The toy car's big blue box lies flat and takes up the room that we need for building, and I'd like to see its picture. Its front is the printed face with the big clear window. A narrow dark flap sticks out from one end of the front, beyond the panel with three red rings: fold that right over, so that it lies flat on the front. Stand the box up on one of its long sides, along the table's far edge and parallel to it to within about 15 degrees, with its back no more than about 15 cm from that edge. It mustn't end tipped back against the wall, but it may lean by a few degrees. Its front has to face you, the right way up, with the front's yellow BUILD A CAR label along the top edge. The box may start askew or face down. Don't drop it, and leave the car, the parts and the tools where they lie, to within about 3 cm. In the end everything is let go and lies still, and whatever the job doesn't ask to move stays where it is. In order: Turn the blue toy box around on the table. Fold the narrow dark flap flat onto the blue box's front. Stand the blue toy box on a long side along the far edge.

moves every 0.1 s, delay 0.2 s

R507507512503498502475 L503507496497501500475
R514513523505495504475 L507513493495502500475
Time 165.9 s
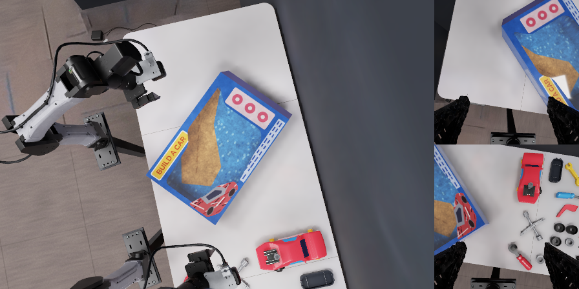C585 R503735189546587517536499407094 L453736317545588515538497407094

R520518532507494505487 L509518490493503500487
R524520539510492505474 L512518488491503498475
R525519542512492504475 L515517486490504496475
R524517542513492504487 L517516484490504496487
R524517544513492504477 L517515483490504495477
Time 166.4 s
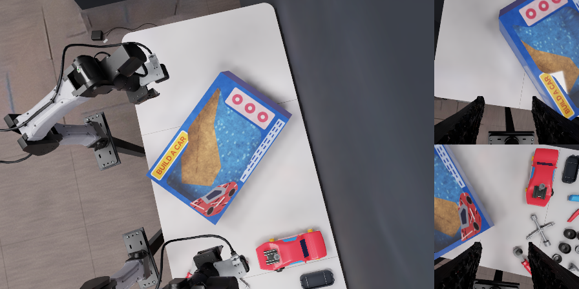C585 R507741196539590522541505409051 L454742316542590510537494407052

R523518545513492504477 L518515482489504495477
R523517544513492504488 L517517483489504496488
R523518544514492504485 L517518483489504496485
R523519544514492504486 L517520483488504496486
R522517544514492503494 L517521483488504496494
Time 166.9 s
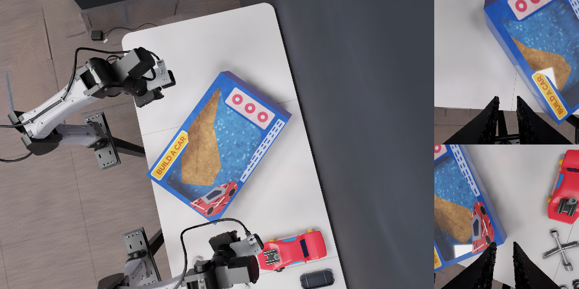C585 R516751209529589535549517414019 L457750312543590500534484407020

R521518544514492503500 L517523483488504496500
R521519543514492503500 L517524483489504496500
R520519542513492503500 L517524483489504496500
R520520541513491503492 L517525484489504496492
R520519541513491503492 L516525484489503496492
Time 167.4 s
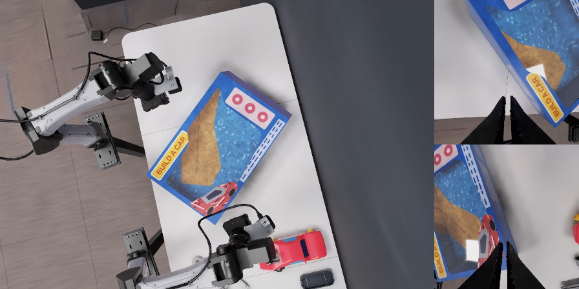C585 R523762221519587546553530421008 L461761308543590489531474408009

R520516539513492502500 L515524485490503496500
R515507532512493500500 L513516487491503496500
R511504529511494500500 L513512488492503496500
R510501527510494499500 L512510488492503496500
R511503527510494500500 L509512488492503497500
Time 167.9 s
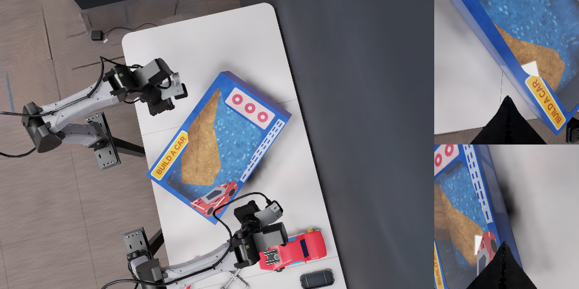C585 R529773231509584554555540427000 L464771306543588481528467410000

R509505525509494500500 L508511487493503497500
R507503522508495500500 L507509488493502498500
R506500520508495500500 L507507489494502498500
R505499520507495499500 L507506489494502498500
R505499520507495500500 L505507489493502498500
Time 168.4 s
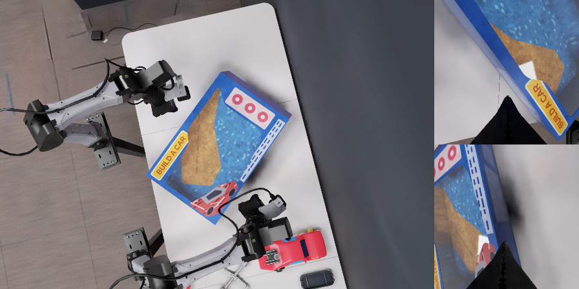C585 R532777235506581558557545431000 L466775304544587477527463411000

R504500519507495500500 L505506489493502498500
R504500519507495500500 L505506489493502499500
R503498516506495500500 L504504490494502499500
R502496514506496499500 L503502490495502499500
R501494513505496499500 L502501490495501499500
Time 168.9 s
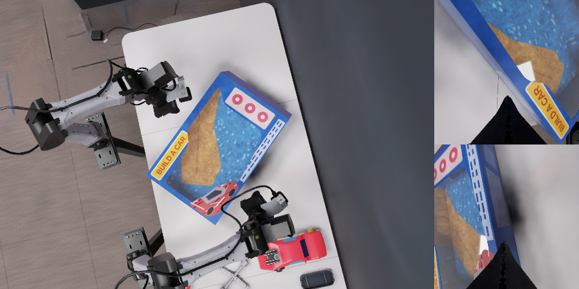C585 R533779238505580560557547433000 L467778304545586476526461411000

R500495513505496499500 L502500490495501499500
R499495512505496499500 L502500490495501499500
R499495512505496499500 L502500490495502499500
R500495511504496499500 L501500492496501499500
R501497507503497499500 L501500495497501500500
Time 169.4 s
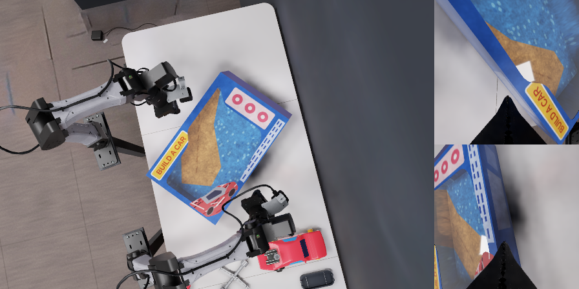C585 R534779239504579561558548434000 L467778303545585474525460412000

R501499503 L500500497
hold
hold
hold
R500502499
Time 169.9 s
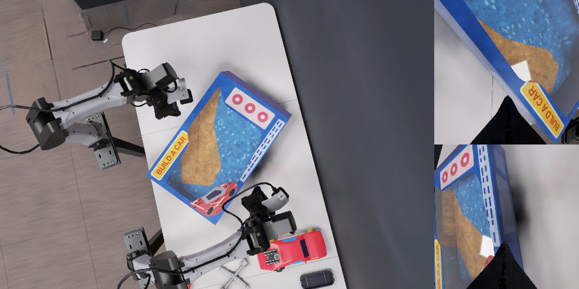C585 R534778242503577564560550438000 L468778301546584471524457413000

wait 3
R500502499
hold
hold
R499516501501499502500 L500514501498500500500
R497531503503497503500 L501529502496501500500
R496539503504496504500 L500537502495501500500
R493544505506495505500 L503542503495501499500
R494541507507494504500 L507539506496501496500
R495529506507495502500 L509529507498501494500
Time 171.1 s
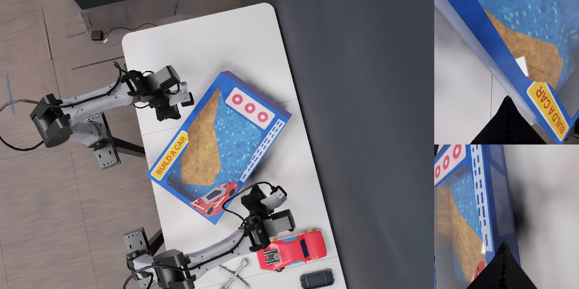C585 R533787243499576565560553440000 L467787300541584466526453415000

R492516508506496500500 L513517503498502494500
R488504510505497499500 L517505499498502493500
R484497512505498498500 L520499495498503494500
R481491515504498498500 L522496493497502495500
R471483510504499497500 L523492501495503495500
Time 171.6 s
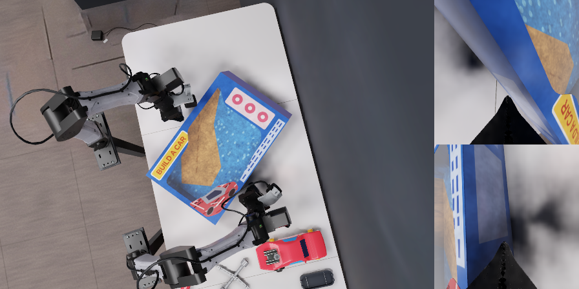C585 R530799245493572569561558445000 L469797300541582461525449418000

R465472504505500494500 L524488513494503494500
R464470504505499497500 L522487513494503493500
R457470507506498498500 L521483513493505491500
R454472509506498498500 L519481511490506492500
R457475508506498499500 L516483506490507492500
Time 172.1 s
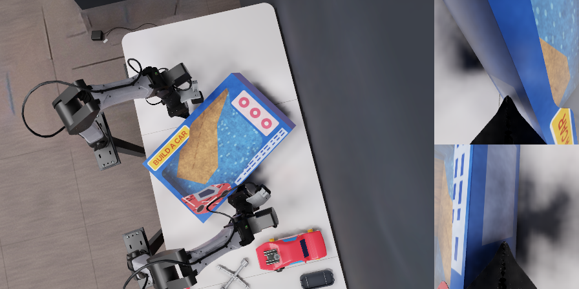C585 R522800243497573569563554445000 L474798304540582458526446420000

R455475510506498499500 L517484504489507492500
R455477512507498498500 L514486499489508493500
R447479511507498498500 L517487501487507494500
R459479513507497499500 L512488496488506494500
R461478516508497498500 L511488492487507495500
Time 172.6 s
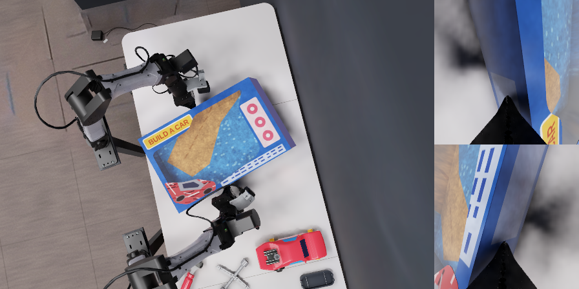C585 R507798241499573568564553444000 L480796312541579455522443421000

R462479517508497496500 L511488489485507496500
R451478517509497496500 L515488491484507496500
R462478517508497497500 L510488487485506496500
R467477520509498496500 L507489483484506498500
R470477521509499494500 L507489481483506499500
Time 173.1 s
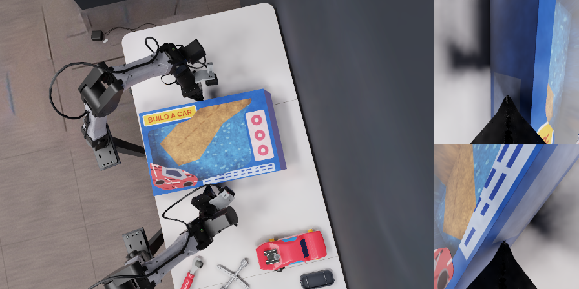C585 R490799241498574568564553444000 L487796318542577451517441421000

R461477523510499493500 L510489482481506500500
R473476521510499493500 L505490479482505500500
R479477522510501492500 L504491477483506501500
R481478523509503492500 L505492476484506502500
R472478527510502491500 L509492475483507502500
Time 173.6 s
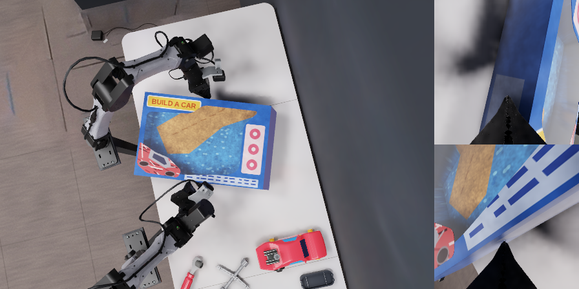C585 R474798245494573568566554448000 L493796320542572445512435425000

R482478522509503492500 L504493474484506503500
R487479524509505492500 L504494471484506503500
R488480528509507492500 L505495471485506503500
R480480535510506491500 L508495469484507503500
R490478528510507492500 L503496470485506504500
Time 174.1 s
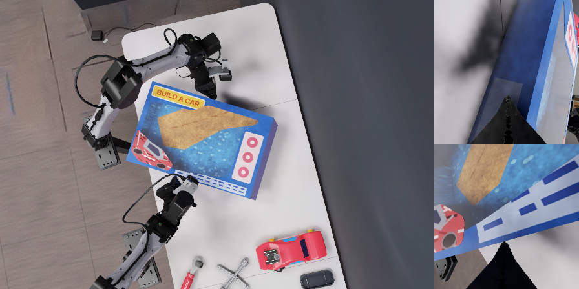C585 R461798250494573568569552450000 L499795319541567439508430429000

R495478530511509492500 L504498469487506505500
R495480533511510491500 L506498470490506506500
R497480535511510490500 L506499471491506506500
R494482539511509491500 L508501468492506508500
R495482542511511492500 L510504468494506509500
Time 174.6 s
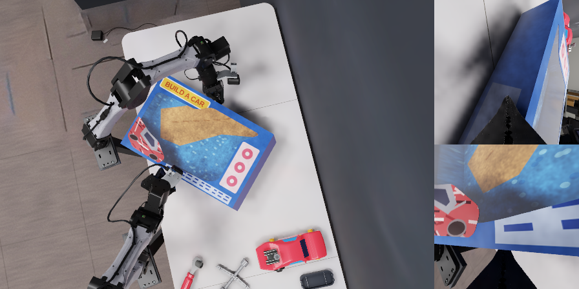C585 R448798258495573568572550452000 L505794315539563433503426433000

R501478539512511492500 L506505474494504509500
R506475530513510493500 L501507482495502511500
R512475521513510494500 L496509490497499512500
R509475514512509495500 L500508499497496511500
R503476508512508496500 L504507504498495509500
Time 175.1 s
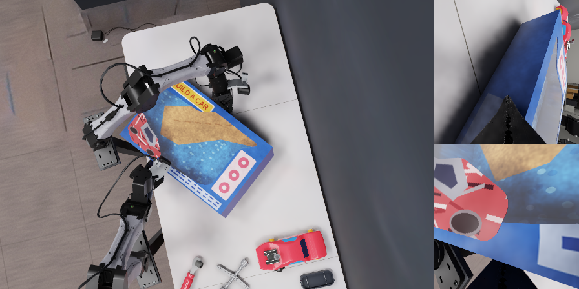C585 R440801265497573568574547452000 L512794308533563430500426433000

R499476502511507496500 L508505507499494507500
R495476497510506497500 L510503510500493505500
R499456497508506498500 L502481505501493504500
R504439499507506499500 L496461501503493502500
R519431496505506501500 L490448496504493500500
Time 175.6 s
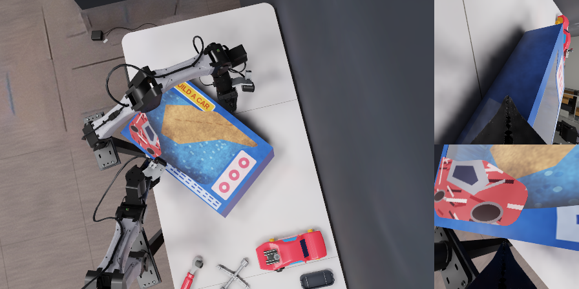C585 R437798265500569572574549454000 L516794309535563431507425435000

R531431494504506502500 L487433491506494498500
R542456485501506503500 L490440490506495496500
R544479479498503503500 L494458491506497497500
R540490479498500503500 L494480492504497500500
R526489485500498502500 L495494496504497501500
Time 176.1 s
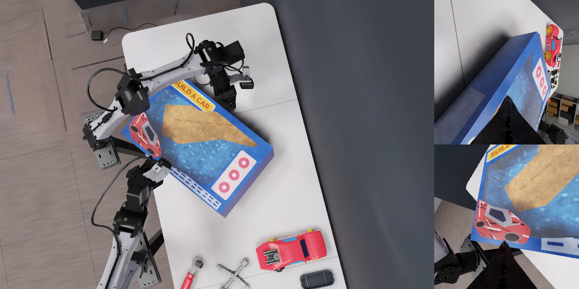C585 R446776266503563577569555452000 L514778307540565435511426433000

R525484490503497501500 L496494497504498500500
R529484491504497501500 L498487497505498497500
R538485490503498502500 L499481496506498495500
R530487492503498501500 L498481496506499495500
R527488492503496501500 L499481497506499495500
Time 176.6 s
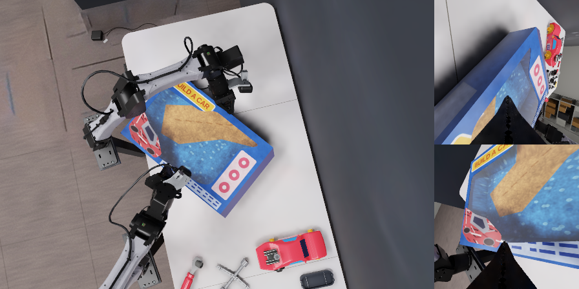C585 R461776260502565576565557450000 L513778304538567436516427433000

R529489491503496501500 L500484497506498495500
R538488489503498502500 L498486496506498496500
R530489491502498501500 L499486497506498496500
R526489491503497501500 L500484497506499495500
R528490491503497502500 L500485497506499495500
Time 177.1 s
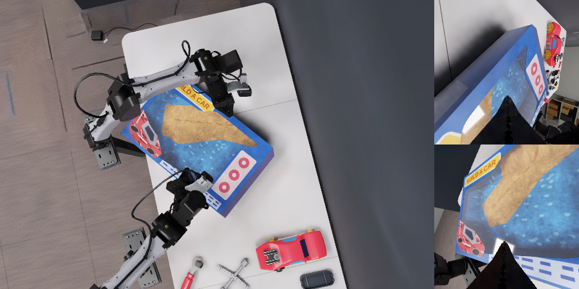C585 R477775256500564577561561450000 L512777300538568438516429432000

R537491488503498502500 L499486496506498496500
R530492490 L499486498506498496500
R526492490502498502500 L499487498506498495500
R527492490502497502500 L499487498506499495500
R536493488502498503500 L499488497506499495500
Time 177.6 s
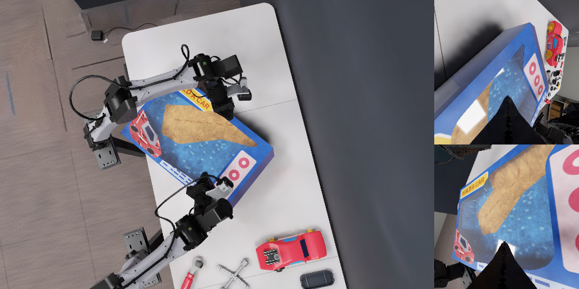C585 R491775253499562578559564451000 L512776298539569439516430430000

R529494488502499502500 L500487498506499495500
R525496488502498503500 L500488497506499495500
R526496488502498504500 L500489498506499495500
R535496487502499504500 L499490497506499495500
R527497487501500504500 L500489498505498495500
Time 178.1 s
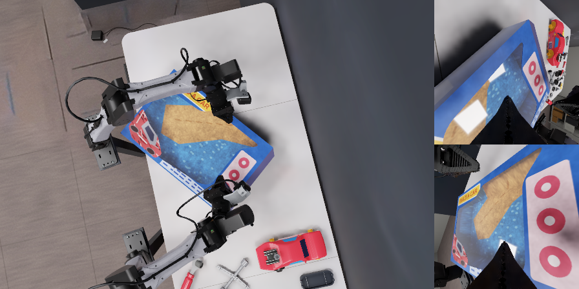C585 R504775251497561580558566452000 L512776295539571441515432429000

R524497487501499504500 L500489498506498495500
R525497488502499505500 L501489498506499494500
R534498486502499505500 L500490497506499494500
R525499487502500505500 L501490498506499495500
R523500487501500506500 L501490499506499495500
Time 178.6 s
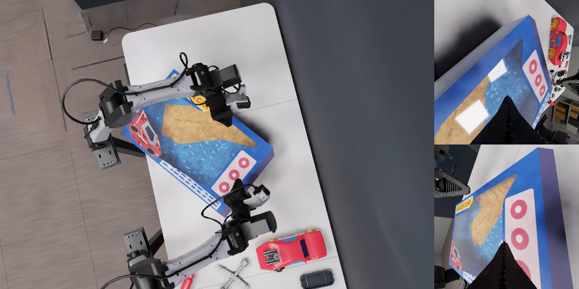C585 R520776248496559580556568453000 L511777292539572442515433427000

R523498487502499506500 L501490498506499494500
R531498487502500506500 L500491498506499494500
R524499486502500506500 L500490499506498495500
R516500487501500507500 L502489500506498494500
R511498489501499507500 L502489501505498494500
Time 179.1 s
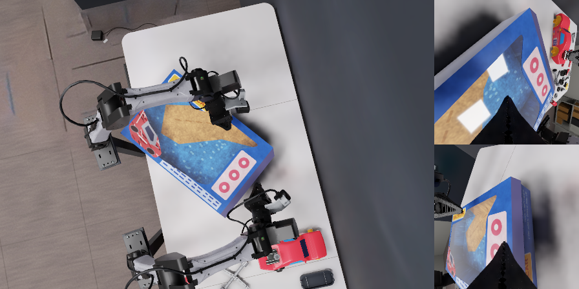C585 R536778244496558582554570453000 L510779289538573443515435426000

R511497491501499507500 L501489501505499494500
R509498490501500507500 L502488501505499494500
R505498490501500507500 L502488502505499494500
R502498491501500507500 L501488502505499495500
R502497492501500506500 L501487502505499495500
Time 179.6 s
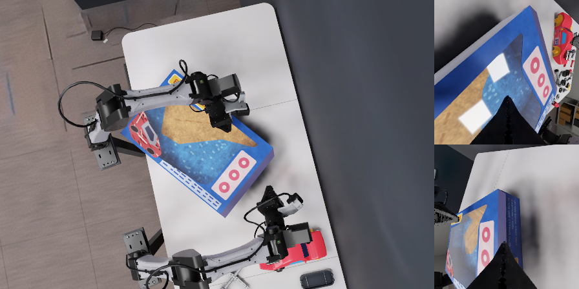C585 R544779242494557582553571454000 L511780288538574445515436425000

R501497492501501506500 L501487502504499495500
R501498492501501506500 L501487502504499495500
R502498492501501506500 L501488502504498495500
R501497492501501505500 L501488503504498494500
R498497493501500505500 L500487503504499494500
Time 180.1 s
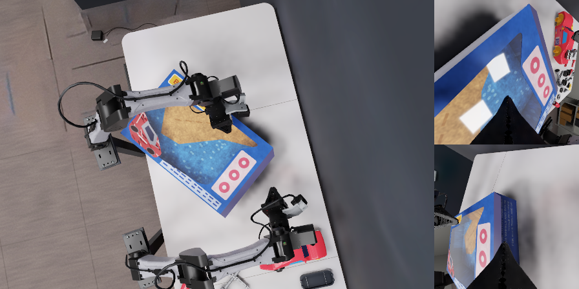C585 R547779241494557582551572454000 L511780287538574445515436424000

R495496494501500505500 L501486504504499494500
R495496495501500505500 L502486504504499494500
R494497494501501505500 L502486504504499494500
R495497495501501505500 L502487504504499495500
R496497495501501504500 L501492503503499497500
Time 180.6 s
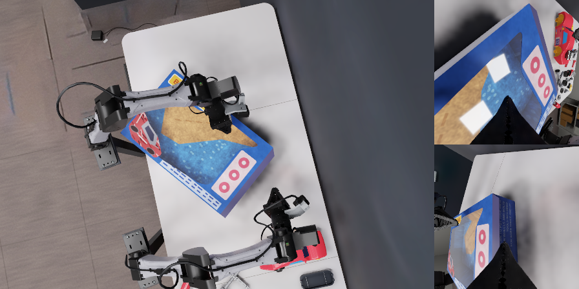C585 R548779241493557582551573454000 L510780287539574446514437424000

R497498497501500503500 L501499502
R498498499 L500504501
L499504500
L499503500
L500502499
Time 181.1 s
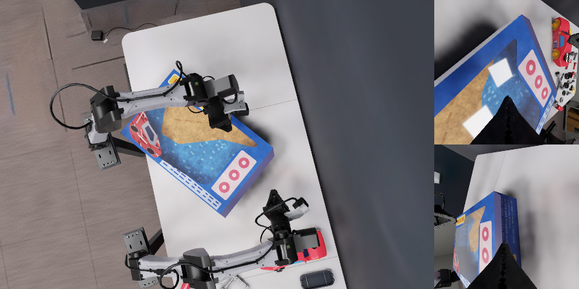C585 R547778239491556583548575454000 L511776288543574449512439422000

hold
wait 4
R500513508500499501500 L498507503
R499526516500498503500 L496512507501499501500
R499527516500498503500 L495513507
R498533521500498504500 L495514510
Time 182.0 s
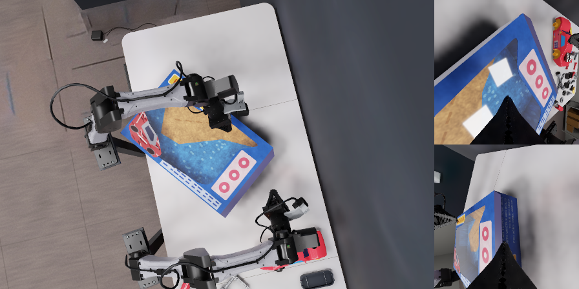C585 R547780239490556583547576454000 L511777288543575449513439422000

R497534526500498504500 L496513513502498499500
R497528523500498503500 L497509512502499498500
R494531524500498504500 L497510515503498498500
R493531525499498505500 L498509517503498497500
R488524526499497505500 L498511515504497497500
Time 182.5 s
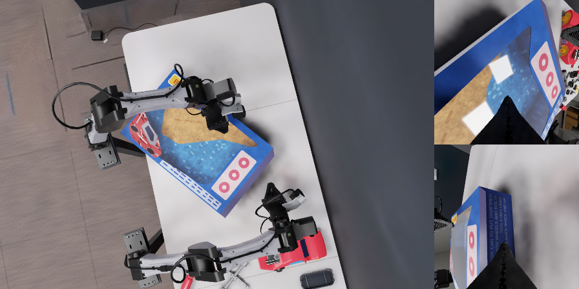C585 R546791245485556582544578455000 L508784288540576449516439422000

R482519527498495505500 L499510513504497497500
R479510526497495504500 L501508510504498497500
R478504524497495504500 L501509510504497497500
R485503516497497503500 L501508510504497498500
R490503509498499503500 L500508509503497499500
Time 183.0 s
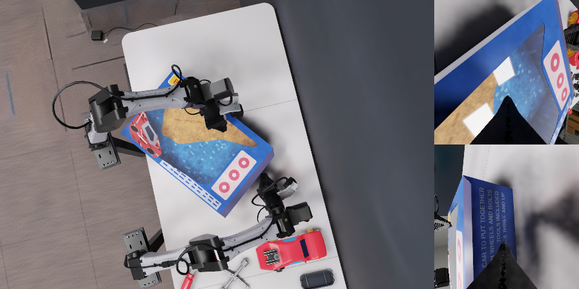C585 R541798254477556580543579457000 L507788290542576451516440421000

R495494503500500503500 L500508509503497501500
R496486501502501503500 L499508509503497501500
R496486501502501502500 L498508508503498502500
R496481501502501502500 L498508508503498502500
R496478501503501501500 L497508507502498502500
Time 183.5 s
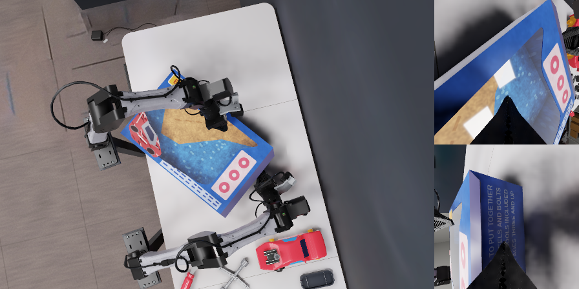C585 R539798257475555580544580459000 L508788290544576452515441421000

R496475501503501501500 L497508507502498502500
R496472502504501501500 L498507506502498502500
R496469502504501501500 L498507506502498502500
R496467502504501501500 L498507506502498502500
R496466502504501501500 L498507506502498502500
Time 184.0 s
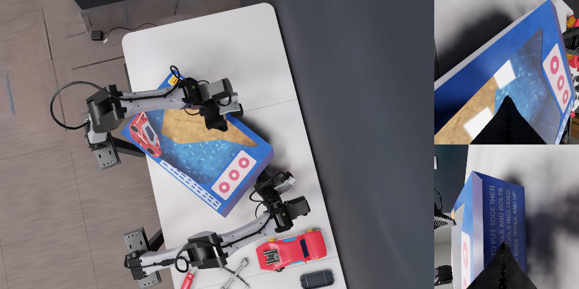C585 R539797257474554580543581460000 L508788290545575452515441421000

R496465502504501500500 L498507506502498502500
R496464502504501500500 L498507506502498502500
R496465502504501499500 L498507506502498502500
R496465502504501499500 L498507506502498503500
R496466502503501499500 L498507506502498503500
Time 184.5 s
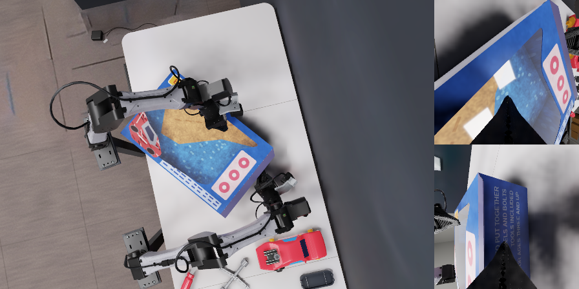C585 R539796257474552581542582461000 L508788290545575452515441421000

R496466502503501499500 L498507506502498503500
R496467502503501499500 L498507505502498503500
R496467502503501499500 L498507505502498502500
R497469502502501498500 L498507506502498502500
R497478501 L498507506502498502500
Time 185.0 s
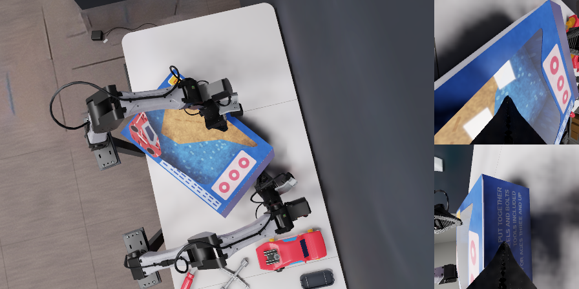C585 R539794257474551582542582462000 L508788290545575452515441421000

R498491500 L498507506502499503500
R498503499 L498507505502499503500
R499510499 L498507505502499503500
R500510499 L498507505502498503500
R501508500 L498507505502498503500
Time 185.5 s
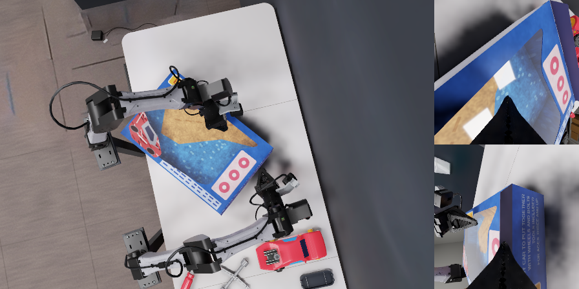C585 R538784257476549584543582464000 L508788290546575453515441421000

R501508500 L498507505502499503500
R501508500 L498507505502499503500
R501508499 L498507505502499503500
R501507499 L498507505502499503500
R501507500 L498506505502499503500
R501506500 L498507505502499503500
R502506500 L498507505502499503500
R502506499 L498507505502499503500
R499504502 L498506505502498503500
R495502505499499501500 L498506505502498503500
R492501508499498501500 L498507505502498503500
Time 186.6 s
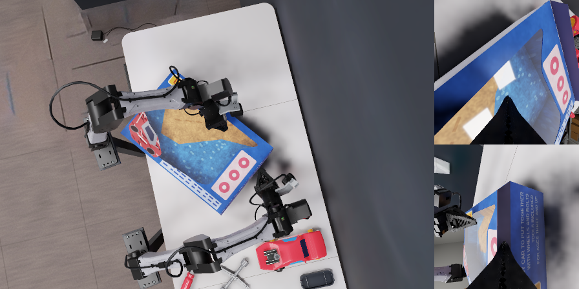C585 R538785257476550583542583463000 L508788290546575453515441421000

R489496511499497500500 L498506505502498502500
R486498514499496500500 L498507505502498502500
R484499517498495500500 L498507505502498502500
R486498515499495500500 L498507505502498502500
R487500513499496500500 L498507505502498502500
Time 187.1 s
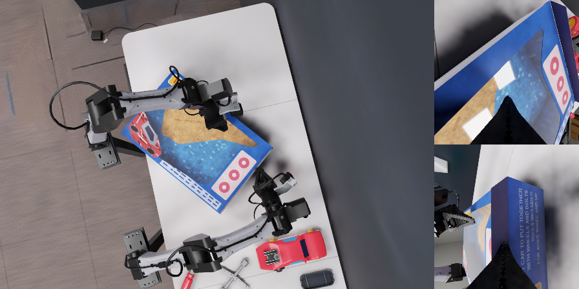C585 R536787258474551582542583462000 L508788290546575453516441421000

R488503511498496500500 L498507505502498502500
R490503509498496500500 L498507505502498502500
R493506505498497500500 L498507505502498502500
R495508502 L498507505502498502500
R497511501 L498507505502498502500
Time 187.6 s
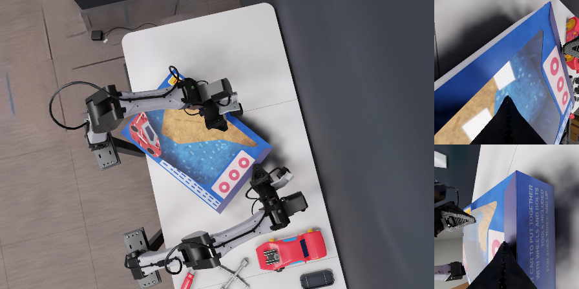C585 R533787261472551581543582463000 L508788290546575453516441421000

R498513501 L498507505502498502500
R498513501 L497507504502499502500
R498512501 L497507504502499502500
R498512501 L498507505502499502500
R498512500 L498507505502499502500
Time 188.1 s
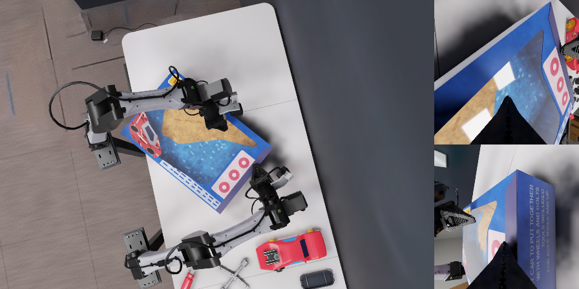C585 R533787261471551581543582463000 L508788290546575453516441421000

R497512501 L498507505502499502500
R497512501 L497507505502499502500
R498512500 L498507504502499502500
R498512500 L498507504502499502500
R498511499497499501500 L498507505502499502500
R498511499496499501500 L497507505502499502500
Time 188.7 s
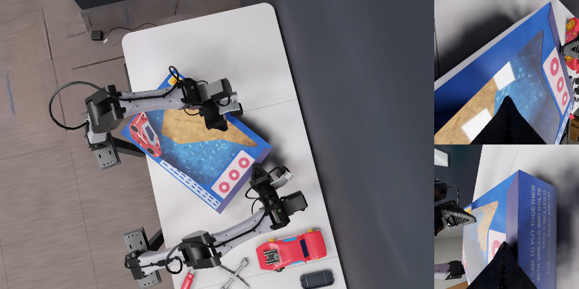C585 R533787261471550582544583465000 L508788290546575453516441421000

R498510499496500501500 L497507505502499502500
R498511499496500501500 L498507504502499502500
R498511499496500501500 L498507504502499502500
R498511498496500501500 L497507505502499502500
R498510499496500501500 L497507505502499502500
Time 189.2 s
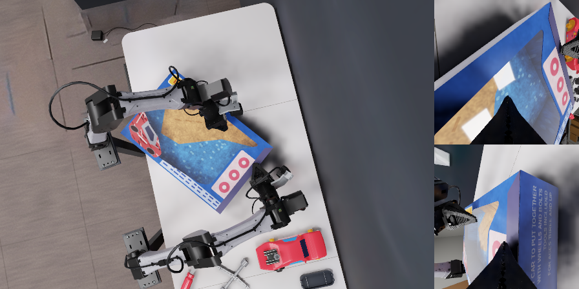C585 R533787262470549582544583466000 L508788290546575453516441421000

R498510498496500501500 L497507505502499502500
R498510498496500501500 L498507505502499502500
R498510499496500501500 L498507504502499502500
R499496498497502499500 L497493505502498502500
R499482498497504498500 L496479506502496502500
R503476497498505497500 L488469513502495501500
R507471496498506496500 L481459517501495500500
R509468496498506494500 L478453515499497498500
R512466495499505492500 L474454511496498495500
R514465495499505490500 L471458508495500492500
R516464495500505488500 L467465509495500491500
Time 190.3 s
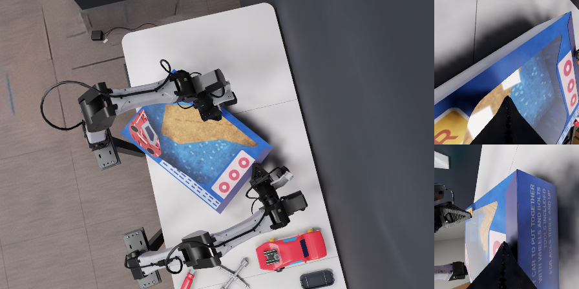C585 R533787261471550582541584464000 L502785300546581464529448420000

R519464495500505487500 L465471509495500491500
R520464495500505486500 L467473508494500490500
R521463496501505485500 L469473507494501489500
R519463497501505485500 L480472500494503488500
R520463497502505484500 L482472498494504487500
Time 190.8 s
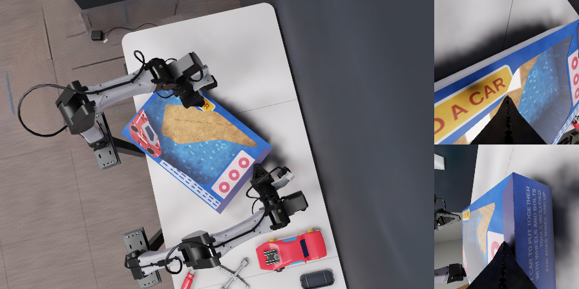C585 R534787261473553581542582461000 L486782312550582471539449423000

R522462496502505484500 L480473499494504487500
R521463496502505485500 L475473504494502486500
R518463496502504486500 L482472500494503486500
R520462496502505485500 L483472498495504486500
R522462496502505484500 L482473499495504486500
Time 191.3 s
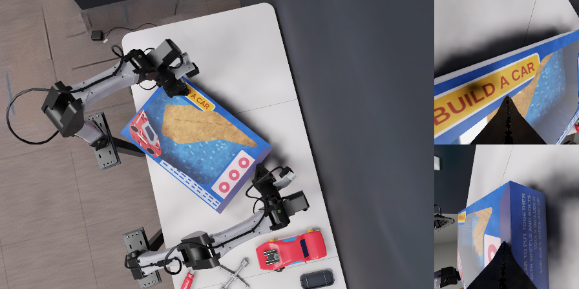C585 R536787261476555580546579459000 L473782322554581477546449427000

R524462495502505483500 L476475504495502485500
R522462495503505484500 L483474500495503486500
R522461495503505484500 L485474498495504485500
R523461494503505484500 L485473500496504485500
R520458495504504486500 L480474503496502484500
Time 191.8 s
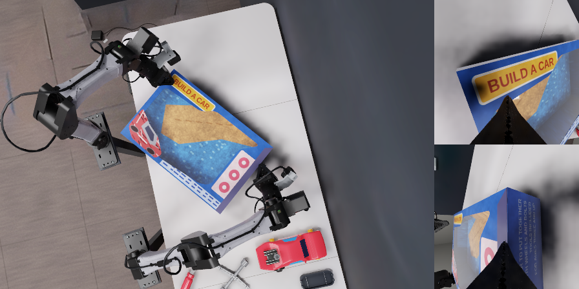C585 R539788261481558579550575457000 L461782331558580482550448431000

R518456496505504487500 L485474501497502485500
R518454496506504487500 L491474496497504485500
R518453497507503487500 L496473494497505485500
R518452498508503487500 L497473495497504485500
R517452498508503487500 L499473495497504485500
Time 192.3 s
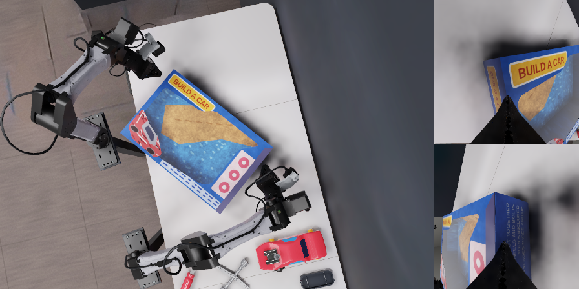C585 R542790260485562577553571453000 L450783338561578486554446435000

R517451498508503487500 L503473493497505485500
R516452498508503488500 L506474492497505485500
R514452498507503488500 L508474493498505485500
R514451498507503488500 L510474494498504485500
R514452498507503489500 L510475494497504486500
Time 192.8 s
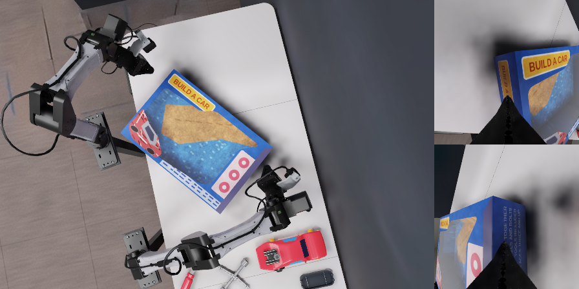C585 R543790260487562577555569453000 L444782341562577487555446436000

R513451498508503489500 L510475494497504486500
R511452498507502490500 L511475493497504486500
R509452499507502490500 L513475493497505486500
R507453500507502491500 L516475492497505486500
R507453500507501491500 L517475492497505486500
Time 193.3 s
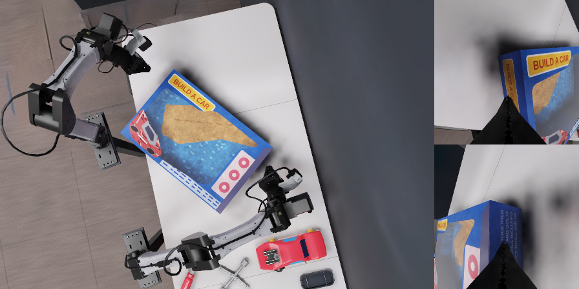C585 R545790259490562577556568452000 L441782342563577488555445437000

R505457500506501492500 L517475492497505486500
R503468500505500495500 L517475492497505486500
R501480502504500497500 L516476494498504487500
R500491502 L515480495498503488500
R500497502 L512485495498502490500
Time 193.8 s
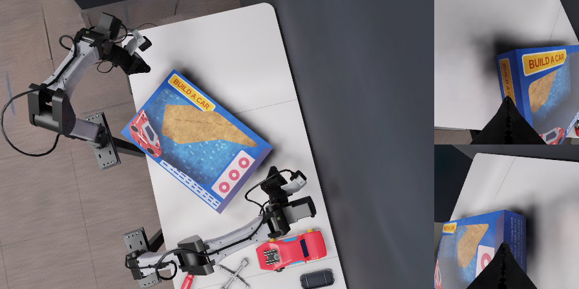C585 R547779259496560580560566454000 L442780341565575487552443436000

L509489495498502492500
L507492497499501494500
L504494499500501497500
L502497500
hold
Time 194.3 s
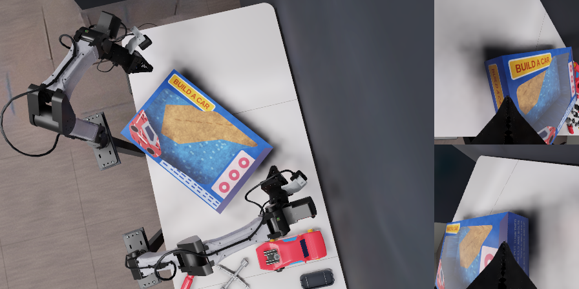C585 R547778259496558581560566456000 L444777340571569484546438437000

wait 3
R499514501499498500500 L502515498500498500500
R497528502497497500500 L505530496500497499500
R497533503497496501500 L505535495499497499500
R496546502496495502500 L508539495500496498500
R495558501494494503500 L510538499502495497500
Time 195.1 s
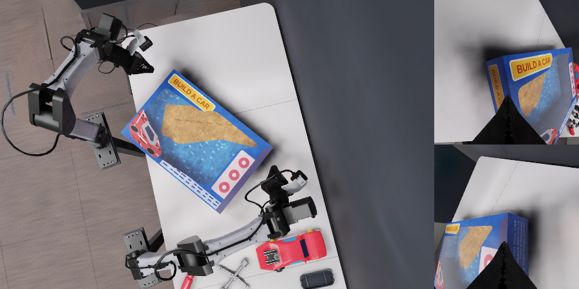C585 R548778259496558582561566456000 L445780339572568484546437437000

R495564501494494504500 L510536499502495497500
R492570503493494506500 L511533500502496497500
R490566504493495506500 L512529502502496497500
R489560505493495505500 L511529500501496498500
R489553504494496505500 L508522499500497498500
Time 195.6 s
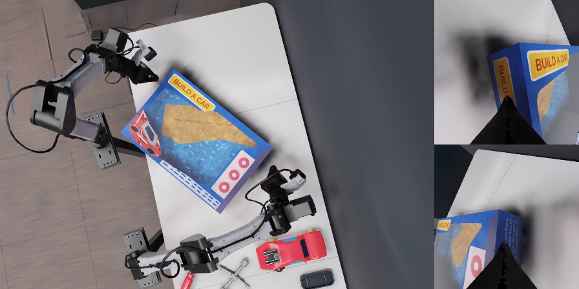C585 R548785260494559581564564458000 L447793337573567487547436439000

R487550506493496505500 L509516498500497499500
R485548506493497505500 L510512497
R483548507492497505500 L510512493
R485546505493497505500 L506511494
R487538504493498504500 L505510495
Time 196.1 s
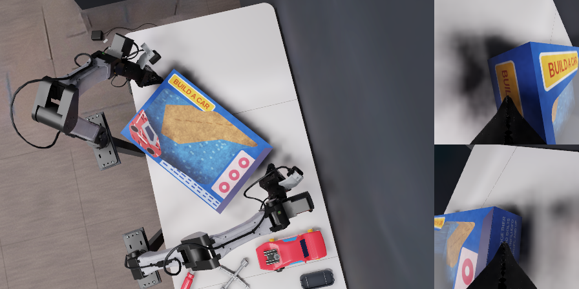C585 R546790262492560580565564459000 L450798336575565488546436438000

R488535504494498504500 L505510495500498501500
R486535504493498504500 L506510493
R484533505493498504500 L506510491
R486531504493498504500 L504510492
R487528503494499505500 L502509494
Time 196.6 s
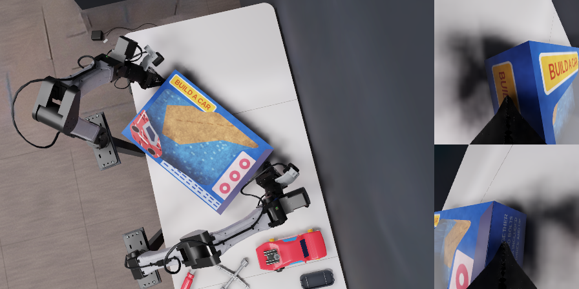C585 R544794263490561578565563459000 L453798335575565488546436438000

R487525503495499505500 L501508494
R486525503495498505500 L501507493
R486525503495498505500 L500507494
R486524503495498505500 L500507494
R486523503495498505500 L500505494
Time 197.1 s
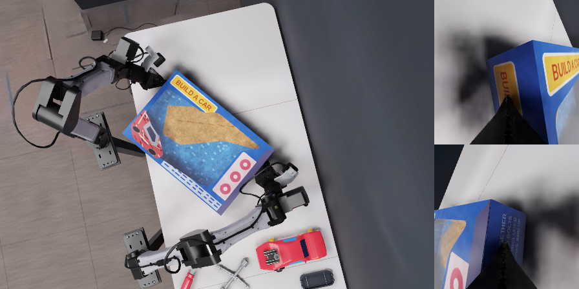C585 R544795263491562578566562458000 L454799334575565489547436439000

R487519504497498505500 L500503495
R487516504498498505500 L501501495
R488513504499498505500 L501500495
R489510505500498505500 L501499496
R489508505500498505500 L501498496
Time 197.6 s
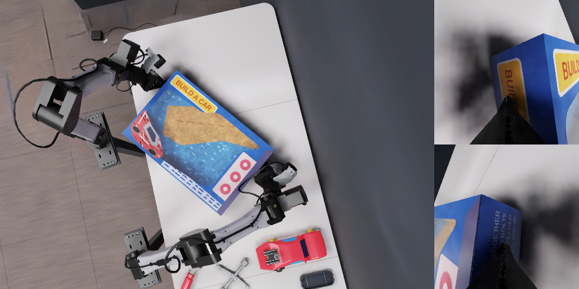C585 R544798263492565575566560455000 L453801334574567491549437439000

R490508505500498505500 L501498496
R490507505500498505500 L501498496
R490506505500498505500 L501498497
R490503505501498504500 L501498497
R490500505501498504500 L501498497
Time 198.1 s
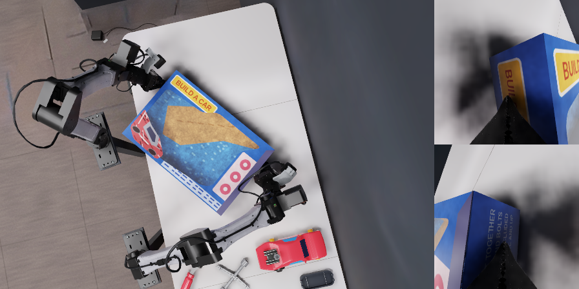C585 R544800263491566575566560454000 L453801334574567491549438439000

R491500505501498504500 L501498497
R491500505501498504500 L501498497
R491500505501498504500 L501498497
R491500505501498504500 L501498497
R491500505501498504500 L501498497
R491500505501498504500 L501498497
R491500505501498504500 L501498498
R491500505501498504500 L501499498
R487486504503498504500 L505485499500503497500
R483473502504498504500 L509472500500504495500
R479461501505498504500 L513459502501506493500
R475448499507499503500 L518449505502508491500
R471430496510502500500 L524440508503510488500
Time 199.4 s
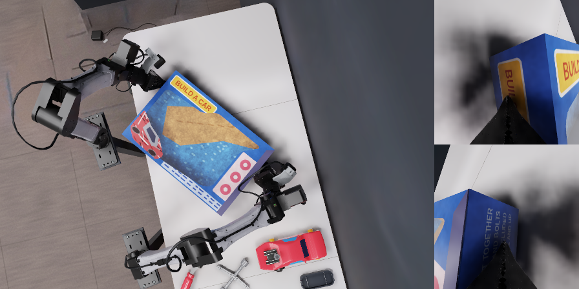C585 R544801262491566574565560454000 L453799334573567491550438440000

R477430499511501499500 L520453503502510489500
R481413501516503494500 L521451500500511488500
R491421507517502493500 L515467491497510490500
R485414502518504491500 L520457494497511489500
R491422506518502491500 L517468492496510490500
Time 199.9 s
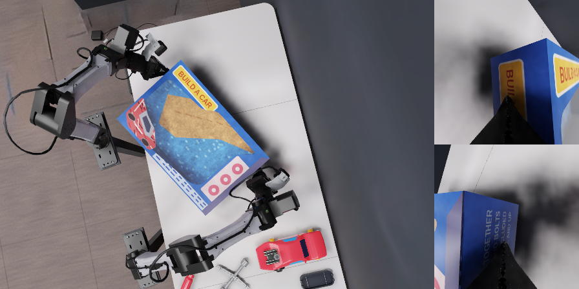C585 R536795257493568573561561450000 L458784341577563493542440432000

R486412502520504488500 L523457496497512488500
R492420506519502489500 L519471492495511491500
R494429508517500490500 L515482490494509494500
R494419506519503486500 L520477491494511492500
R494427506518502487500 L517483489493510494500
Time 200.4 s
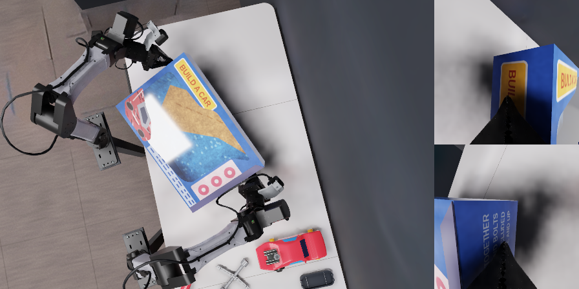C585 R531784254501565576559562447000 L463770345583556491533440427000

R495428507518500487500 L516485489494510494500
R496413506520502482500 L521476491495511492500
R496422506519501484500 L519482489494511494500
R496425507518500485500 L517485489494510495500
R497412505520502480500 L521477490495511492500
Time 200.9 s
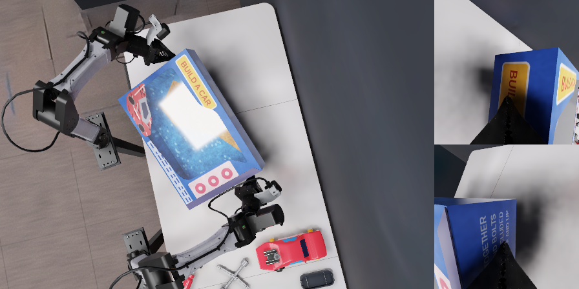C585 R529779252508562578556562445000 L466764347585551488526439425000

R497421505518501482500 L519483488494510494500
R497424506517499482500 L517486488494510495500
R496412505519502479500 L522477490496511493500
R497420505518500480500 L520482490495511494500
R497423506518499481500 L517486489495509495500
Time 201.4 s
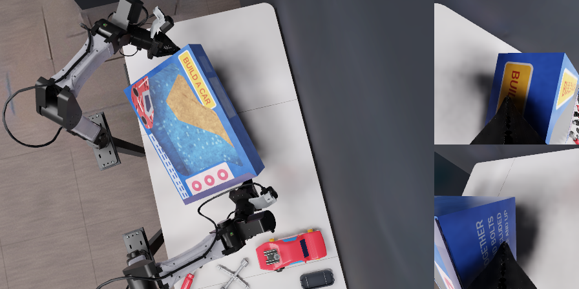C585 R527772250517559579555561443000 L471756349587546484518439423000

R501428510517497481500 L510495487495507497500
R498420506518500479500 L519484489495510495500
R497421506517499479500 L519484489495509495500
R497421506516498479500 L518486490496509495500
R500426509516496480500 L511495488495507497500
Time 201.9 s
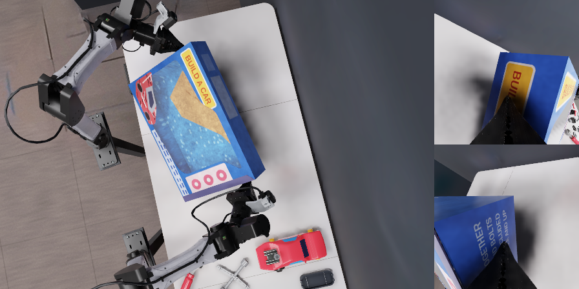C585 R525767248523556580553561442000 L475751350589542480511439421000

R497417506517500477500 L521482491496509494500
R497418506517499477500 L521483491496509495500
R497419507517498477500 L519485491497508495500
R500424510516496478500 L511494490496506498500
R500417506517499476500 L522484491496508495500
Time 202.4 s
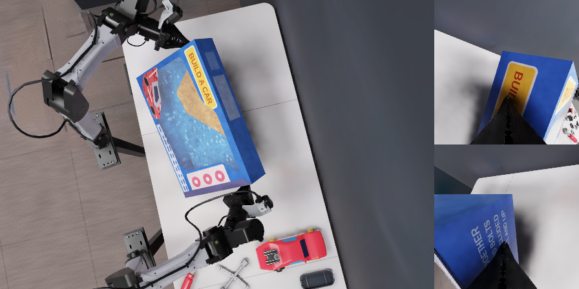C585 R525762246529553579553560440000 L479746351590538477504440420000

R499418506516499476500 L522484491496508495500
R499419507516498476500 L519487491497507496500
R499422509515497477500 L512494491496506498500
R499427510515495479500 L510497492496505499500
R499428510515495479500 L510497492496505499500
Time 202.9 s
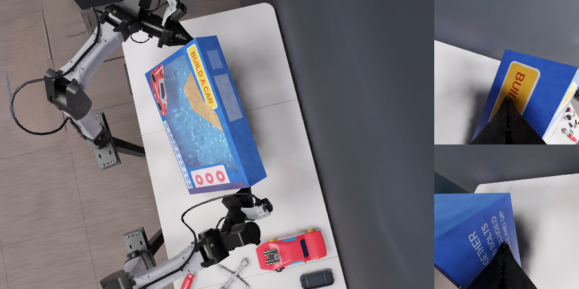C585 R525759245534551579552559439000 L482742351590535474500441419000

R498428510515495479500 L509498492496504499500
R498428510515495479500 L509498492496504499500
R498428510515495478500 L509498492496504499500
R498428510515495478500 L509498492497505499500
R498428510515495478500 L509498492497505499500
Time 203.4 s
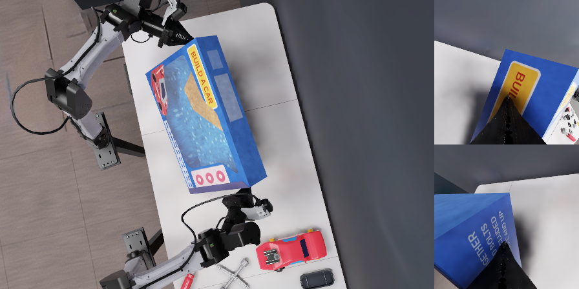C585 R525758245534551579552560439000 L483741351590535473499440420000

R498428510515495478500 L509498492497505499500
R498428510515494478500 L509498492497504499500
R498429510514494478500 L509499492497504499500
R500500500500500500500 L500500500500500500500
hold
R500498500
R500491500502500498500
R501483500504499495500
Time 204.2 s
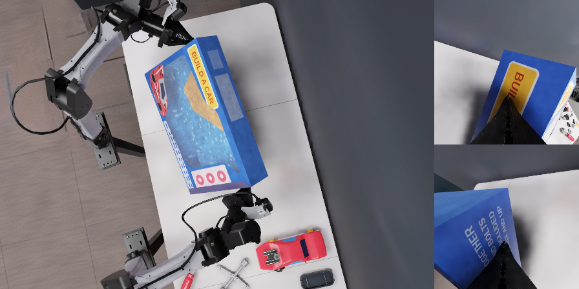C585 R525761245533554577550560437000 L483741350590534473499440420000

R503481500504499494500
R503481500504499494500
R502481503504499494500 L502502498
R500480506504499494500 L503502495
R499480509504499495500 L504503493
R499480510504499494500 L504500491
R499479510504499494500 L504495491
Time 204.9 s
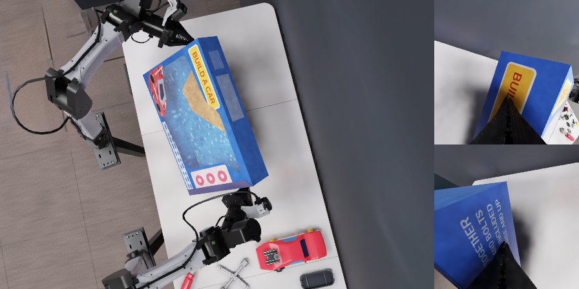C585 R524763245532555577548560436000 L483742350590534473499439420000

R499479510504499494500 L504492490
R499479510504499494500 L504491490
R499479510504498494500 L503491490
R498479510504498494500 L503492490
R498479510505498494500 L503492490
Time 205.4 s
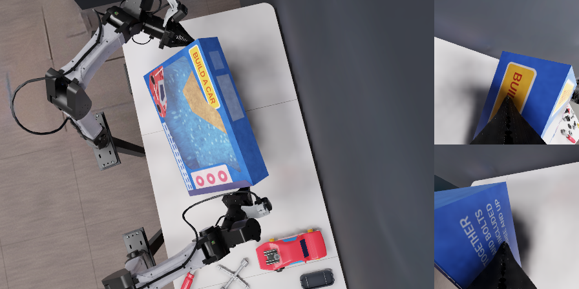C585 R524763245533556576548560435000 L483744351590535474501439421000

R498479510504498494500 L503492490
R498479510504498494500 L503492490
R498479510505498494500 L503492490
R498479510505498494500 L503492490
R498479510505498494500 L503492490
R498479510505498494500 L503492490
R498479510504498494500 L503492490
R500500500500500500500 L500500500500500500500
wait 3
R499492504502500496500 L504507495501502500500
R500487506504500493500 L507512491502504499500
R500485507504500493500 L508513490502504499500
R502475507506500489500 L509512491504506499500
R504467507508499486500 L510511492505507498500
R504463507510498485500 L511512492504508498500
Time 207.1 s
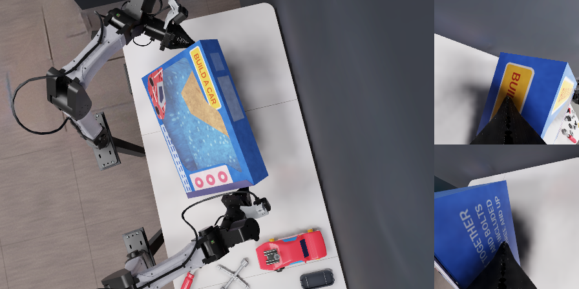C585 R524766244533557575546559434000 L483747350590536474501439421000

R505464508509498486500 L511512493502507499500
R507462508509498486500 L511515493501507499500
R507460508510498485500 L511515492501507499500
R508457507511498484500 L511514491501507499500
R508455507511498483500 L512515490501508499500
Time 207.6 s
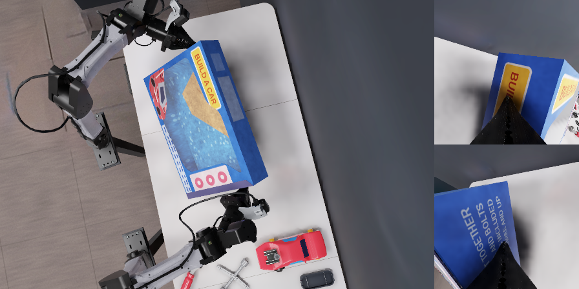C585 R524765244536555576548558435000 L484749351589536473498444417000

R508454507511498483500 L512515490500508499500
R507457507511497484500 L511513490499507500500
R506459508510497486500 L509509490498506500500
R505462508509497487500 L508505490498505499500
R504464508509497488500 L508504490498505499500
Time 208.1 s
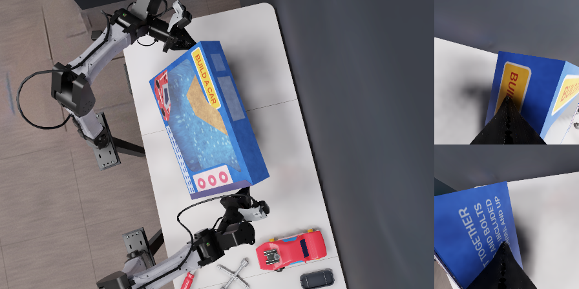C585 R525763243539551577551557436000 L485753351588537472496446416000

R503464508508497489500 L508504490497505499500
R503465508508497489500 L508504490497505499500
R503465508508497489500 L508504490497505499500
R503465508508497489500 L508504490497505499500
R503465508508497489500 L508504490497505499500
R503465508508497489500 L508504490497505499500
R503465508508497489500 L508504490497505499500
R503465508508497489500 L508504490497505499500
R503465508508497489500 L508504490497505499500
R503465508508497489500 L508504490497505499500
R500500500500500500500 L500500500500500500500
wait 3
R489489499502499499500 L490495493499501501500
R477479498503498498500 L479490486499502502500
R476478499503498498500 L477490485499503503500
R471471497504498497500 L470484482499503502500
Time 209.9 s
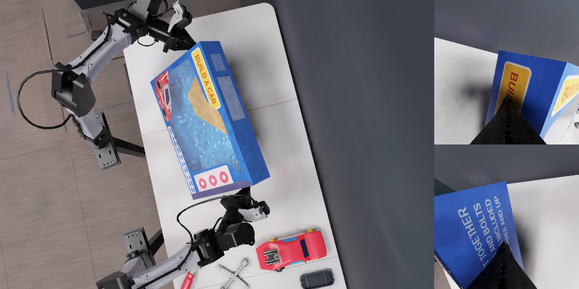C585 R524762243540550577552557436000 L484753351588538472496446416000

R468468497505497496500 L465480480499504502500
R473471499504497496500 L470480482499504501500
R471468498504497496500 L469476479499504501500
R469466497505498495500 L468472476499505500500
R473470498505498495500 L473474477499504499500
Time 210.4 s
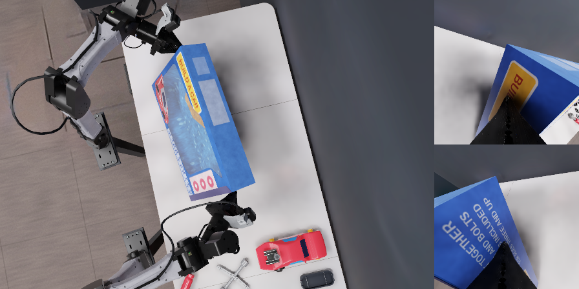C585 R514756239540548578553557437000 L474752347586542470497446416000

R485458500506498493500 L489465479498504498500
R500450502506499492500 L505458481497505496500
R515449503507499491500 L521456483496505495500
R527443503509500487500 L533462483495505494500
R529452503509500488500 L531477484491504496500
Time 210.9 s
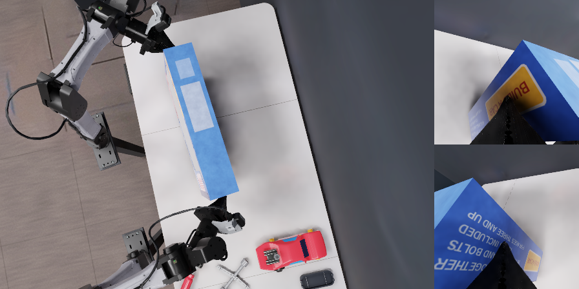C585 R507750236540548578553557437000 L470743345586542470494450413000

R531461506508499488500 L537484487490504496500
R534461509509498486500 L542485491491504494500
R535456509510497484500 L543486493493505493500
R539452509511497481500 L547486492494505492500
R541449509512496479500 L550484493495505491500
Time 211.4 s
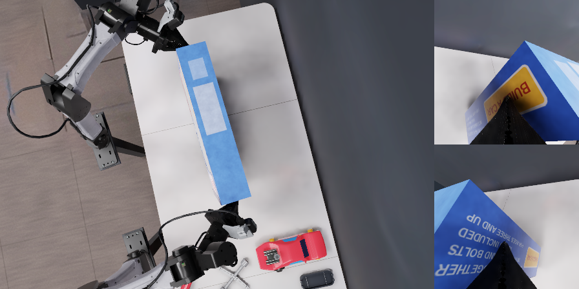C585 R516747234546547575549557434000 L482737343587538468491449414000

R538449510512495479500 L547484494496505491500
R540450510511495479500 L549485494498505491500
R541451510511495479500 L551485495499505490500
R538451510510494479500 L546486495500505491500
R540454509509494480500 L549488494501504491500
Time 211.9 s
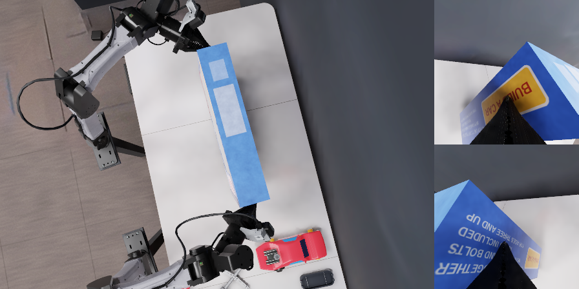C585 R530746233551542575550557434000 L497736343588532464486446417000

R541455509509494480500 L551488494502503491500
R537456509508494480500 L547489494503503491500
R538460508507494480500 L550490494503503490500
R540461508507494480500 L552490494503503490500
R537461509506494481500 L549489494504503490500
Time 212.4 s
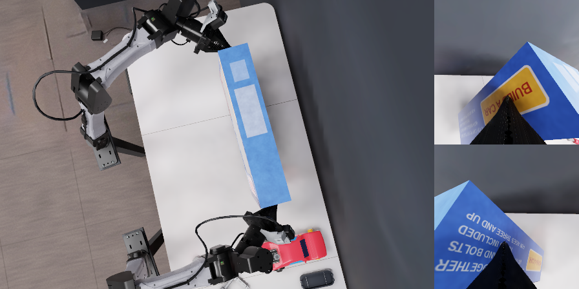C585 R545745232555536576552556436000 L512736342588527462482446418000

R538466507506495481500 L550491493505502490500
R539469507505495482500 L550493492505502490500
R541475507505495482500 L551498493505501489500
R541481507504495483500 L551503492505501489500
R527479507503495484500 L538501492505501491500
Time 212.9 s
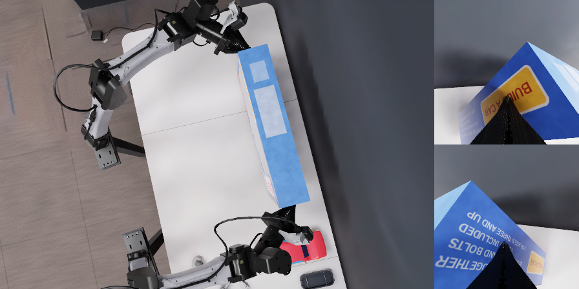C585 R559745232556530577555555438000 L527739343589524461479447418000

R518482508503495484500 L529503494505501491500
R511483509503495483500 L521502494506502491500
R509484509503495483500 L519500494507502490500
R508493507503496486500 L518507493506503492500
R506500506502497489500 L516513493505503493500
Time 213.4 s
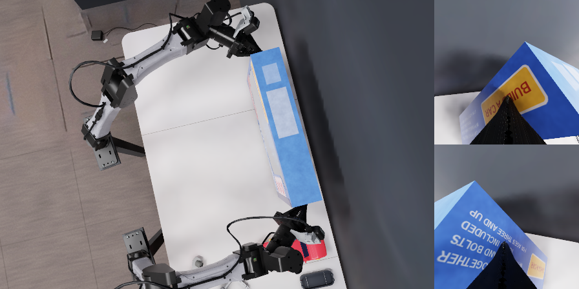C585 R567749232557527578558554439000 L535744343590522462478447418000

R506501505502497490500 L515516492504503494500
R506498505502497490500 L514513492504503494500
R506495504502497489500 L514509493505503494500
R505498503501497491500 L514507493505503494500
R505501502501497492500 L513507494505503494500
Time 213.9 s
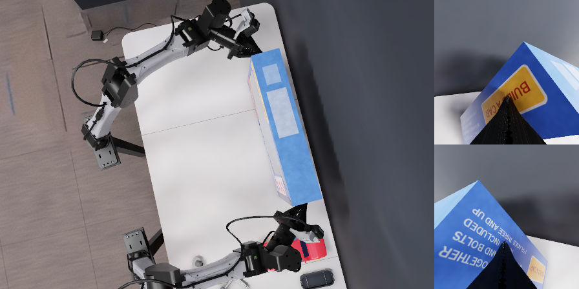C585 R568752232557524579561552440000 L535748343590522462478448418000

R505504501501498493500 L513508495505503494500
R505505501501498493500 L512509495505504494500
R505505501500499494500 L512509494505504494500
R505505501500499495500 L512509494505503494500
R505505501500499496500 L512509494504503495500
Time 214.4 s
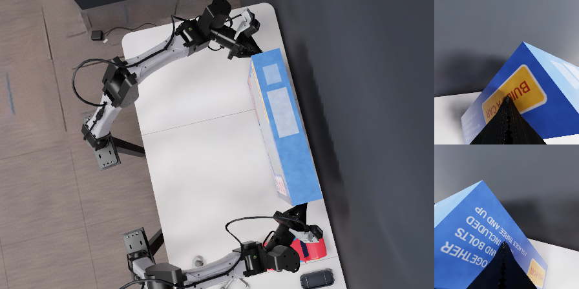C585 R568752233557521579564550441000 L536749343590521462477448418000

R505505501500499496500 L512509494504503495500
R505505501500499497500 L511509494504503496500
R504505501 L511509494504503496500
R503504500 L510508494503503497500
R502504500 L508508494502503498500
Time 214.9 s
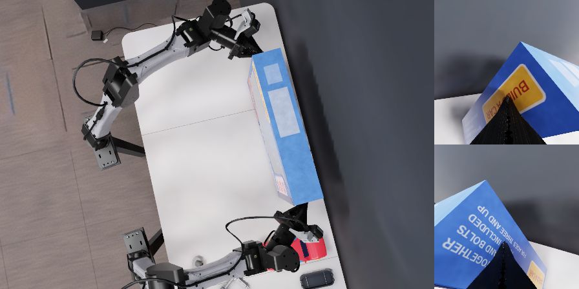C585 R568752233557519580566548442000 L536749343590520462476451417000

R501504500 L506506494
R500503500 L504503494
R500503500 L503502494
R500503500 L503502494
R500503500 L503502494
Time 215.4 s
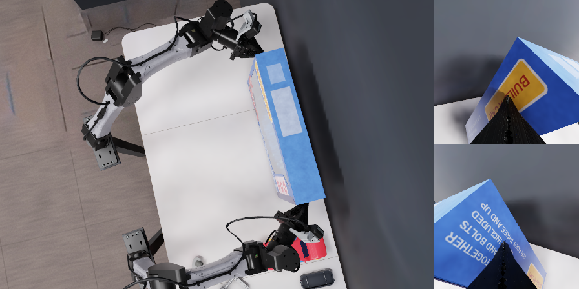C585 R569752233557517580567547442000 L538750344590518461473454415000

R500503500 L503502494
R500503500 L503502494
R500503500 L503501494
R500503500 L503501494
R500503500 L503502494
R500503500 L503502494
R500503500 L503502494
R501503495 L502502499
R502502491 L501502503
R503502487 L499501507
R505499483 L497501511
R508496476 L494500520498499503500
R511494469500502498500 L492500528498498503500
R511490462500504497500 L486499536498496503500
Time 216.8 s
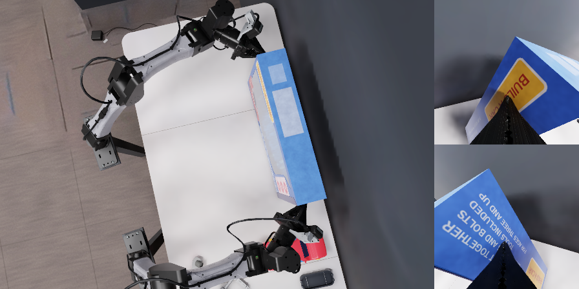C585 R568754232554520582567549444000 L539750343589517458469455416000

R511487455499506495500 L480497544499494503500
R503483451499508494500 L468495548500492502500
R495480447498510493500 L459493551501490502500
R483479447498511493500 L449491548502488502500
R473468451498511491500 L440483545503486501500
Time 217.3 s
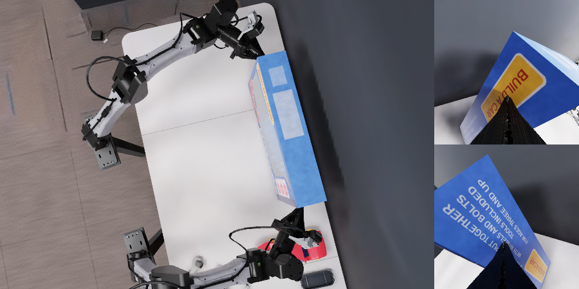C585 R565757227547521586569553450000 L537752342584516448461451422000

R483461460498511488500 L451467540507485498500
R487460464498511488500 L456455536510486495500
R483468464498511489540 L454457532511487494540
R476474461498512491540 L447468529508487497540
R475472461497512490528 L446473532508486497528
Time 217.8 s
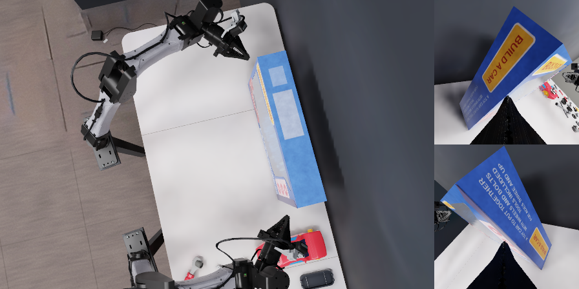C585 R554756221545521587568554451007 L524755343583517447463446425008

R487469465497512489505 L457474536508485497505
R491472468497512489540 L462475533508486498540
R492479469497512491540 L465476531508486498540
R491483468497512492532 L465478530508486499532
R494481468497512492513 L465478531507486499513
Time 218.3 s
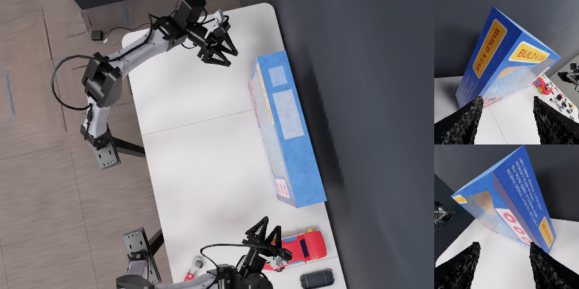C585 R542753217545520587569554452071 L512751341583515447462447425072

R497479470497513491506 L468479531507486500507
R499481471497513492500 L470481530507486500500
R499483472497512492500 L472483530506486501500
R500483471497512492500 L472483529506486501500
R500483471497513492500 L472483530506486501500
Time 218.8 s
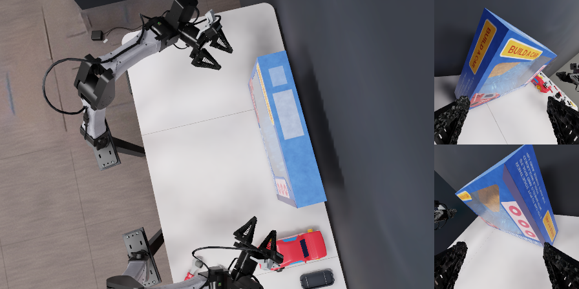C585 R537752215545520587569554452093 L507750340583515447460449424094

R501483472497513493500 L473483530506486501500
R504483473497513492500 L476483531506486501500
R507484474497512492500 L478485531506486501500
R508486474497513493500 L479486531506486502500
R509486474497513493500 L480485531506486502500
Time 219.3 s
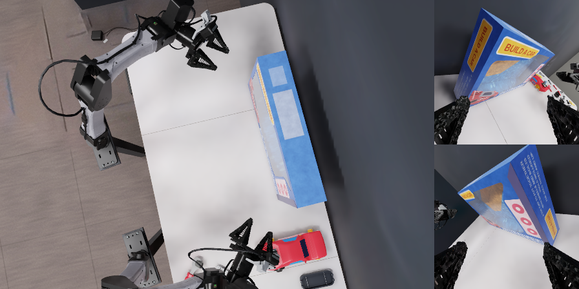C585 R534751214545519587569553452093 L504749340583514447460449424094

R509486474497513493500 L480485531506486502500
R509486477497512493500 L481484532506486501500
R509490485497509494500 L483485529506486501500
R508496491498506496500 L490491522505489501500
R507499495498504497500 L497500513503492503500
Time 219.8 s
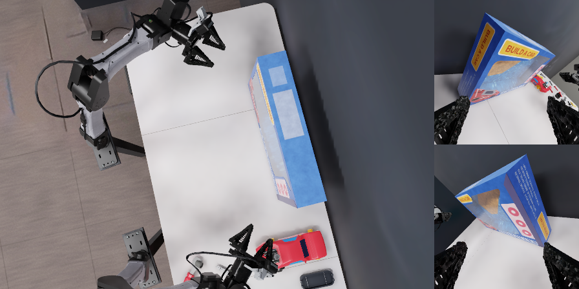C585 R534748209551518584568551447093 L501746343586515450463450421094

R505500497499503498500 L502507508501495503500
R503499498 L503509506499497503500
L502507503
L501505502
L501504501
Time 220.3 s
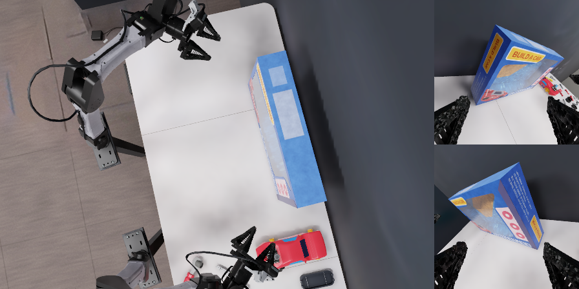C585 R536747208556518581567548443093 L499744347589518458470454416094

L501504501
L501504501
L501504500
L501503501
L501503500
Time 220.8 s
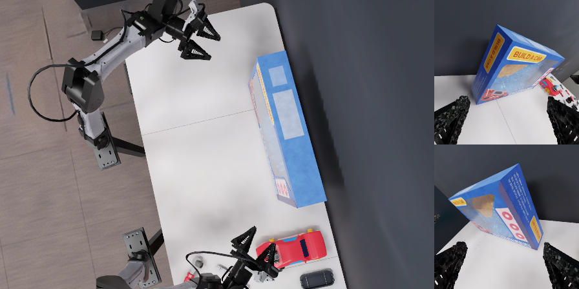C585 R536747208556518581567547443093 L499744347589518459471454416094

L501503501
L501503501
L500502500
hold
hold
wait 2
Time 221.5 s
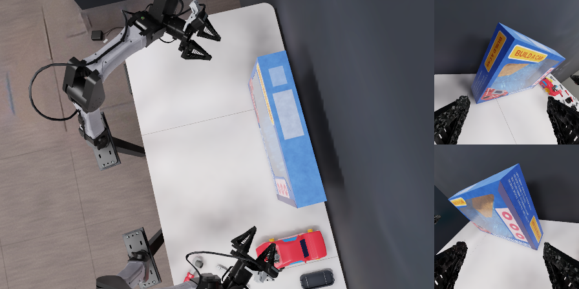C585 R536747208556518581567547443093 L499745348589518459471452417094

hold
hold
hold
hold
hold
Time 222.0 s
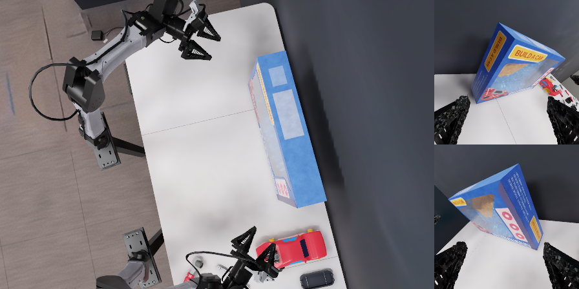C585 R536747208556518581567547443093 L499745348589518459471452417094

hold
hold
hold
hold
hold
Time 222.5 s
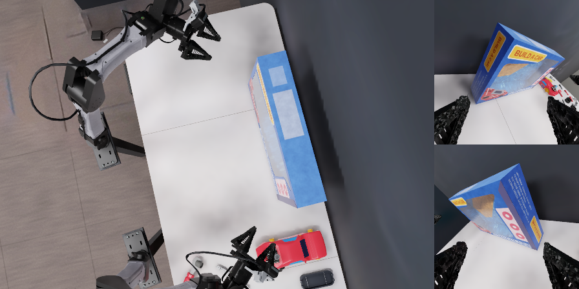C585 R536747208556518581567547443093 L499745347589518458471452417094

done
